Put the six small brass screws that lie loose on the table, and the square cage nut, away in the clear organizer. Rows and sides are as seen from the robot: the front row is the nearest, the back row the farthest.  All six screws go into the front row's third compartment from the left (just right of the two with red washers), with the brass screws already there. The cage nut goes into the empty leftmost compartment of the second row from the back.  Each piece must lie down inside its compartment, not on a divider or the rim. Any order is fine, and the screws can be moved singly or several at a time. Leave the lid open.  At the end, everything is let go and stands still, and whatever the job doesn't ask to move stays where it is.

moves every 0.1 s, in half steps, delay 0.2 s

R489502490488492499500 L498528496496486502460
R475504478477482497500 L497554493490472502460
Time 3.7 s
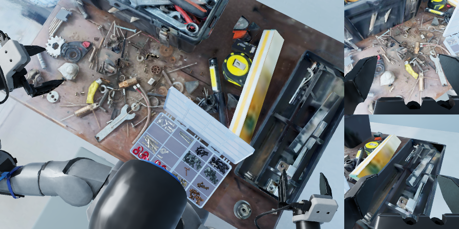C580 R573698246508530595599504490082e536705188 L434682304570558542553497416082e410673246

R466506473472476495500 L500572489486466504460
R463502475471474493500 L504574489485466505465
R462502473472474495500e513448451 L502578490485466505478
R462502473472474495500e513442451 L501578488485466505492
R464500477474474496500 L501576488485466505500
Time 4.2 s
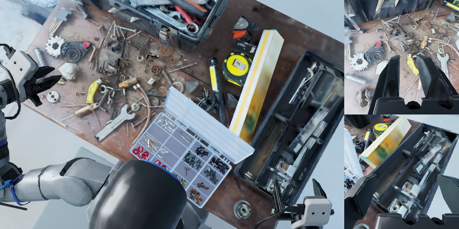C580 R568700241497548588600500503082e538699182 L432694303558563553572492431019e410680240

R470496481479478496500 L501566488485470506500
R476496484483482496500 L502554490487478506500e509522490
R479498481482484495500e504454474 L503532492491488504500e502504490
R479498481482484495500e503448472 L504514494
R479496483485484496500 L503504497
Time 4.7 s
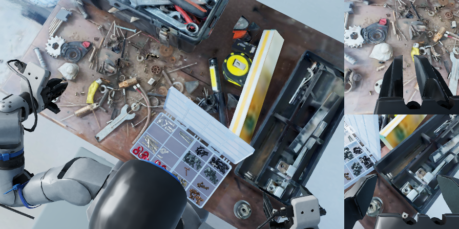C580 R561701235484564575598500520082e540689175 L432708301543569559586489450015e413688237

R489492494494490496500
R492492492494492496500
R492494492492494497500e499466487
R492496491492494497500e498460486
R493494494495494498500
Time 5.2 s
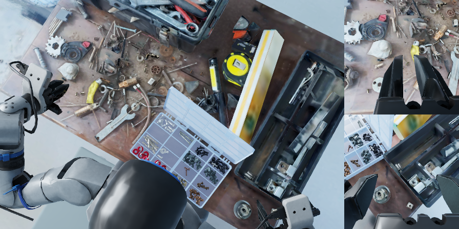C580 R557702232479573565596501530082e541682171 L432709300542570558587488452015e413688237

R494492496497494497500
R496492495496494495500
R495494493494494496500 Le497488493
R498494496e499476494 Le497490493
R504494498e498480495
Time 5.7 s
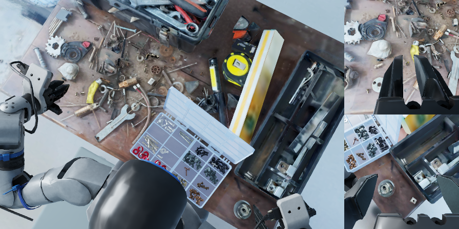C580 R555702230477577559594502534082e541676169 L432709300542570558587489451015e413687237

R505492502
R508492503
R507494501
R504496500
R503496501
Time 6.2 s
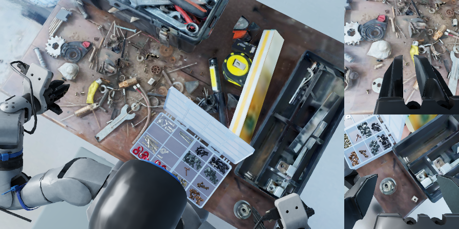C580 R555702229476578557593502536082e541673169 L433709300542570558586489451015e412686236

hold
hold
hold
hold
R507514490497510499460 L475514493498494505500
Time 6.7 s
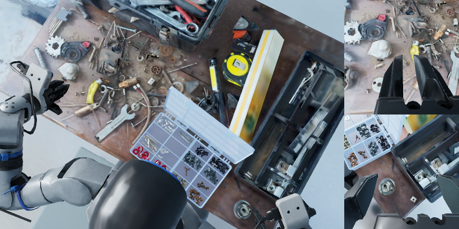C580 R555701230477578558593501536082e541673169 L432709300542570558586489451015e412686236

R512526484496522500460 L449530488495488509500
R513530481493522499460 L442532486494486511500
R513532479491522500473 L441532489495486513500
R515536478491524500486 L435536487493486514500
R513532479491524500500 L440534487494486511500
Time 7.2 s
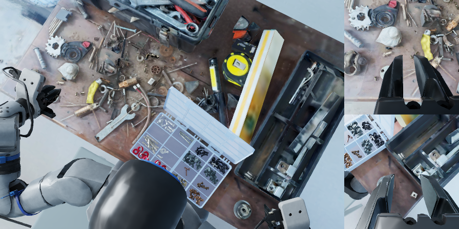C580 R557704227483579559597502525030e538674168 L425714298535574558590491458015e412685232

R513534479490524498500 L439534485494486511500
R513534479490524498500 L439534485494486511500
R513534479491522500500 L439534485493486514500
R507522486494512501500e494494496 L463520490495492509500
R508524483493516499500e491494495 L482508495498496505500
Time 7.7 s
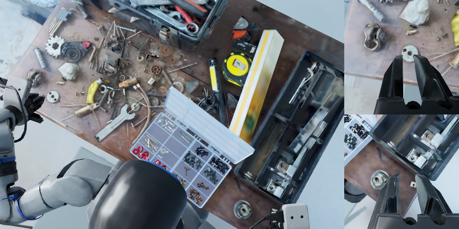C580 R560711223495582557600502506022e535676166 L411722295522579557595497469015e413684229

R508526483494520501500 L495502498
R508528483494522501500
R503520488495512502500
R500518491496510502500
R503518492496510502500
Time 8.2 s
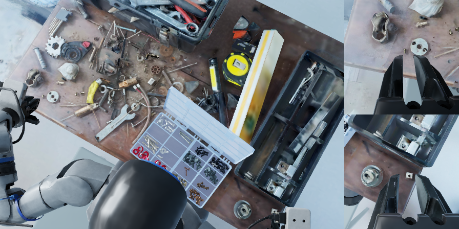C580 R563716220504585553600501491022e533676166 L408723294518580557596499471015e413684228

R504518489496510500500
R502516490496508500500
R502514490496508500500
R503512492496508500500
R503512492496508500500
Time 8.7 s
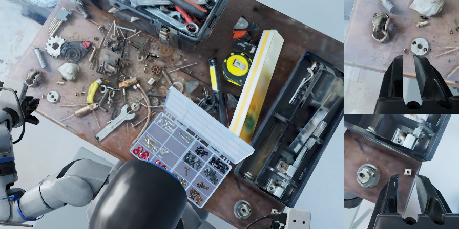C580 R564719218507586551599502484022e532678166 L408723294518580557596499471015e413684228

R503512492496508500500
R500510496
R498506496
R497504499e498492496
R497502499
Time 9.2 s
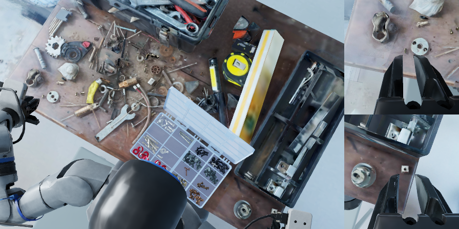C580 R565720217510587549598501478022e532679166 L408723294518580557596499471015e413684228

R495502502
R496502502
hold
hold
hold
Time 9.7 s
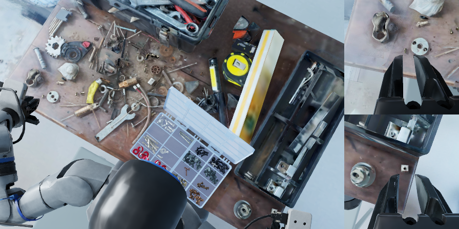C580 R565721217510587549598501478022e532678166 L408723294518580557596499471015e413684229

hold
R500528511 L501518508491510504500
R503556521 L504534518482522508500
R503554516 L505536515483520505500
R502544505 L503536512484518503500
R502534504 L505540511484518503500
R504528505 L502536510488514503500
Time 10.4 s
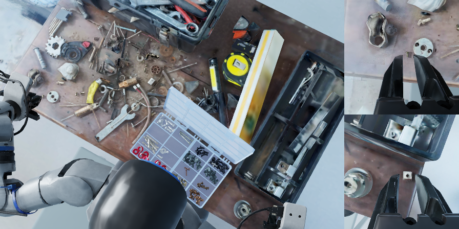C580 R565728220509587549598502479022e534682167 L408728296519585548592501462015e411682234

R503526501 L501534502492506501500
R504516498 L502520499
R504508498 L503510501
R499508494 L503504501
R499506494 L503504501
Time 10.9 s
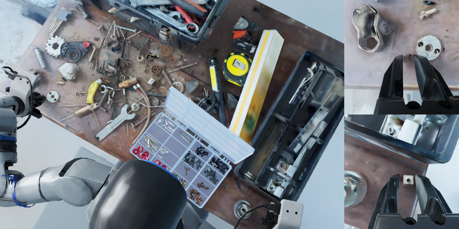C580 R565732222510586550598501479022e534684168 L408733298521589541590499456015e411682239

R499506494499502503495 L503504501500502500495
R499508494497502503495 L503504501500502500495
R499506494497502503492 L502504499498500501495
R497506493497502503492 L499504498498498501495
R495506493497502503494 L498504496498498501495
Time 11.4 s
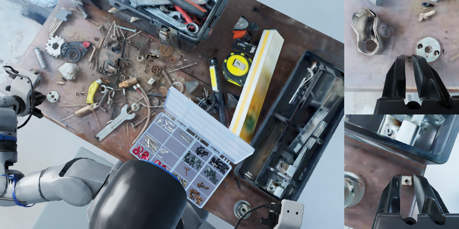C580 R566732222511586550598500479016e534684168 L409733298522588541589500454009e411683239

R493506494497500503494 L498502496498498501495
R493506494497500503495 L498502496
R493506494497500503495 L498502496
R495506493497502503506 L498502496499498498506
R495486493 L498486495
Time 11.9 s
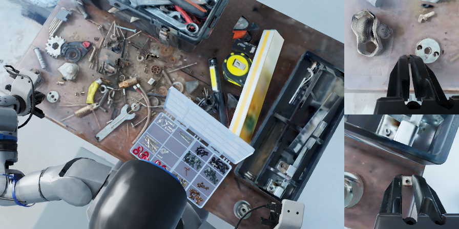C580 R566732222511586550598499479013e534684168 L409733298521589541589500454004e411682239

R495466493 L498470495
R490432493 L494442487
R495400502505498496500 L497420488
R495424504507496495500 L499438494
R501458508506496493500 L505464507505504498500
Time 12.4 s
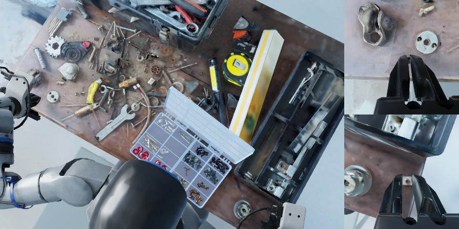C580 R564727219508588547597503477013e534681168 L407729295519590539590499456004e410680238

R506484508504498494500 L506484508
R506490508 L504490505
R506490508 L502492505
R506490508505498496500 L502492505
R505492507 L503494503
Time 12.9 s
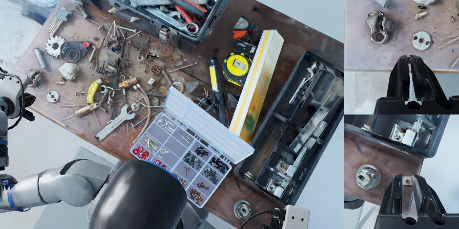C580 R563720219508588547597503478014e534679167 L407723295520589540590499456004e410677236

R504496505 L501496502
hold
hold
hold
hold
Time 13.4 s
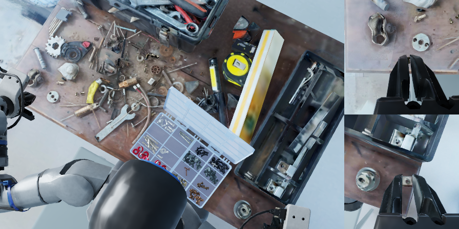C580 R564719220509587549598501479014e534679167 L407723295521589541589499455004e410676236

L527500492498514496500
L554500483494530492500
L575500478492542486500
L578500474491544484500
L581500475491544484500
L580500474491544484500
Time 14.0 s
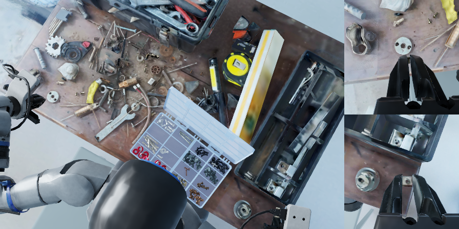C580 R564719220510587549598501478014e534679167 L416722293532589533580494440004e410675236

L580502474491544484500
L579502472491542484500
L579500472491542484500
L579500472491544484500
L579500472489544485500
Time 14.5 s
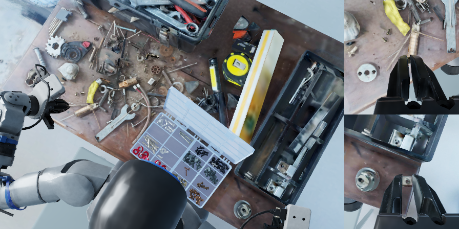C580 R564719220510587549598501478014e534679167 L432722288549586514555482419004e409674239

L579500472489542485500
L579500470489542485500
L578500468488542483500
L578500468488542483500
L576500469488542483500
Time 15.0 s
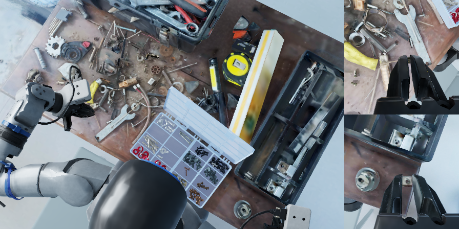C580 R564719220510587549598501478014e534679167 L449721283558581490523472407004e410674247

L574502465489542485500
L575502463489542485500
L574504454488542488500
L572504449489540490500
L545506458489526496500
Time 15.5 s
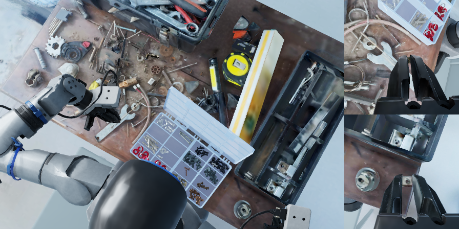C580 R564719220510587549598501478014e534679167 L466721278559573466487467406004e413673260

L540508452490524498500
L547508447491528500500
L540508452494526501500
L529516441493528510500
L533514440498530510500
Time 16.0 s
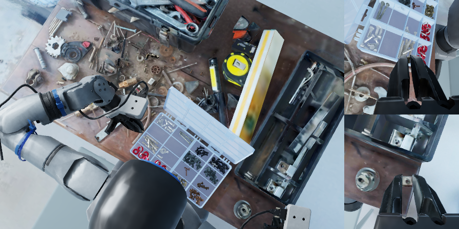C580 R564719220510587549598501478014e534679167 L481719270555568451462468413004e420674271

L538508446503530507500
L532510442504528509500
L535510441507530510500
L535508445508530508500
L535510445508530509500
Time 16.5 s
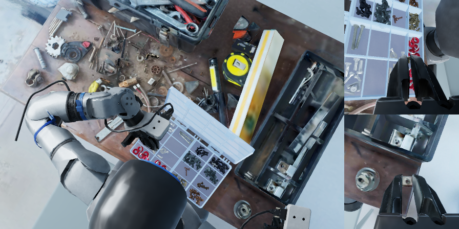C580 R564719220510587549598501479014e534679167 L490720258542569441445467423004e431686279

L536510443508530509500
L534508448510528509500
L525514458510522509500
L523516468510518507500e568492510
L522516475509516505500e554486509
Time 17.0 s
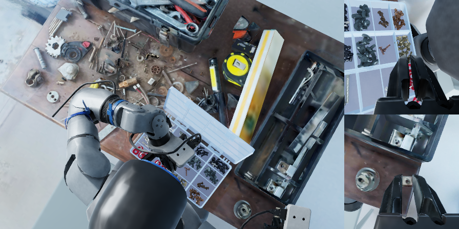C580 R564719220510587549598501479014e534679167 L500720246526572436429469436004e452694285

L513512479506514504500
L510514483503510503500
L507516490504506500500
L508516494504504500500
L509514496505502498500
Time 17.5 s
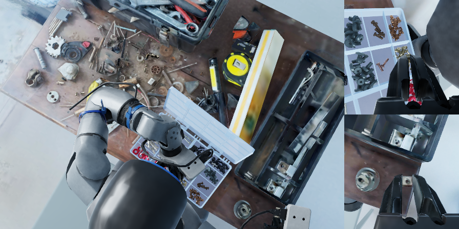C580 R564719220510587549598501479014e534679167 L504723240518574436425468442004e461694285

L507512497e509488505
L507510495504504498500e508486508
L504510494503506501500
L503510492
L503506497504504498500
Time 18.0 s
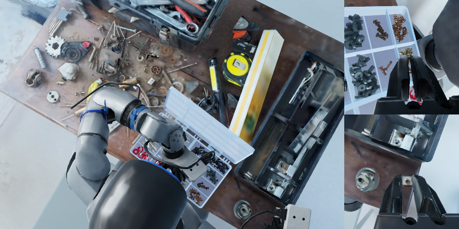C580 R564719220510587549598501479014e534679167 L505726240519575437426469441004e462693285

L502502499505504498500
L502500499
hold
hold
hold
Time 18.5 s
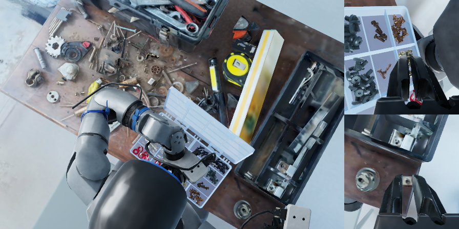C580 R564719220510587549598501479014e534679167 L506727239518575436425468441004e463694285

hold
hold
hold
hold
hold
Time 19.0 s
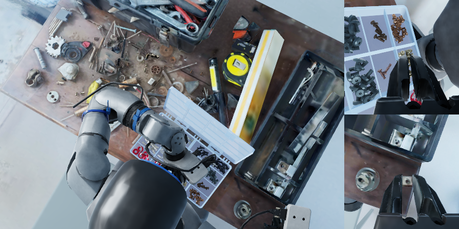C580 R564719220510587549598501479014e534679167 L506727239518576437424469442004e463693285

R489498505505484502500 L501508493500498500500
R479496511511470504500 L501514487
R476496515513460505500 L499512487
R475496518517458504500 L500506496
R474498516517458504500 L499502498498498501514
R473498514517458504500 L499502498498498501506
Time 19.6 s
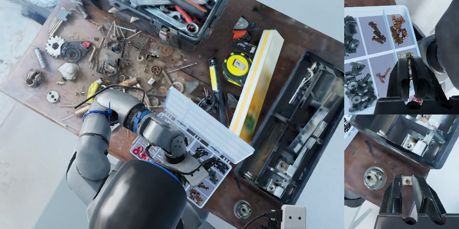C580 R561719222498583555600505496014e533677166 L506728238518576438425470441004e464694285

R473498512515458504500 L490478513
R473496514515458504500 L482452528e480460524
R473496512515460504500 L464450542496488500500e440454527
R473498512513460505500 L453462547490478498500
R479500507509472505500 L465478531489482496500
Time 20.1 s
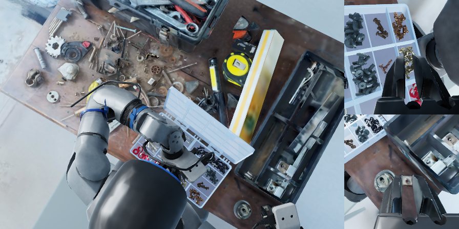C580 R555718225476575562596507528014e534677166 L504724242520577439426471439011e460691286

R479500507509474505500 L467484530490482493507
R477498508511472504500 L462490538489476494507
R480498509511474504500 L459494546494474496500
R477498508509472505500 L465490544494476492500
R472500510509470505500e522490510 L460490548492474492500
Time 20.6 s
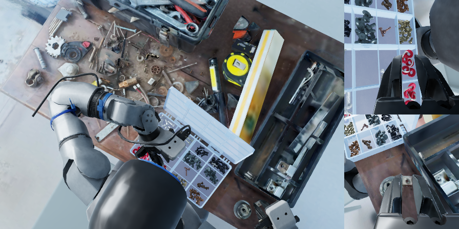C580 R551717227460568561586507550014e537679168 L493722252531573440440466428017e440684285

R474500509508472503500e523484507 L462492547492474492500
R470496511510474507500 L463490551496476491500
R471494513512476508500 L458492553499476492500
R467494514512474508500 L450492561499474494500
R477496508507482506500e517488510 L472492541501484493500
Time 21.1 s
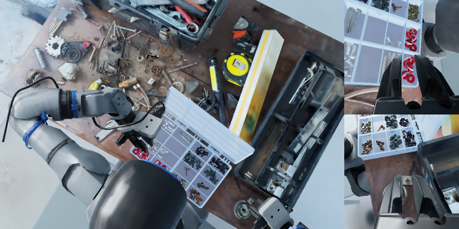C580 R546717229446564554574505567014e541678170 L483721262544570444455464418017e424673276

R474498509505482507500e520484511 L469490540504488494500
R470496515508480508500 L456494543505488498500
R461496520510476509500 L436498554505484502500
R471496513507482506500 L457498536504488498500
R462498512504480505500 L454498535506492499500
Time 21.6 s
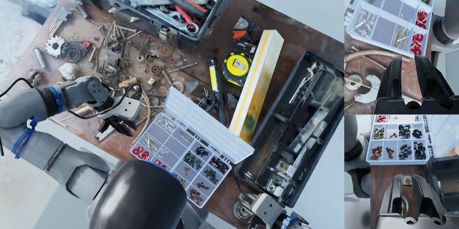C580 R540717231435560548562504579014e546678173 L472721272551571452465467413017e421661271

R451498517504476505500e521492519 L443500538512494503500
R440498522505472507500e526496526 L426502550516494506500
R454498514505480507500 L445502535511496506500
R443496520504482509500 L443502534511498506500
R434498524503478507500 L434502538515498509500
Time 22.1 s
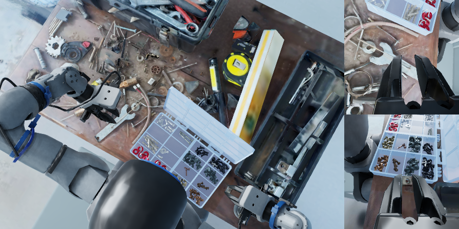C580 R532717235427557538547502588014e550678178 L462720280553575460469474409017e422655269

R421500528501472506500 L418502547520498511500
R441502515498482505500 L438502534515498509500
R439504516497482503500 L436502534515498509500
R432502523499480503500 L429502538516498511500
R420500531503476503500 L416504548520498511500
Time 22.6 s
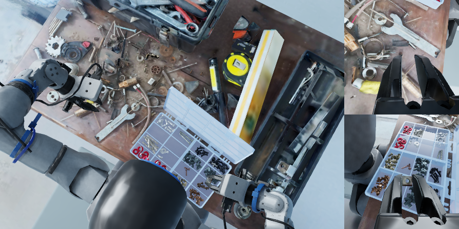C580 R520717241420553528533501594014e554683185 L450721288551580469469483406017e421655268

R440504513499484503500 L436502534515498509500
R450508520500492496500 L436510534516498511500
R450508535505496487500 L431516537518500512500
R440508548510496483500 L419522544521500513500
R457508527505498487500 L434512533516498511500
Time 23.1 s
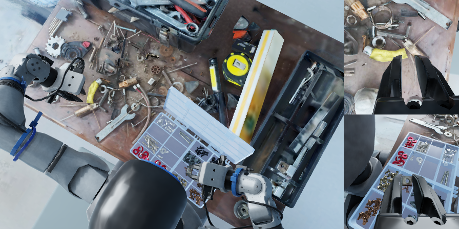C580 R508717248418553520523498597014e555690195 L438723295548585478470493405017e421659269

R466512532506506480500 L458502518508498509500
R466512548513512470500 L475494509503498507500
R461512561520514465500 L485494505
R468516556515516465500 L486496504
R483514536508512474500 L486494504502496504500
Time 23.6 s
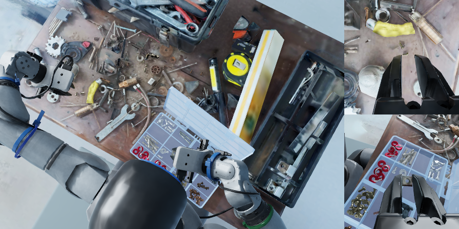C580 R498719259428563528525486596014e555696210 L431726300545588483469498405017e420665271

R488516527506510480500 L486494504502496505500
R488518527508508483500 L490496502
R481514530511506486500 L494498501
R490512522508506488500 L496502500
R494512516506502493500 L496500500
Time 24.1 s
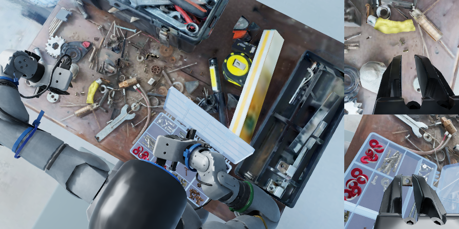C580 R494722267442572538529475592014e550699224 L430725300544589485470499405017e420664270

R493512514 L496500500
R490510513
R490506511
R489504509
R491502508
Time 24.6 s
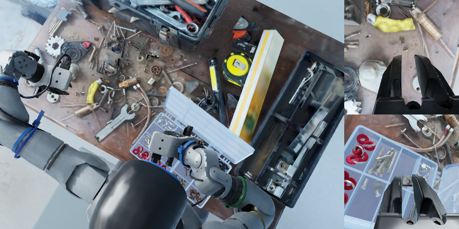C580 R493726270447574540531473591014e548700227 L429725300544589485470498405017e420664270

R490502507
R488502507
R490500507
R493496505
R495494502
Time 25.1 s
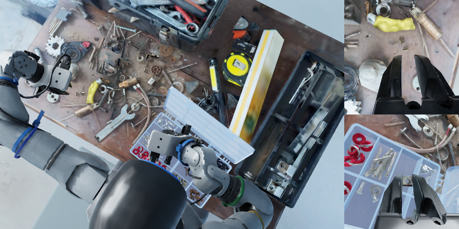C580 R492728271446574541531472591014e547701227 L429725300543589485470498404017e420664270

R495494502
R495494502
R495494502
R497494503
R497496503
R496496502
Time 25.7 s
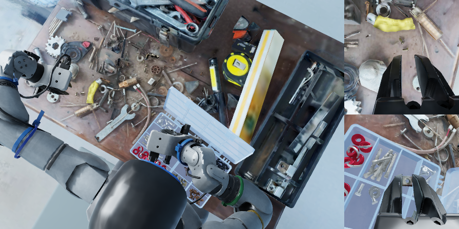C580 R491728271446574541530472591014e547701227 L429725300543589485470498404017e420664270

R498496501
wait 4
R500500500500500500514 L508514499503512507500
R500500500500500500506 L514530496507524516500
L520536496508530518500
L518534496508526518500
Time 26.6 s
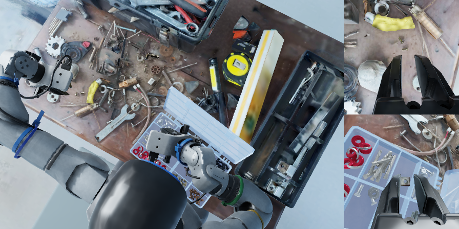C580 R491728271446573541530471591020e547701227 L429727300540590484467498406017e420664270

R511476486499500503500 L513530501507516510500
R520454471498500505500 L511528500504510505500
R528454450491496519500 L508516503
R530468434485490531500 L506506504
R530478430484486538500 L508502503
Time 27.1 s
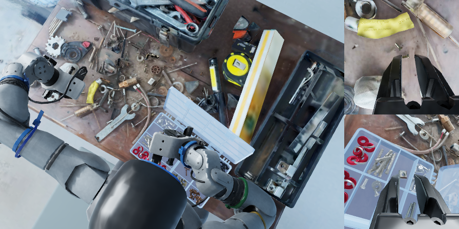C580 R494723268444572541530472591020e549699224 L431733300528594483455498411017e420665271

R520474432486482543500 L510502502
R526476436488486542500 L509502500500500496495
R538478437487490541500 L509502500500500496495
R531482456492492532500 L506502499499502498493
R540482467493498525500 L505502498497502499494
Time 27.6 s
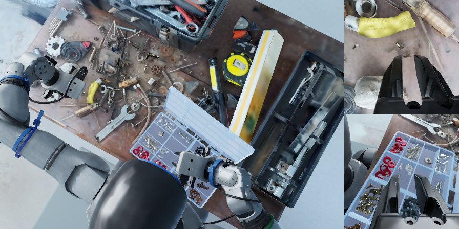C580 R502720253424559527528493596020e554695201 L431733300528595484455499411014e420665271

R555488465491504519500 L504502498497500499495
R568492457488508518500 L502502499499500498495
R547490473495506513500 L502502499500500500495
R553490481496510511500 L501502497500500500495
R563492479494512507500 L501502497500500500506
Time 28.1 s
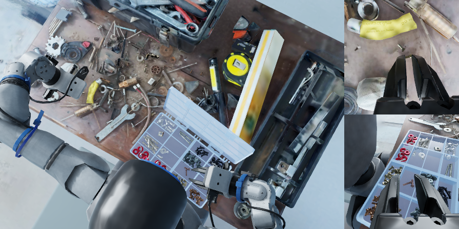C580 R512718243416549523528504596020e554688189 L432733300529594483454499411009e420665271

R579496472492518506500
R560494482495514504500
R560492482495514504500
R569494478493514505500
R582496473490518507500
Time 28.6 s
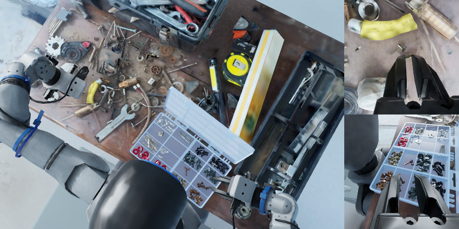C580 R525718238416547527535508593020e553683184 L432733300529594484454499411009e420665271

R562494482493514505500e511468500
R553474481495512504500e514448498 L497490499
R543460479496510506500 L497482499
R543454483499514507500 L497476499
R539458489500512504500 L495474502
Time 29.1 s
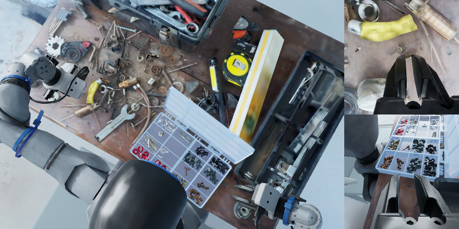C580 R537716233417548530541514590020e555677183 L432733300529594483454499411009e420665271

R527472497501508502500e507462506 L493470505
R516484502501506502500e508466509 L491468508
R507494501499506503500 L489468509
R505498502500508504500 L492470512
R507498501499506503500 L491472510
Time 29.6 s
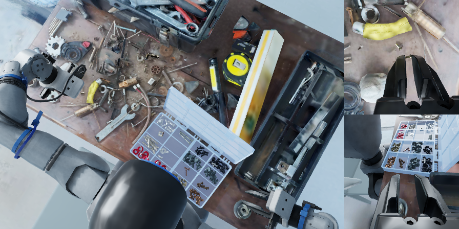C580 R542710231418547532543515589020e556670183 L431729299529594482454497411009e420663270

R507498501498506501500 L494474511
R506500499e506480508 L493476510
Re507478510 L494478511
L493478510
L494480511
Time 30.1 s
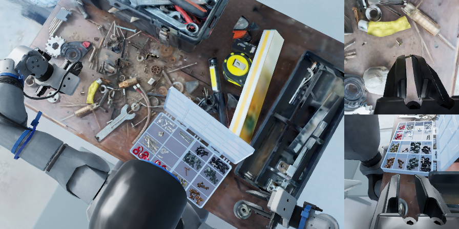C580 R543709231418546534545516588020e556668184 L430725300529594482454497411009e420661270

L497484508
L497486508
L499488507
L499490507
L498490505
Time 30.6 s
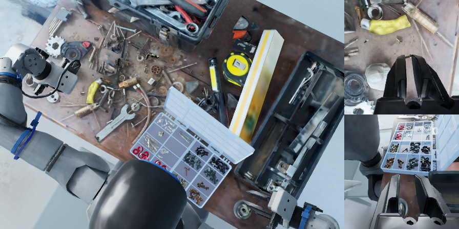C580 R543709231418546534546516588020e557667184 L429724301529594482454497411009e420661270

L499490507
L500492504
L499496503
hold
hold
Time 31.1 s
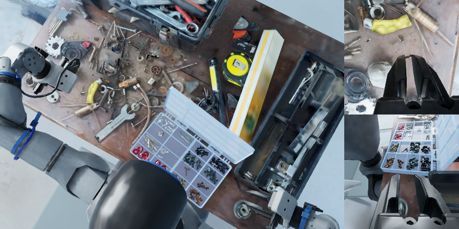C580 R543709231418546534546516588020e557666184 L429723301529594483454499411009e420660270

hold
L524498485492496497500
L551496467483492492500
L570498452475490489500
L554502463481492491500
L555502465481492491500
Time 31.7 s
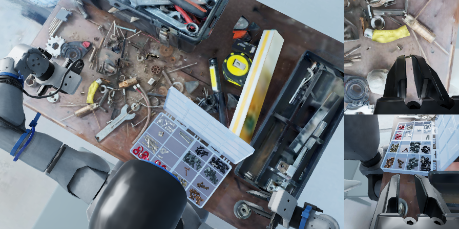C580 R543709231418546534546516588020e557666185 L434722298532593479456495410009e421658269

L560498463481492491500
L574496454477490488500
L555498465485494491500
L555498465483494492500
L562496462481492491500
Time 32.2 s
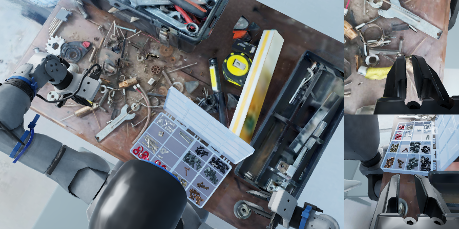C580 R543709231418546534546516588020e557666185 L447721289540586468461484409009e421655268

L574496454477490488500
L554498463483494490500
L553498461483496492500
L562498457483498492500
L573498448480498489500
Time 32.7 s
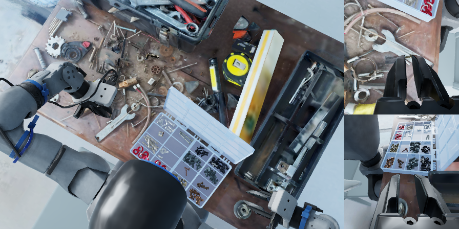C580 R543709231418546534546516588020e557666185 L459721282547579460466474409009e421656268

L553498461486500493500
L550498459489506496500
L555498452494510496500
L563500440491514495500
L543500455495512498500
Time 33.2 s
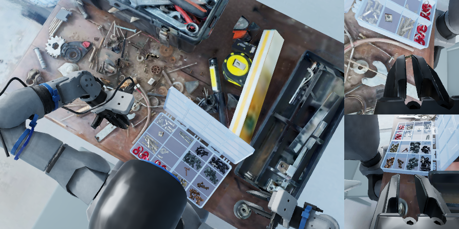C580 R543709231418546534546516588020e557666185 L471721273551572453465467412009e421660271

L541500454498516501500
L547502447503522501500
L554502435503530501500e534586538
L531504456503520503500e526562524
L527506462509520505500
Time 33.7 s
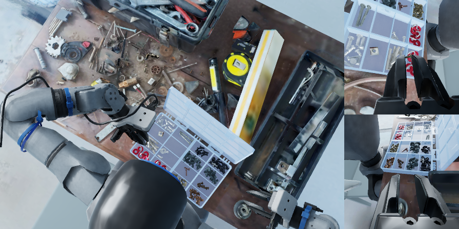C580 R543709231418546534546516588020e557666185 L483720262547568444454465419009e424670276

L535506456512526503500
L539506446510530502500
L532512444508530508500
L534510439508532508500
L534508443507530506500
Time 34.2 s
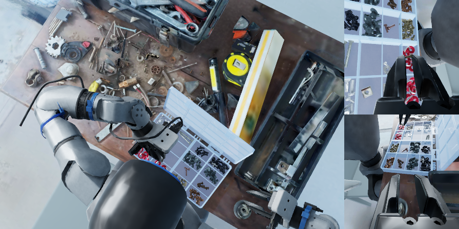C580 R543709231418546534546516588020e557666185 L493721253536571440440469427009e436684283

L525516456508524508500
L522518466507518506500
L521514469507516501500
L517510479506512499500
L511512486505508498500e525494502
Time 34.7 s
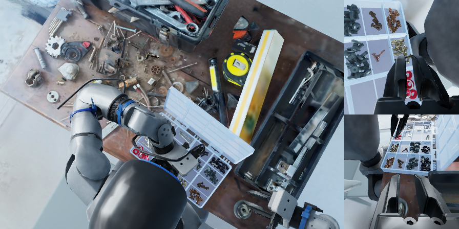C580 R543709231418546534546516588020e557666185 L501723242522574436428468438009e455691287

L511516491505506498500e517492504
L510514487501506497500
L507510486501506497500
L508508488502504495500
L508506488502504495500
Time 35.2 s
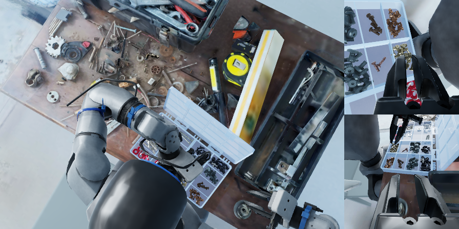C580 R543709231418546534546516588020e557666185 L503726239518575437427468440009e460691287

L509508490500504496500
L509506490500506496500
L507504490500506496500
L504500489500506496500
L503496492502504495500
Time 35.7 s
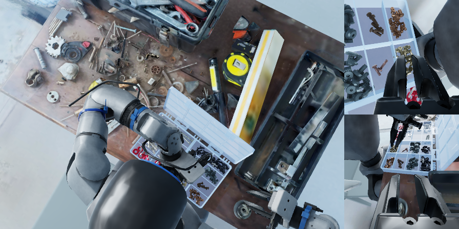C580 R543709231418546534546516588020e557666185 L504728239518576437427468440009e461692286

L503496492502504495500
L503496492502504495500
L503496492500504496500
L502496495
L501496497
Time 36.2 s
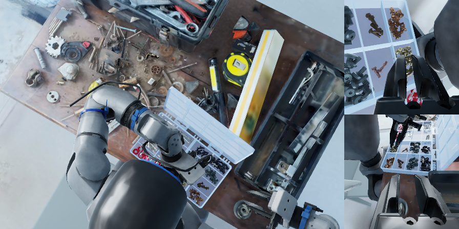C580 R543709231418546534546516588020e557666185 L504729238518576437426468440009e462692286

L501496497
hold
hold
hold
hold
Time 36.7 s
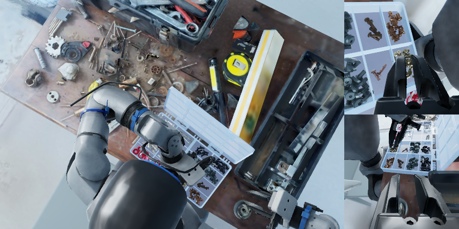C580 R543709231418546534546516588020e557666185 L504728238519575437425469441009e462693286

L500500500500500500514
L500500500500500500505
hold
hold
hold
hold
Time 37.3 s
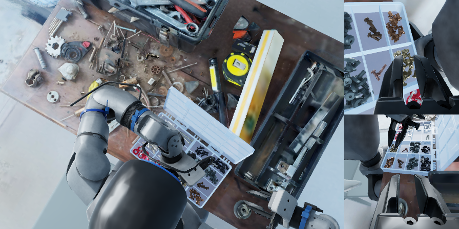C580 R543709231418546534546516588020e557666185 L504728237518575437425469441014e462692286

hold
L490478513
L478458525499496498500
L461460541497486499500
L450474550493476499500
L463486536493480499500
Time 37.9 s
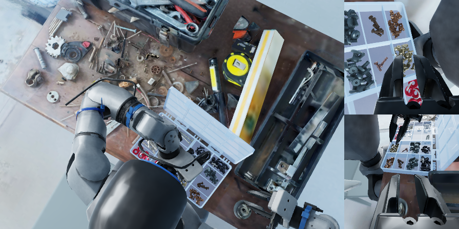C580 R543709231418546534546516588020e557666185 L502724241521576438427470439014e458690287

L467488534493480494500
L463490545492474492500
L464494547494474496500
L469488544494478492500
L463490551492474492500
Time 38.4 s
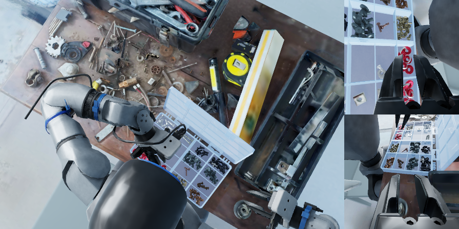C580 R543709231418546534546516588020e557666185 L491722252533573440441466427014e437682284

L463494551496474495500
L467492549498478495500
L461492554500478496500
L450496561499474498500
L450494559503478497500
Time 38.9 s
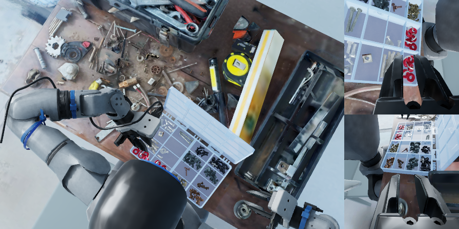C580 R543709231418546534546516588020e557666185 L482721262545570445455465418014e424671276

L447494558505482498500
L440496557506484499500
L437498556509488500500
L433500556515490504500
L429502553516492506500
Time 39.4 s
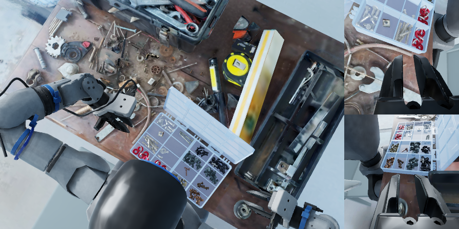C580 R543709231418546534546516588020e557666185 L470720274553571454466468411014e421659270

L424504551519496509500
L420504552519496509500
L418502551520498511500
L418504551521498513500
L416506552521498513500
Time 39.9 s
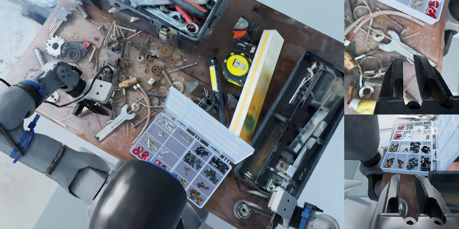C580 R543709231418546534546516588020e557666185 L456720285552578465469480407014e421655268

L421506548521498513500
L441504535516498511500
L448508527511496510500
L454512525510496509500
L454512525510496509500
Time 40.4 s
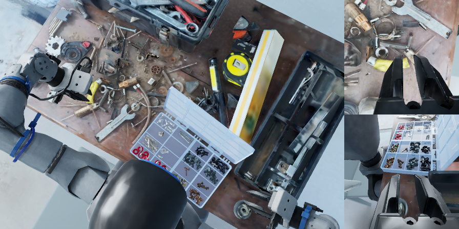C580 R543709231418546534546516588020e557666185 L444721295548584476469491405014e421657269

L457510521508498509500
L462508517506496508500
L464506513506496508500
L468504512505496507500
L472504510503496507500
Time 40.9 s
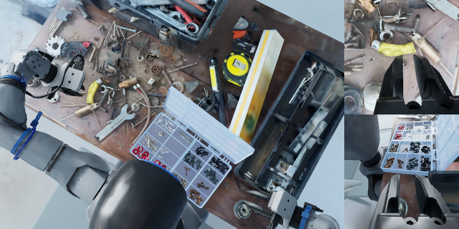C580 R543709231418546534546516588020e557666185 L438724299547586481469496405014e420661270

L473504508503496507500
L473502508503496507500
L474502509503496507500
L475502507502496505500
L478500505502496505500
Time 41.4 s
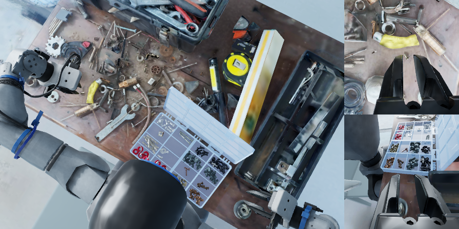C580 R543709231418546534546516588020e557666185 L436725300546587484469499405014e420662270

L482498504502496505500
L486498502501496506500
L485498500501496506500
L484498503501496506500
L487500501
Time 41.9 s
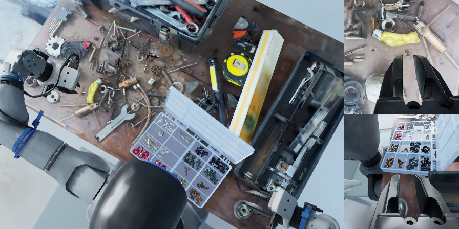C580 R543709231418546534546516588020e557666185 L435725301545588484468499405014e420663270

L490500502
L496500500
hold
hold
hold
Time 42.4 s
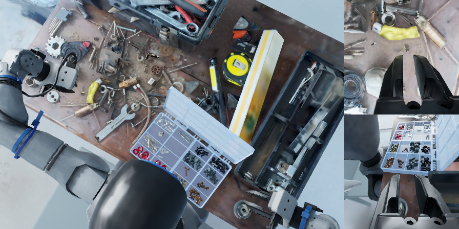C580 R543709231418546534546516588020e557666185 L433725301544589485470499405014e420662270

L504508498500484500500
L505518498500470500500
L510526498499462498500
L513528499499460498500
L510526498500462500500
L507526497500466500500
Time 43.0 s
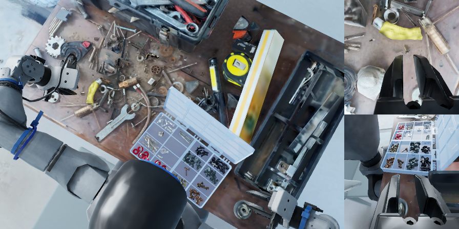C580 R543709231418546534546516588020e557666185 L434728300545589492486498401014e420660269

L505526498499480498500
L504526498500490500500
L502516499
L497508499
L499504498
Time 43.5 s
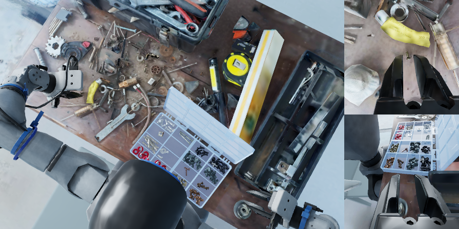C580 R543709231418546534546516588020e557666185 L435733300546589501504499400014e420660269

L499504498
L499504498500500500495
L499504498500500500495
L499502498500500500495
L500502500500500500495
L500502500500500500495
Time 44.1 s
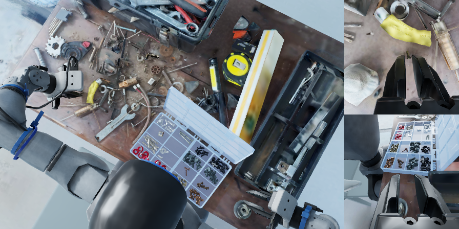C580 R543709231418546534546516588020e557666185 L435733300546589501505499400008e420660269

L500502500500500500495
L500502500500500500495
hold
L499486498500500500506
L499470498
L490442498
L482424499
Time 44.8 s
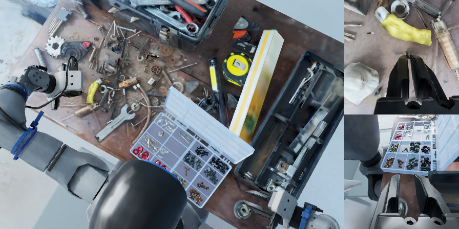C580 R543709231418546534546516588020e557666185 L434732300545589501505499400005e420659269

L489446500
L498474501
L503490501
L502492504
L502492504
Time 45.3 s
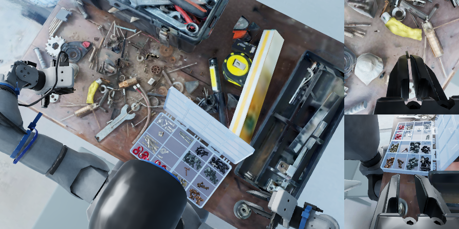C580 R543709231418546534546516588020e557666185 L432723299545589501505498400005e421653267

L500492504
L502494504
L501496502
hold
hold
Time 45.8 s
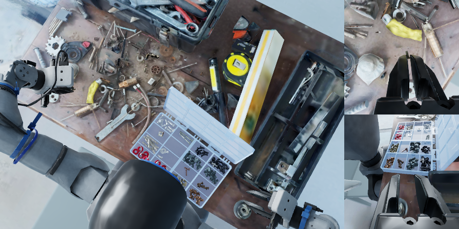C580 R543709231418546534546516588020e557666185 L432723300546589501505499400005e422653267

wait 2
L526498484491506495500
L551498467485510491500
L569498454480514489500
L549500463486512493500
L551500462486512493500
L558498459483514492500
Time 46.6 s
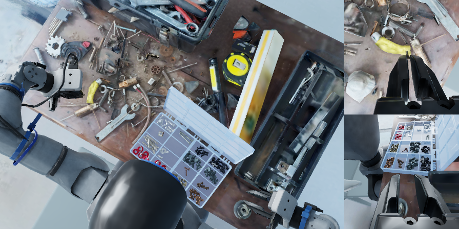C580 R543709231418546534546516588020e557666185 L440722295550586492499491400005e422651266

L570498452480516489500
L550500465486512493500
L552500464486514493500
L560498458483516490500
L572498451480518489500
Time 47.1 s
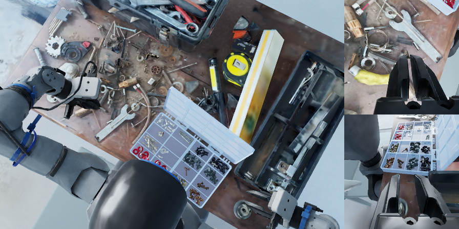C580 R543709231418546534546516588020e557666185 L451721287554582479490481402005e422651266

L551498462486512493500
L551498462487514495500
L558498457488518492500
L569496448487522490500
L547498462491516495500
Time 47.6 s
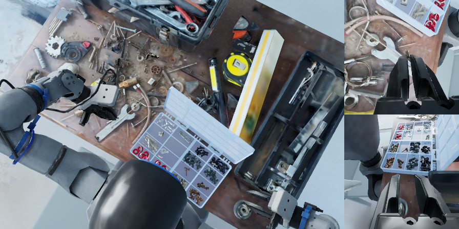C580 R543709231418546534546516588020e557666185 L463721279556575464480470407005e422654268

L546498460495518498500
L552500453497524499500
L564500441497530497500
L540502461500522500500
L537502460503522501500
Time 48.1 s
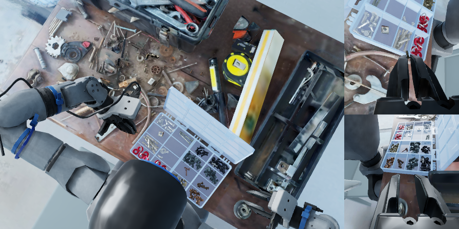C580 R543709231418546534546516588020e557666185 L476720270554569451466465413005e421662271

L542502451505528502500
L548502446504530500500
L543506444509532505500
L541510440510534507500
L532508449510530507500e573558536
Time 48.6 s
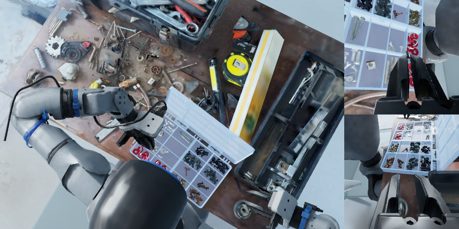C580 R543709231418546534546516588020e557666185 L487720260544568442449466421005e427676278

L530512450510528507500e585552530
L539508450512530503500
L538506457512528501500
L528512464509522505500
L523514468508516503500
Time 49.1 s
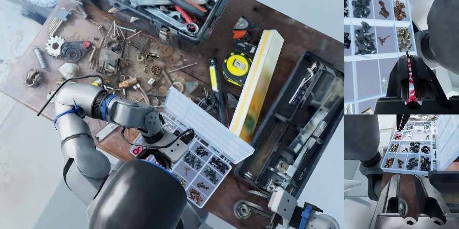C580 R543709231418546534546516588020e557666185 L497721248528572437432469434005e445688286

L525512472507516501500
L518510481506512499500
L514512487505508498500
L511514491505504496500
L511512491502504495500e512498501
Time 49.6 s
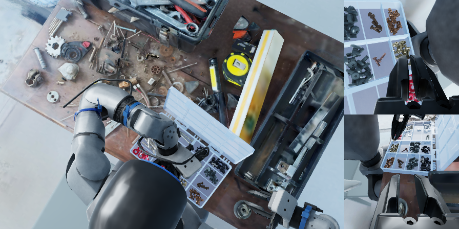C580 R543709231418546534546516588020e557666185 L502724241518575436426467441005e458691287

L511508491502504495500e510496502
L511506491502504495500
L510504487500504496500
L510504489499504494500
L510504489501504493500
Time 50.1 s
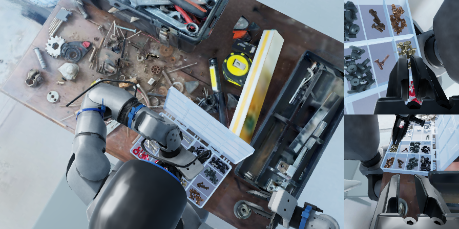C580 R543709231418546534546516588020e557666185 L503728241518576437427468440005e460691287

L508500492502504495500
L506498493502504495500
L505496496502504495500
L507496495502504495500
L507496495502504495500
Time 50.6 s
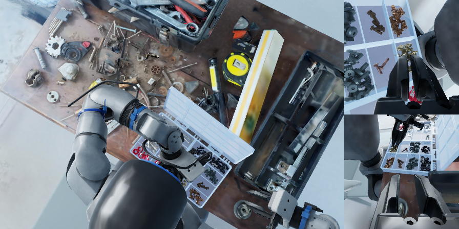C580 R543709231418546534546516588020e557666185 L503729240518575437426468441005e460692286

L507496497502502495500
L504496498
L504496498
L502496499
hold
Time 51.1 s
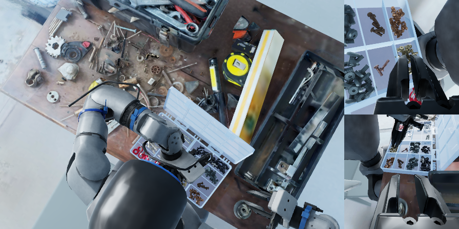C580 R543709231418546534546516588020e557666185 L504729239518576437425469441005e461692286

hold
hold
hold
L500500500500500500514
L500500500500500500505
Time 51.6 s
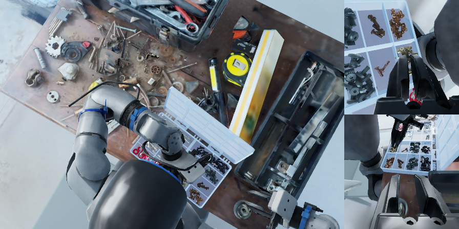C580 R543709231418546534546516588020e557666185 L504728239519575437425470441005e461692286

hold
hold
hold
hold
hold
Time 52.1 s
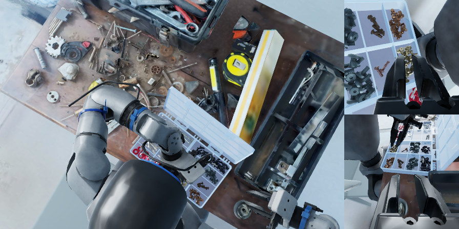C580 R543709231418546534546516588020e557666185 L504728239519575437425470441010e460692286

L489478514498498501500
L476456526498494501500
L459458540495484498500
L449470544492478497500
L458484534491480495500
L464484531490480493505
L459488540490476493505
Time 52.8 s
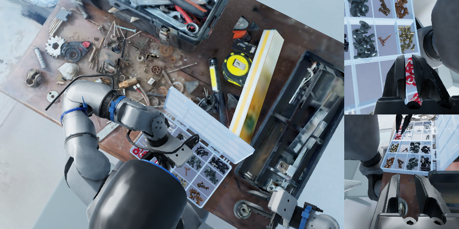C580 R543709231418546534546516588020e557666185 L497723249526575440434469432010e447686287

L464490542493476494500
L466488541494476492500
L463488549492472492500
L465490546493476494500
L474488551497474493500
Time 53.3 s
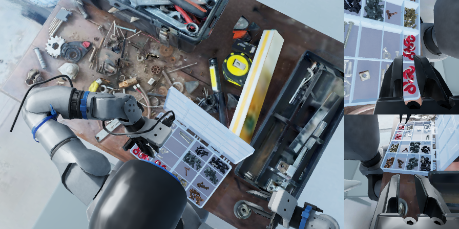C580 R543709231418546534546516588020e557666185 L487722258540572443449465421014e429677280

L471490559498468495500
L475492548498472496500
L483492551501470497500
L483494560503464501500
L481498576506456508500
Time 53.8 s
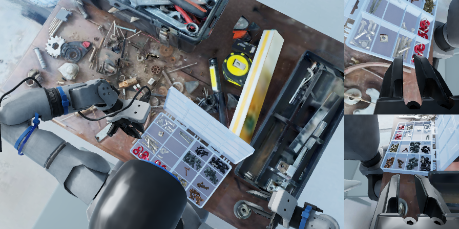C580 R543709231418546534546516588020e557666185 L479721270552571452467465412014e421666273

L485498576508456509500
L492500576510456513500
L494500577514456516500
L498500575514458516500
L495502572514458518500
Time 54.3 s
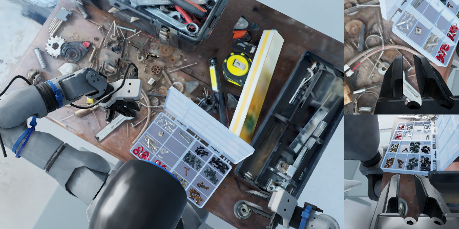C580 R543709231418546534546516588020e557666185 L477720285559577475496471404014e421662272

L495504572514458518500
L495504572515458520500
L494508570514460518500
L492510560512464517500e516540521
L489510551510470513500e514536518
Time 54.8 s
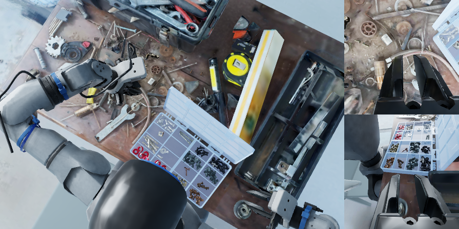C580 R543709231418546534546516588020e557666185 L478721301553585502527485405014e423667275

L490508542509476511500
L490506537508480509500
L495506528505484507500
L494504522504486505500
L495504518503490503500
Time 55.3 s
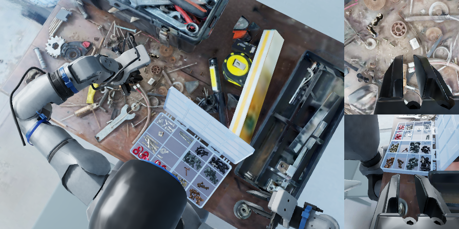C580 R543709231418546534546516588020e557666185 L478723310544588517546494411014e426674279

L497504514503492503500
L498502516503492503500
L497504514503492503500
L497504512502492504500
L497502508501494502500
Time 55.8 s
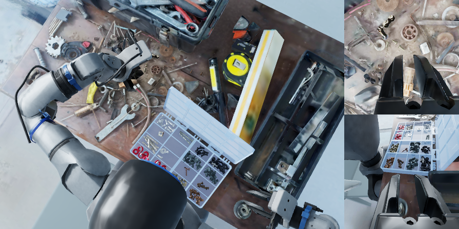C580 R543709231418546534546516588020e557666185 L477724313541589522552498414014e428676280

L496502506
L497500503
hold
hold
hold
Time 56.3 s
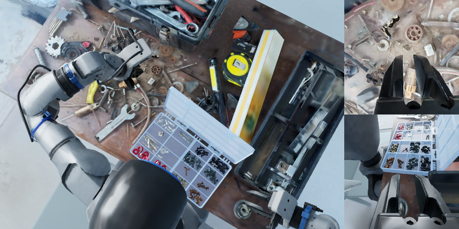C580 R543709231418546534546516588020e557666185 L477725314539589524554499416014e430677281

hold
L505514507495488509500
L511528510489476516500
L510538509484472518500
L499540507485474520500
L495534504490484513500
L495528502494492507500
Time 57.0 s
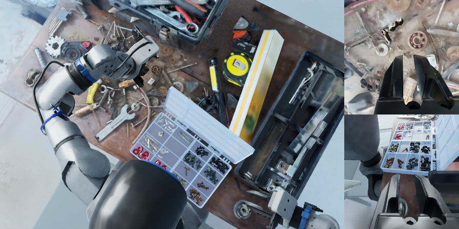C580 R543709231418546534546516588020e557666185 L480729316530593523564499423014e436681284

L496516502
L500510500
L501504497e496492500
L501504497e496492500
L502502495500502500495
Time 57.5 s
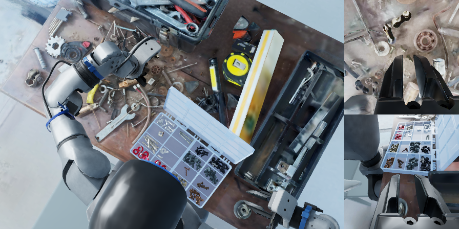C580 R543709231418546534546516588020e557666185 L479733317524595522569499427014e439683286

L505502496499502498495
L502502495499502498495
L499502498500500500495
L498502501500500500495
L497502499498500501495
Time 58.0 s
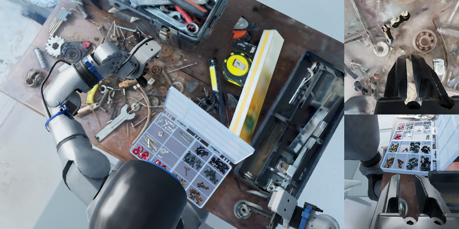C580 R543709231418546534546516588020e557666185 L480733317525594522568499427008e438682286

L498502501501500502495
L497502499501500502495
L497484499501500502506
L497468497
L493442490
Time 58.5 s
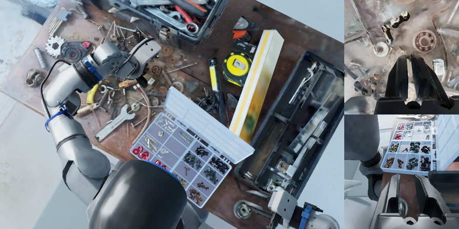C580 R543709231418546534546516588020e557666185 L480733317524594522568500427007e438682286

L490422487
L494442487
L505470491
L507490497
L505490502
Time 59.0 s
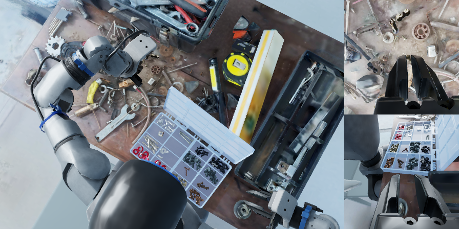C580 R543709231418546534546516588020e557666185 L477723315523595522568500427007e436677285

L506490504
L504492505
L503494503
L501496502
hold
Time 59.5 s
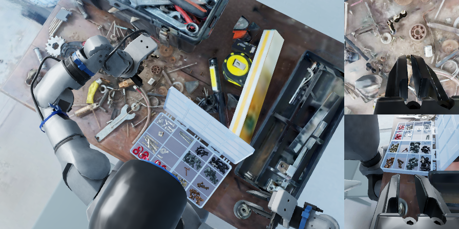C580 R543709231418546534546516588020e557666185 L477723315524595522568500427007e436677285

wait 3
L500498480494514492500
L499498459491526484500
L495498448491536484500
L499494444492538482500
L502494445493538479500e458468468
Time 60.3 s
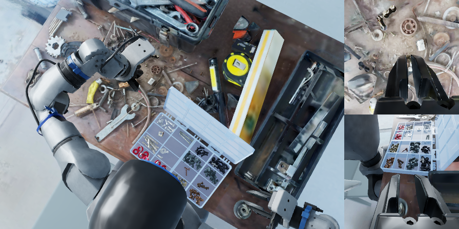C580 R543709231418546534546516588020e557666185 L477722310532594514561492421007e433676283

L503494446492538477500e460460468
L505498441490540478500
L505502437489542479500
L502498440490540478500
L503496442490540476500
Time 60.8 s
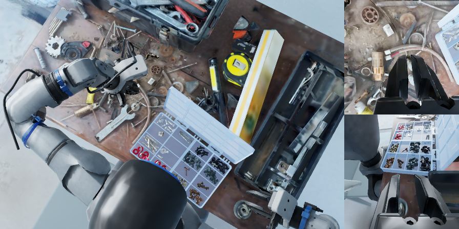C580 R543709231418546534546516588020e557666185 L476721297547588496534478409007e424670276

L506494443491540475500
L507496440492542477500
L507498436491542480500
L506500434490542482500
L509502431492542486500
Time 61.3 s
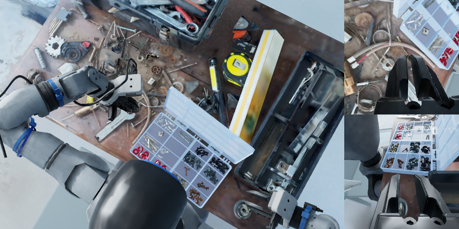C580 R543709231418546534546516588020e557666185 L476720284557578474501468405007e421664272

L510506428493542488500
L517508425492542491500
L522508425495544493500
L528510424498542501500
L528514424502540505500
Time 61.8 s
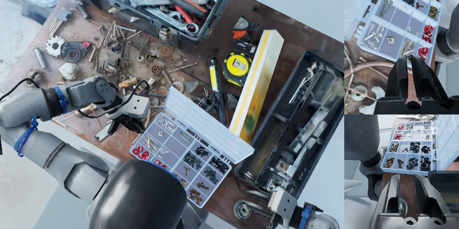C580 R543709231418546534546516588020e557666185 L481719270554569453467466412007e421668273

L514514443501528508500
L516518447502526510500e544556526
L527516442504528509500e570562535
L528514449503526507500
L522518451506524513500
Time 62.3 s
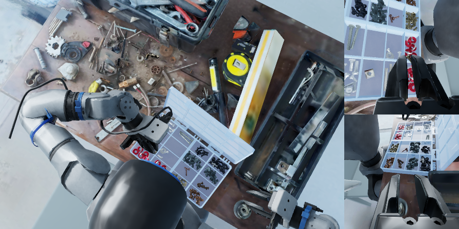C580 R543709231418546534546516588020e557666185 L490720257541570441443469424007e429681279

L527518447506526513500
L525514448504526509500
L515522459503520512500
L513524466502516510500
L515522469503514507500
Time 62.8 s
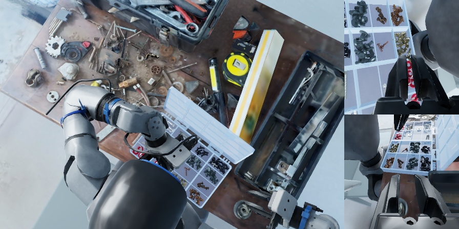C580 R543709231418546534546516588020e557666185 L498721246527573438429471436007e449691286

L511520480504508505500e535496504
L507520486502504505500e519492505
L502520484
L502520484
L501516487
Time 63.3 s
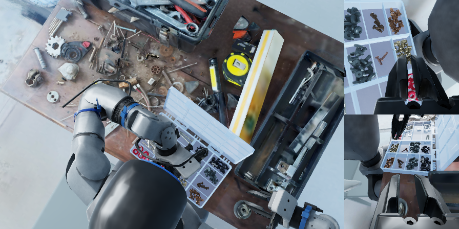C580 R543709231418546534546516588020e557666185 L502724242520576438425471440007e458691287

L501516488
L501516488
L501514488
L501514488
L500510491
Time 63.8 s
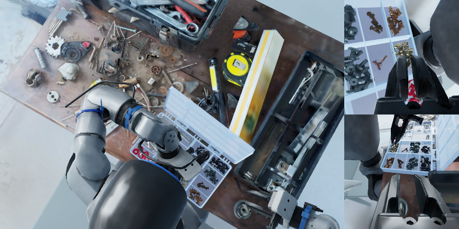C580 R543709231418546534546516588020e557666185 L502727240519576438426470440007e459693286

L499508492e503496501
L499506492e502496504
L496504491
L496502491
L497502493
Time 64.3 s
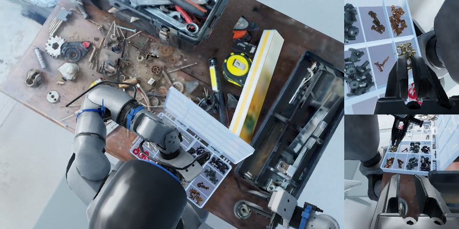C580 R543709231418546534546516588020e557666185 L503728240520576438426471440007e459692286

L498502495
L498502495
hold
hold
hold
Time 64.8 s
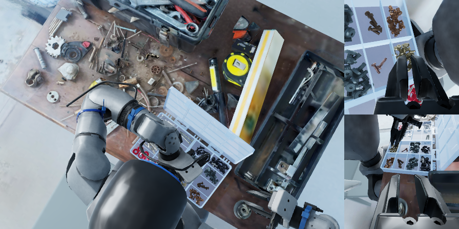C580 R543709231418546534546516588020e557666185 L503728239519576438425470441007e460692286

hold
L500500500500502500514
L500500500500502500505
hold
hold
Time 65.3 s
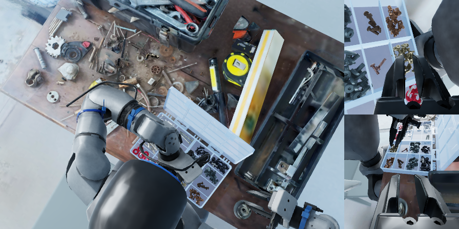C580 R543709231418546534546516588020e557666185 L502728239518575437425469441013e460692286

hold
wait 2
L489478514499498498500
L478456525499494498500
L463456540497484497500
L454470549492474497500
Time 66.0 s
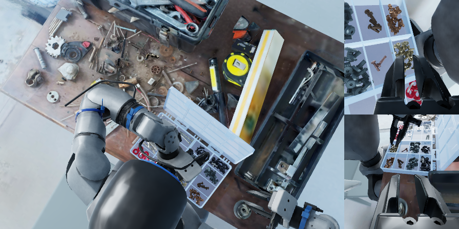C580 R543709231418546534546516588020e557666185 L502727241519576438426470440012e457691286

L466484537492478497500
L470486535493480494500
L465488544492476492500
L465494544496476495500
L471488543494476492500
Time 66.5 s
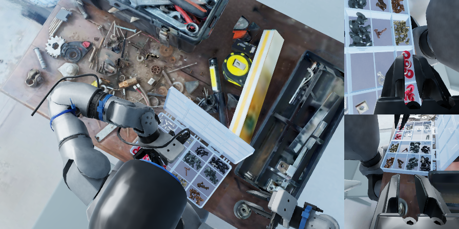C580 R543709231418546534546516588020e557666185 L492722251530573439438466429012e440684285

L466490552494470492500
L469494549496474495500
L478490549499474494500
L476490559498466495500
L469492568497456499500
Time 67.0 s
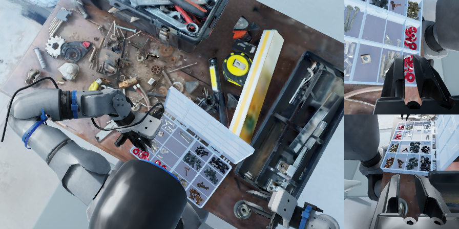C580 R543709231418546534546516588020e557666185 L483722261544570444453465419012e424672276

L478490569501456497500
L486492567506456499500
L488496567505456502500
L489498564506456504500
L489500564507454506500
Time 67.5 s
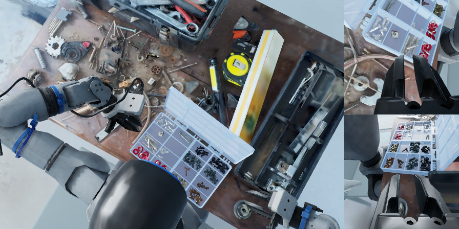C580 R543709231418546534546516588020e557666185 L478720274558571461479467408012e421662271

L492502560508454508500
L493502560508454509500
L493502560509454511500
L494500562512454512500
L497500563511456510500
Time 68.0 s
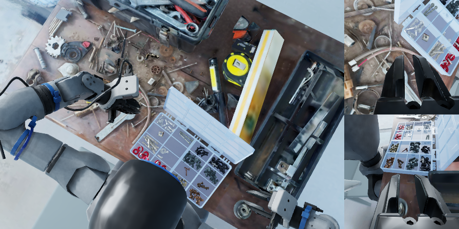C580 R543709231418546534546516588020e557666185 L477720287565575485510472404012e421659270

L498500560511456510500
L496500561511456510500
L493500560512454512500
L493502560512454512500
L493504560512456512500
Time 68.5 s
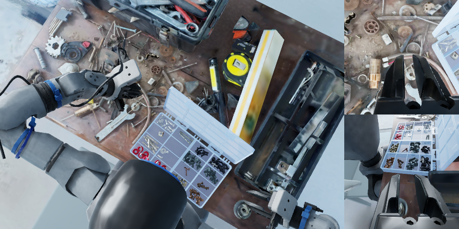C580 R543709231418546534546516588020e557666185 L478720299560579512541482411012e421661271

L493508558509458511500
L492508552508462509500e507548516
L491508543508468509500e507544512
L490500531507480506500
L491494528509484505500
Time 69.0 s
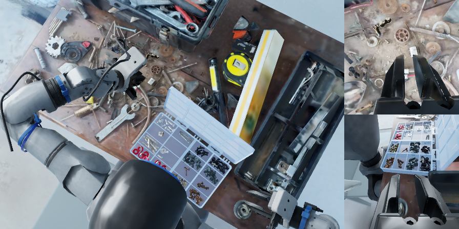C580 R543709231418546534546516588020e557666185 L479723310548581533567491426012e423669275

L491500524506486504500
L495502524506486504500
L494502520504486505500
L492504517502488505500
L491504515502488504500
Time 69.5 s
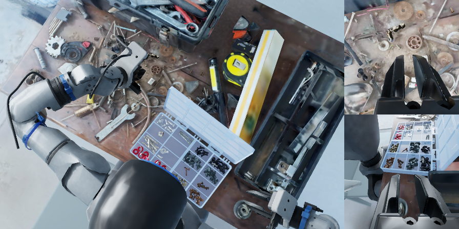C580 R543709231418546534546516588020e557666185 L479723314542581542574496433012e424674277

L492504517503490503500
L494502516503490503500e505522502
L493498514503492503500e504520500
L492494512503494503500
L490492513505496502500
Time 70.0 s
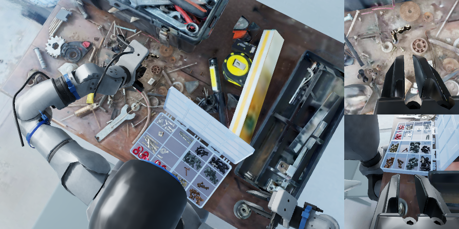C580 R543709231418546534546516588020e557666185 L480725316538581544578497438012e426677278

L492496508
L492496508
L494494507
L495496504
L495498502
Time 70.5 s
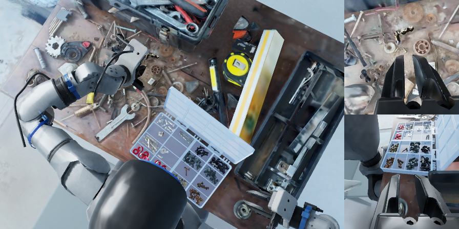C580 R543709231418546534546516588020e557666185 L479725317537581546579498439012e426679277

hold
hold
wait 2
L509526505
L516550512
L512550512
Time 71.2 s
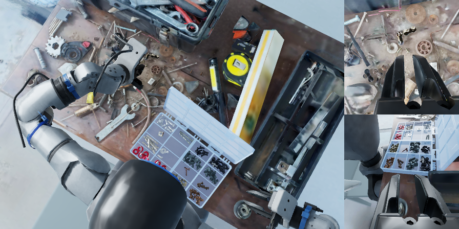C580 R543709231418546534546516588020e557666185 L479725318536581547580499440012e426679277

L504532509
L501520506
L503518501
L502512499
L501508497e504514498
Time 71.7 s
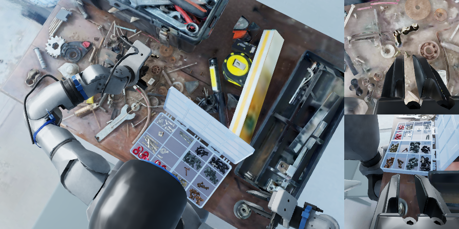C580 R543709231418546534546516588020e557666185 L480733320536581547580499440012e428684278

L501504497e504512498
L501504497
L499502498499502503495
L501504497499500503495
L501504497499500503495
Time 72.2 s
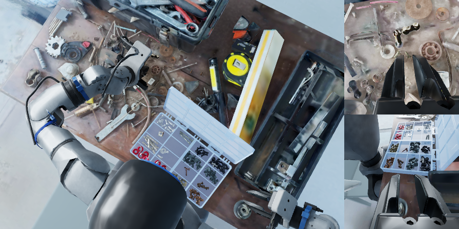C580 R543709231418546534546516588020e557666185 L481733320536580547580499440010e429686278

L501502497498500501495
L498502496498502501495
L499502498498502501495
L499502498498500501495
L498486496500500500506
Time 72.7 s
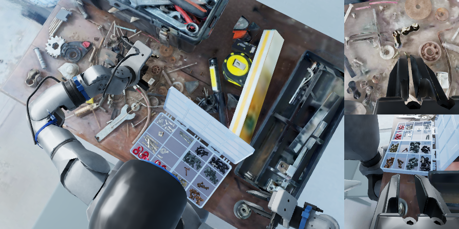C580 R543709231418546534546516588020e557666185 L481733320536580547580499440005e429686278

L498470496
L492442486
L489422481
L495440483
L506470489e496498495
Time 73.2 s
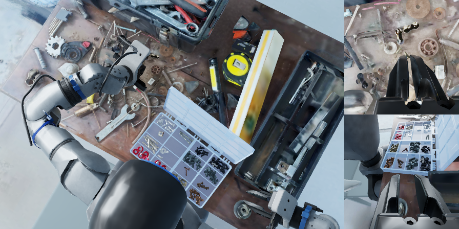C580 R543709231418546534546516588020e557666185 L478728318534582547580501440005e427683278

L508488499e502510499
L504490505
L499490507
L501490506
L502492505
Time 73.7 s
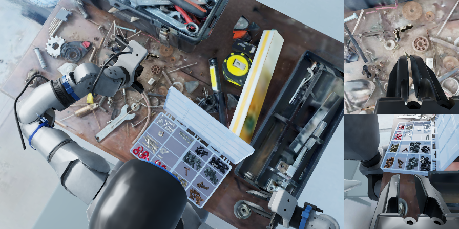C580 R543709231418546534546516588020e557666185 L478724316536581546579500439005e425681277

L503496501
L501498502
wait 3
L500500480495514498500
L498500461491530495500
L498498446489540494500
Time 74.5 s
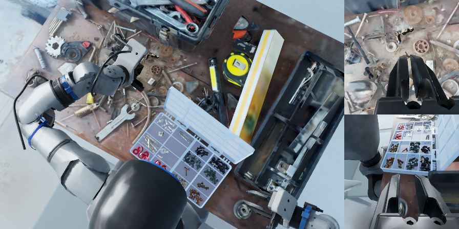C580 R543709231418546534546516588020e557666185 L478722316537581546579498439005e425680276

L501494447490544491500
L503494446491544489500
L503492448491544489500e482482479
L506490449493544488500e486488482
L505488452493544488500
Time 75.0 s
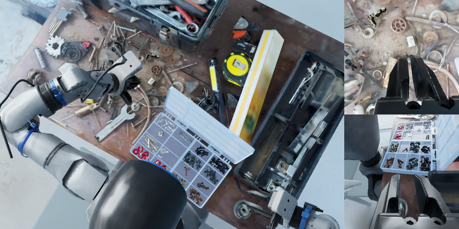C580 R543709231418546534546516588020e557666185 L477723304552582525558487420005e420673272

L500490450492544491500
L501490452493544490500
L500492450492544491500
L499494448491544489500
L500494445492544491500
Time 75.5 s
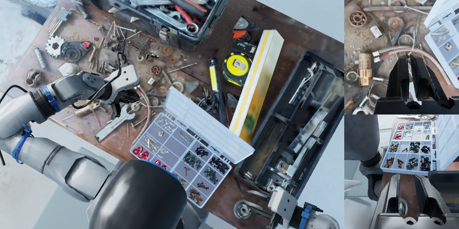C580 R543709231418546534546516588020e557666185 L477722293562578499528476407005e418670268

L499498444490544491500
L502498440490544493500
L502504436489544496500
L507506431489544496500
L509506431490544498500
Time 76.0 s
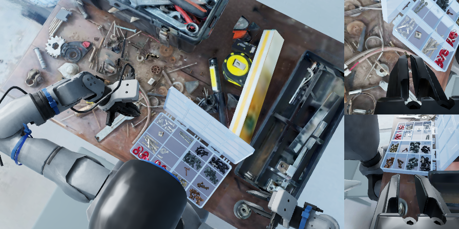C580 R543709231418546534546516588020e557666185 L477720281563572473495469405005e418670268

L513510425489544500500
L516512421490544502500
L523516418494544507500
L527518416496544511500
L514518442496530511500
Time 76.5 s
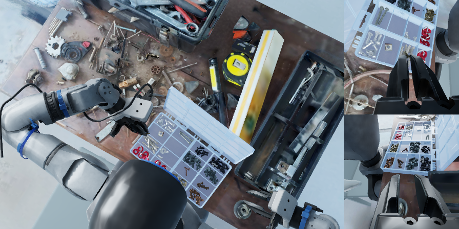C580 R543709231418546534546516588020e557666185 L483719268554569451461469413005e421676272

L513520444497526512500
L524518441502530510500
L527512447503528507500
L522518446506528513500
L528516444506528513500
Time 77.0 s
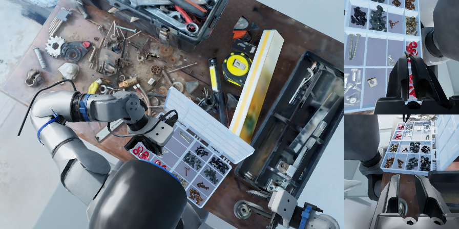C580 R543709231418546534546516588020e557666185 L492720256539570441440470426005e433687280

L528514449506528508500
L515522459505520511500
L513524466504516509500
L515520469503516507500
L509516481503510507500
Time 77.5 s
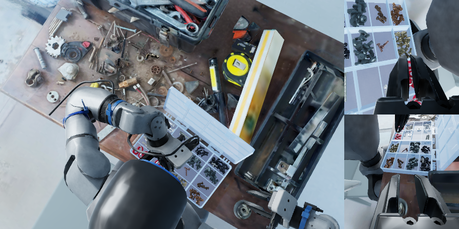C580 R543709231418546534546516588020e557666185 L499721246525574437428471437005e450692285

L505518487502506505500
L504520489e511494504
L504520489e508494503
L501516487
L500516485
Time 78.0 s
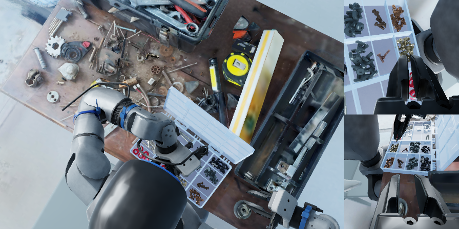C580 R543709231418546534546516588020e557666185 L502725243521576438426471440005e457694285

L501514487
L499514487
L500514489
L500510489
L499506492
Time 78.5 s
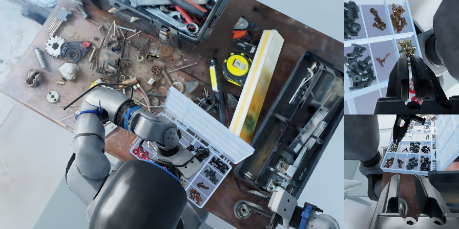C580 R543709231418546534546516588020e557666185 L502727242520575437426470440005e458694285

L497504493e503494503
L497502493
L495502493
L495502493
L496502495
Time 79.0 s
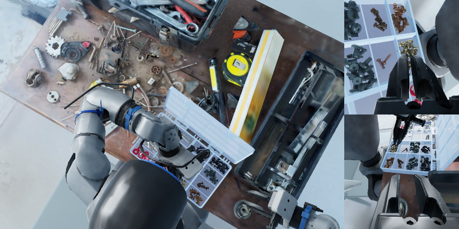C580 R543709231418546534546516588020e557666185 L503728241520576438426470440005e458694285

hold
hold
hold
hold
hold
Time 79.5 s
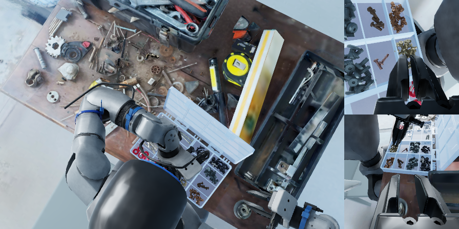C580 R543709231418546534546516588020e557666185 L502729241519576437425470441005e458694285

hold
L500500500500502500514
L500500500500502500505
hold
L502502504
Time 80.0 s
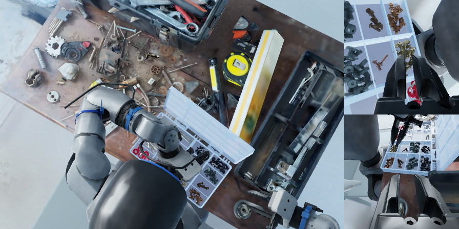C580 R543709231418546534546516588020e557666185 L502728240518575437425469442011e458693286

hold
hold
hold
L490478513500496500500
L479456527
L461456541497484497500
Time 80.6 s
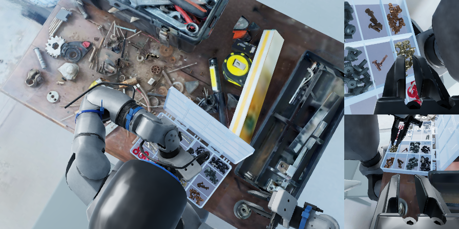C580 R543709231418546534546516588020e557666185 L502728241518575437425469441010e457693286

L453468547491474495500
L467482530491480495500
L473482529492480492500
L464486538490474493500
L466492537491476495500
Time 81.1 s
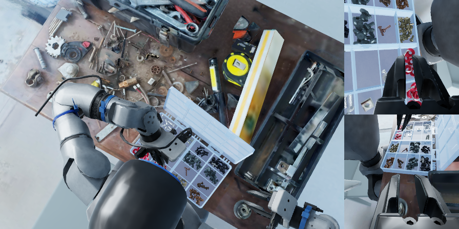C580 R543709231418546534546516588020e557666185 L494723251528575440435469431010e441686285

L473486538492478491500
L469486549494474492500
L471490543496476495500
L478486545497476493500
L474488555497472493500
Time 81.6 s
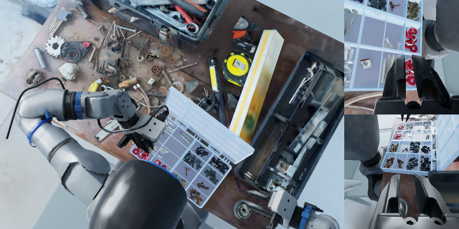C580 R543709231418546534546516588020e557666185 L484722260541572444451465420010e426677278

L474490551498474496500
L484488557502474495500
L481490567504470498500
L481494561503472501500
L487494565506474504500
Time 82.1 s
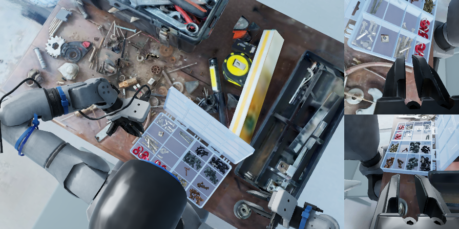C580 R543709231418546534546516588020e557666185 L478721271552571453467466412010e421667273

L490494572510472507500
L489496568510474507500
L491498569510472509500
L495498579514472511500
L497498569514476511500
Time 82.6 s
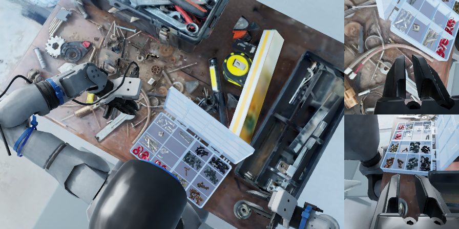C580 R543709231418546534546516588020e557666185 L476720285557575468486471406010e421665273

L493502573515474515500
L490500581517472514500
L492500571515476513500
L487506571515474515500
L487508571515474515500
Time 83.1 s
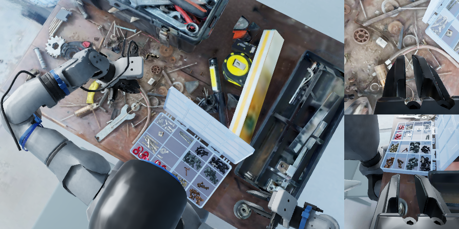C580 R543709231418546534546516588020e557666185 L477720301556582486504481402010e424670276

L487508569515474513500
L486510558512478512500
L488512547508482509500
L491510539508486508500
L490508533507488506500
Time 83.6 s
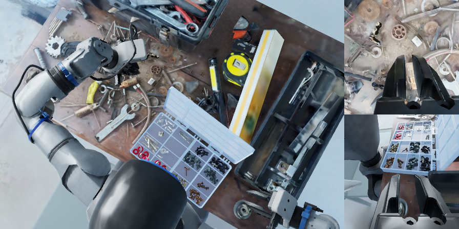C580 R543709231418546534546516588020e557666185 L476722313550587502520491403010e428674280

L493506529507490506500e509516505
L495504524506492504500e509514505
L494498522505492502500
L494496520505492502500
L497496519504494500500
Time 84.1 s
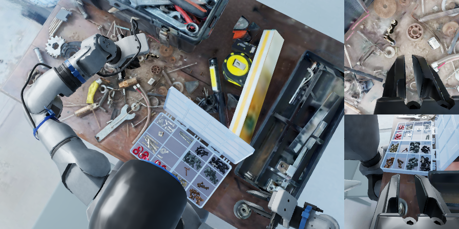C580 R543709231418546534546516588020e557666185 L476724319545589509527496404010e431677282

L497498519504494500500
L496500517505494502500
L497498512
L497496508
L496494506
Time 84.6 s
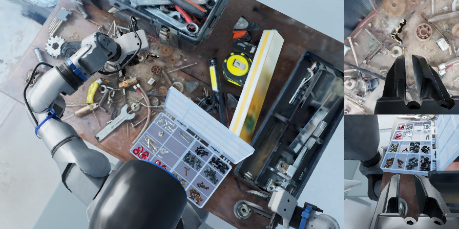C580 R543709231418546534546516588020e557666185 L475725321544589511530497405010e432678282

L496494506
L498494505
L498494505
L500494504
L499496503
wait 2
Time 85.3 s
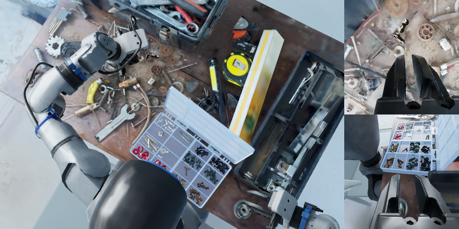C580 R543709231418546534546516588020e557666185 L475725322544589513531499405010e432678283

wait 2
L506512499500488500500
L512522501500474500500
L515528500497466499500
L515526500497466499500
L509518500497476499500
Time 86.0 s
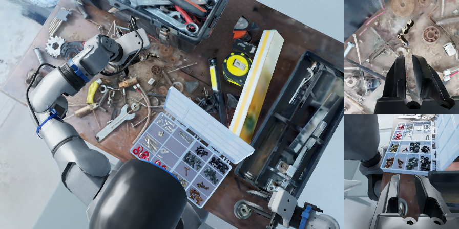C580 R543709231418546534546516588020e557666185 L476727323542589518540500408010e433680283

L504514500498484501500
L503516501500490500500
L503514497498494501500
L503512497
L503512497
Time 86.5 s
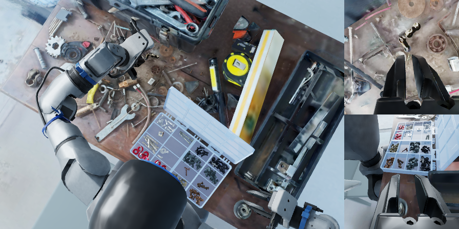C580 R543709231418546534546516588020e557666185 L478731323539589524554500416010e435686283

L503514497
L503512497
L503510497
L503508497
L502506495
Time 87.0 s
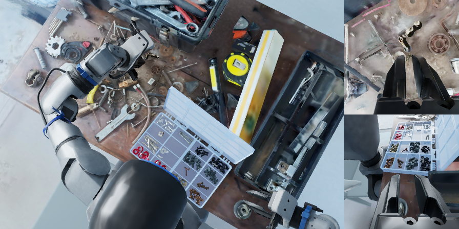C580 R543709231418546534546516588020e557666185 L478733323539589524555499416010e435687282

L502506495
L502506495498502501517
L502504495497502499517
L500504496498500501509
hold
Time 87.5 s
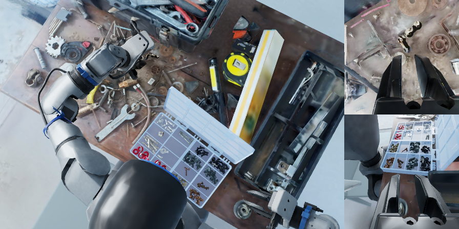C580 R543709231418546534546516588020e557666185 L478733323539589524554499416021e436687282

hold
hold
L500496500
L500490500
L500490500
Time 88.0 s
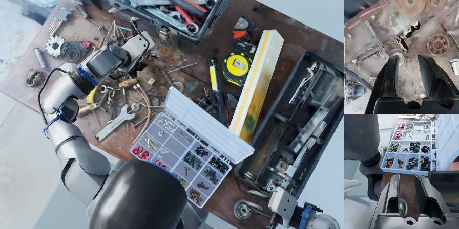C580 R543709231418546534546516588020e557666185 L479733323539589524554499416026e436687282

L503492501
L503492503501500497495
L504492505503502497495
L504492505503502497492
L504492505503502497492
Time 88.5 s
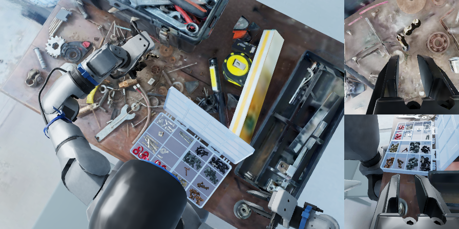C580 R543709231418546534546516588020e557666185 L478733322537590523555499416023e436687283

L503494503501500497492
L503496501
L503496501
hold
hold
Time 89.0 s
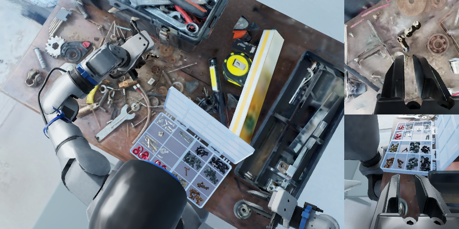C580 R543709231418546534546516588020e557666185 L478732323538589524555499416012e436687283

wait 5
L500504500
L502508499
L503508501
L500508500
L498506501
L501504497
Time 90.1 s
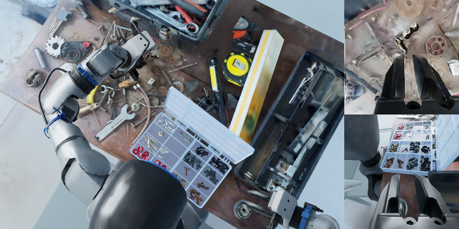C580 R543709231418546534546516588020e557666185 L479732323539589524555498416012e436687282

L502506495
L502506495
L501508493
L502506495
L500506496
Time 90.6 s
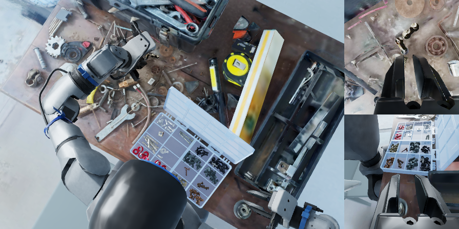C580 R543709231418546534546516588020e557666185 L479733323539589525555499416012e436688282

L500506496
L500506496
L500506496
L500506496
L500504496
L498504496
L498504496
L498504496
L498504496
L498504496
L498504496
L498504496
L498502496
hold
L498502496
L499502498498500501495
L499502498498500501495
L499502498498500501495
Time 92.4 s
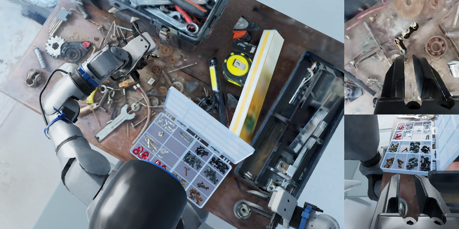C580 R543709231418546534546516588020e557666185 L479733322539589525555500416010e436688282

L499500503501500502495
L499500503501500502495
hold
L499500503503500501495
L496484500503500501506
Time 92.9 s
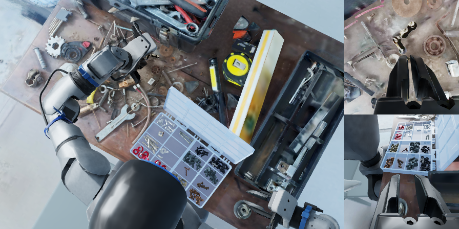C580 R543709231418546534546516588020e557666185 L480733322539589524554499416005e436688282

L493468499
L488442497
L487416501505500498500
L496430506507500495500
L505458507507500495500
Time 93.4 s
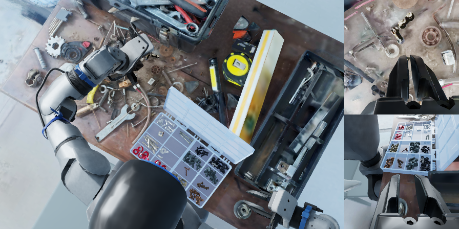C580 R543709231418546534546516588020e557666185 L477729320536591522555498416005e435686282

L508478509507500495500
L507480512509500496500
L506482515509500496500
L506482515509500496500
L506486513507500497500
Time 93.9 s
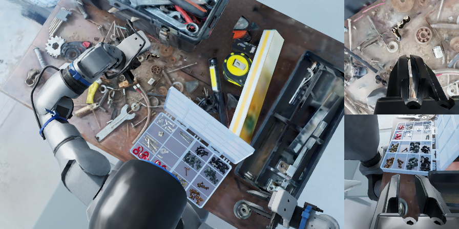C580 R543709231418546534546516588020e557666185 L476724319537590521555497416005e434683283

L502490510
L501494506
L499496503
hold
hold
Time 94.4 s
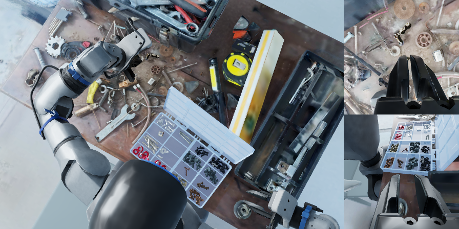C580 R543709231418546534546516588020e557666185 L477723320539589524554499416005e433683283

hold
hold
L499500472493514494500
L499500444486526489500
L504498424484536483500
L513494420483540481500
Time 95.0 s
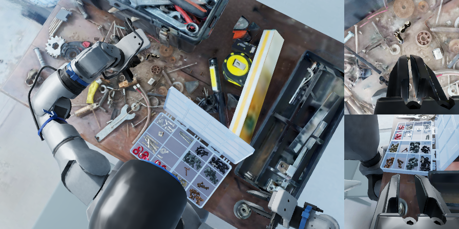C580 R543709231418546534546516588020e557666185 L476722318540589521552497414005e432682281

L511492421485540480500
L508492420484540479500
L508492420484540479500
L510488423484540479500
L510488423484540479500
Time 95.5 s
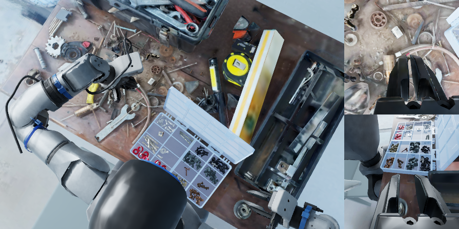C580 R543709231418546534546516588020e557666185 L475723301552585497525481405005e423677275

L506490423485540480500
L507490422487540481500
L510490423488540483500
L516494421489542485500
L517498420491542489500
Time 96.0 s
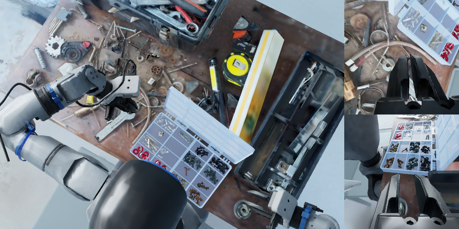C580 R543709231418546534546516588020e557666185 L476721284558576470493468405005e419673270

L522504416490542493500
L525506413492542497500
L512508438492528501500
L515514439493528505500
L526512436496532506500
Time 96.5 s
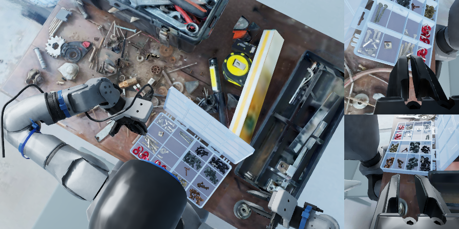C580 R543709231418546534546516588020e557666185 L482720269552570451461468414005e421677272

L522510445498526505500
L516518441499526512500
L525518439500530511500
L525512448501526508500
L518518446501524513500
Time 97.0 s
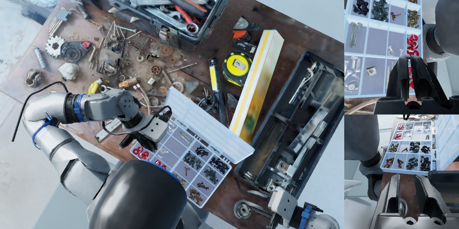C580 R543709231418546534546516588020e557666185 L489720258541571442443470423005e429685278

L524516446503526512500
L524512450501526508500
L514520461502520510500
L512524467502516510500
L515520469503514507500
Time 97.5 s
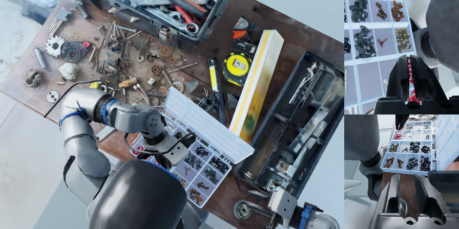C580 R543709231418546534546516588020e557666185 L497721248527574438429471436005e447692285

L508516479501510506500
L504518485500504504500e517496504
L503520488e508496503
L501518482497504503500
L501516482495504504500
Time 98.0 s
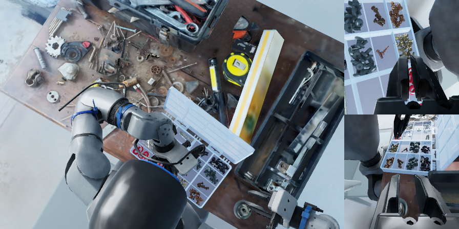C580 R543709231418546534546516588020e557666185 L500724244521576439426472439005e455694285

L502512484
L501512488
L501512488
L501514487
L499510487
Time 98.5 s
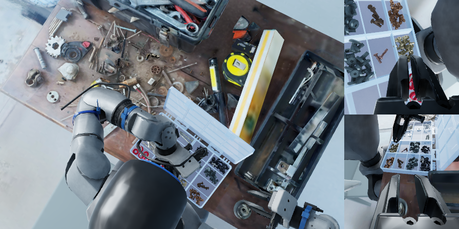C580 R543709231418546534546516588020e557666185 L501727242519576438426470440005e456694285

L498506490
L498502490
L498502490
L496502491
L495502493
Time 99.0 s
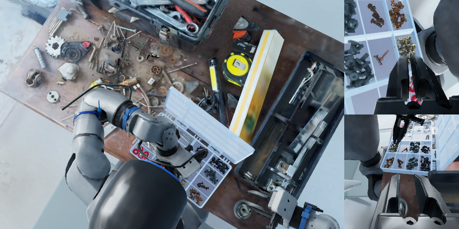C580 R543709231418546534546516588020e557666185 L502728242519576438425470440005e457694285

L498502496
hold
hold
hold
hold
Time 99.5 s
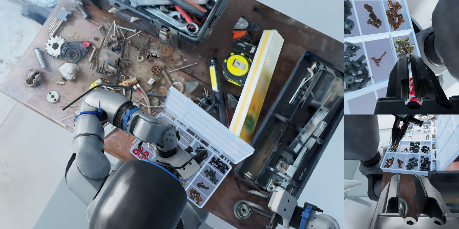C580 R543709231418546534546516588020e557666185 L501729241519575437425469441005e457695285

L500500500500502500514
L500500500500502500505
hold
hold
hold
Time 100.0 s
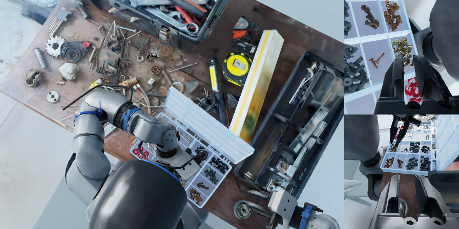C580 R543709231418546534546516588020e557666185 L501729241518575436425469442012e457695285

hold
hold
L492480508
L487462515
L479442522
L478432525
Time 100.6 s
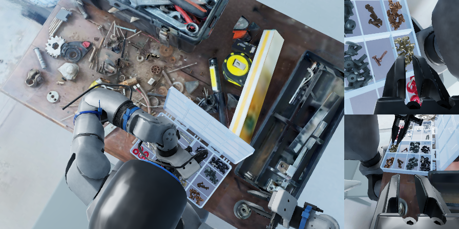C580 R543709231418546534546516588020e557666185 L501727242518576438425470441010e456693285

L475424533
L474418535
L482444523e473448512
L492474506e485472506
L498492495
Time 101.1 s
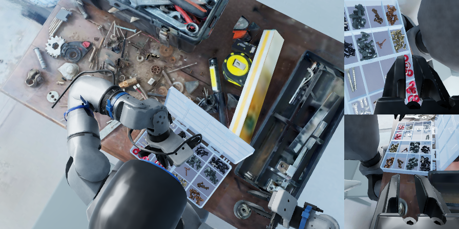C580 R543709231418546534546516588020e557666185 L496712250519577439425471441010e452684289

L500498496
hold
hold
hold
hold
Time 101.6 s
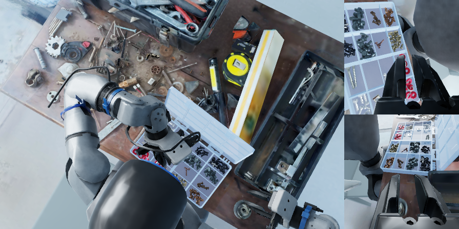C580 R543709231418546534546516588020e557666185 L496710250518576437424470442010e451681290

hold
hold
hold
hold
hold
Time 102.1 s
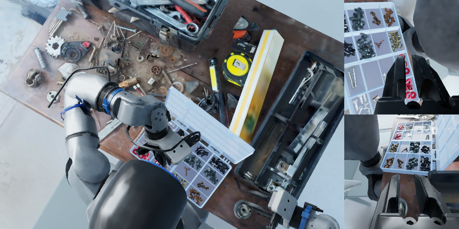C580 R543709231418546534546516588020e557666185 L496710250518575437424469442010e451681290

hold
hold
hold
hold
hold
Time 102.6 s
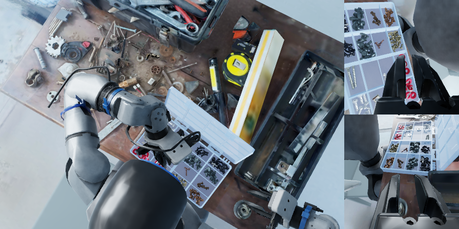C580 R543709231418546534546516588020e557666185 L496710250518575437424470442010e451681290

done
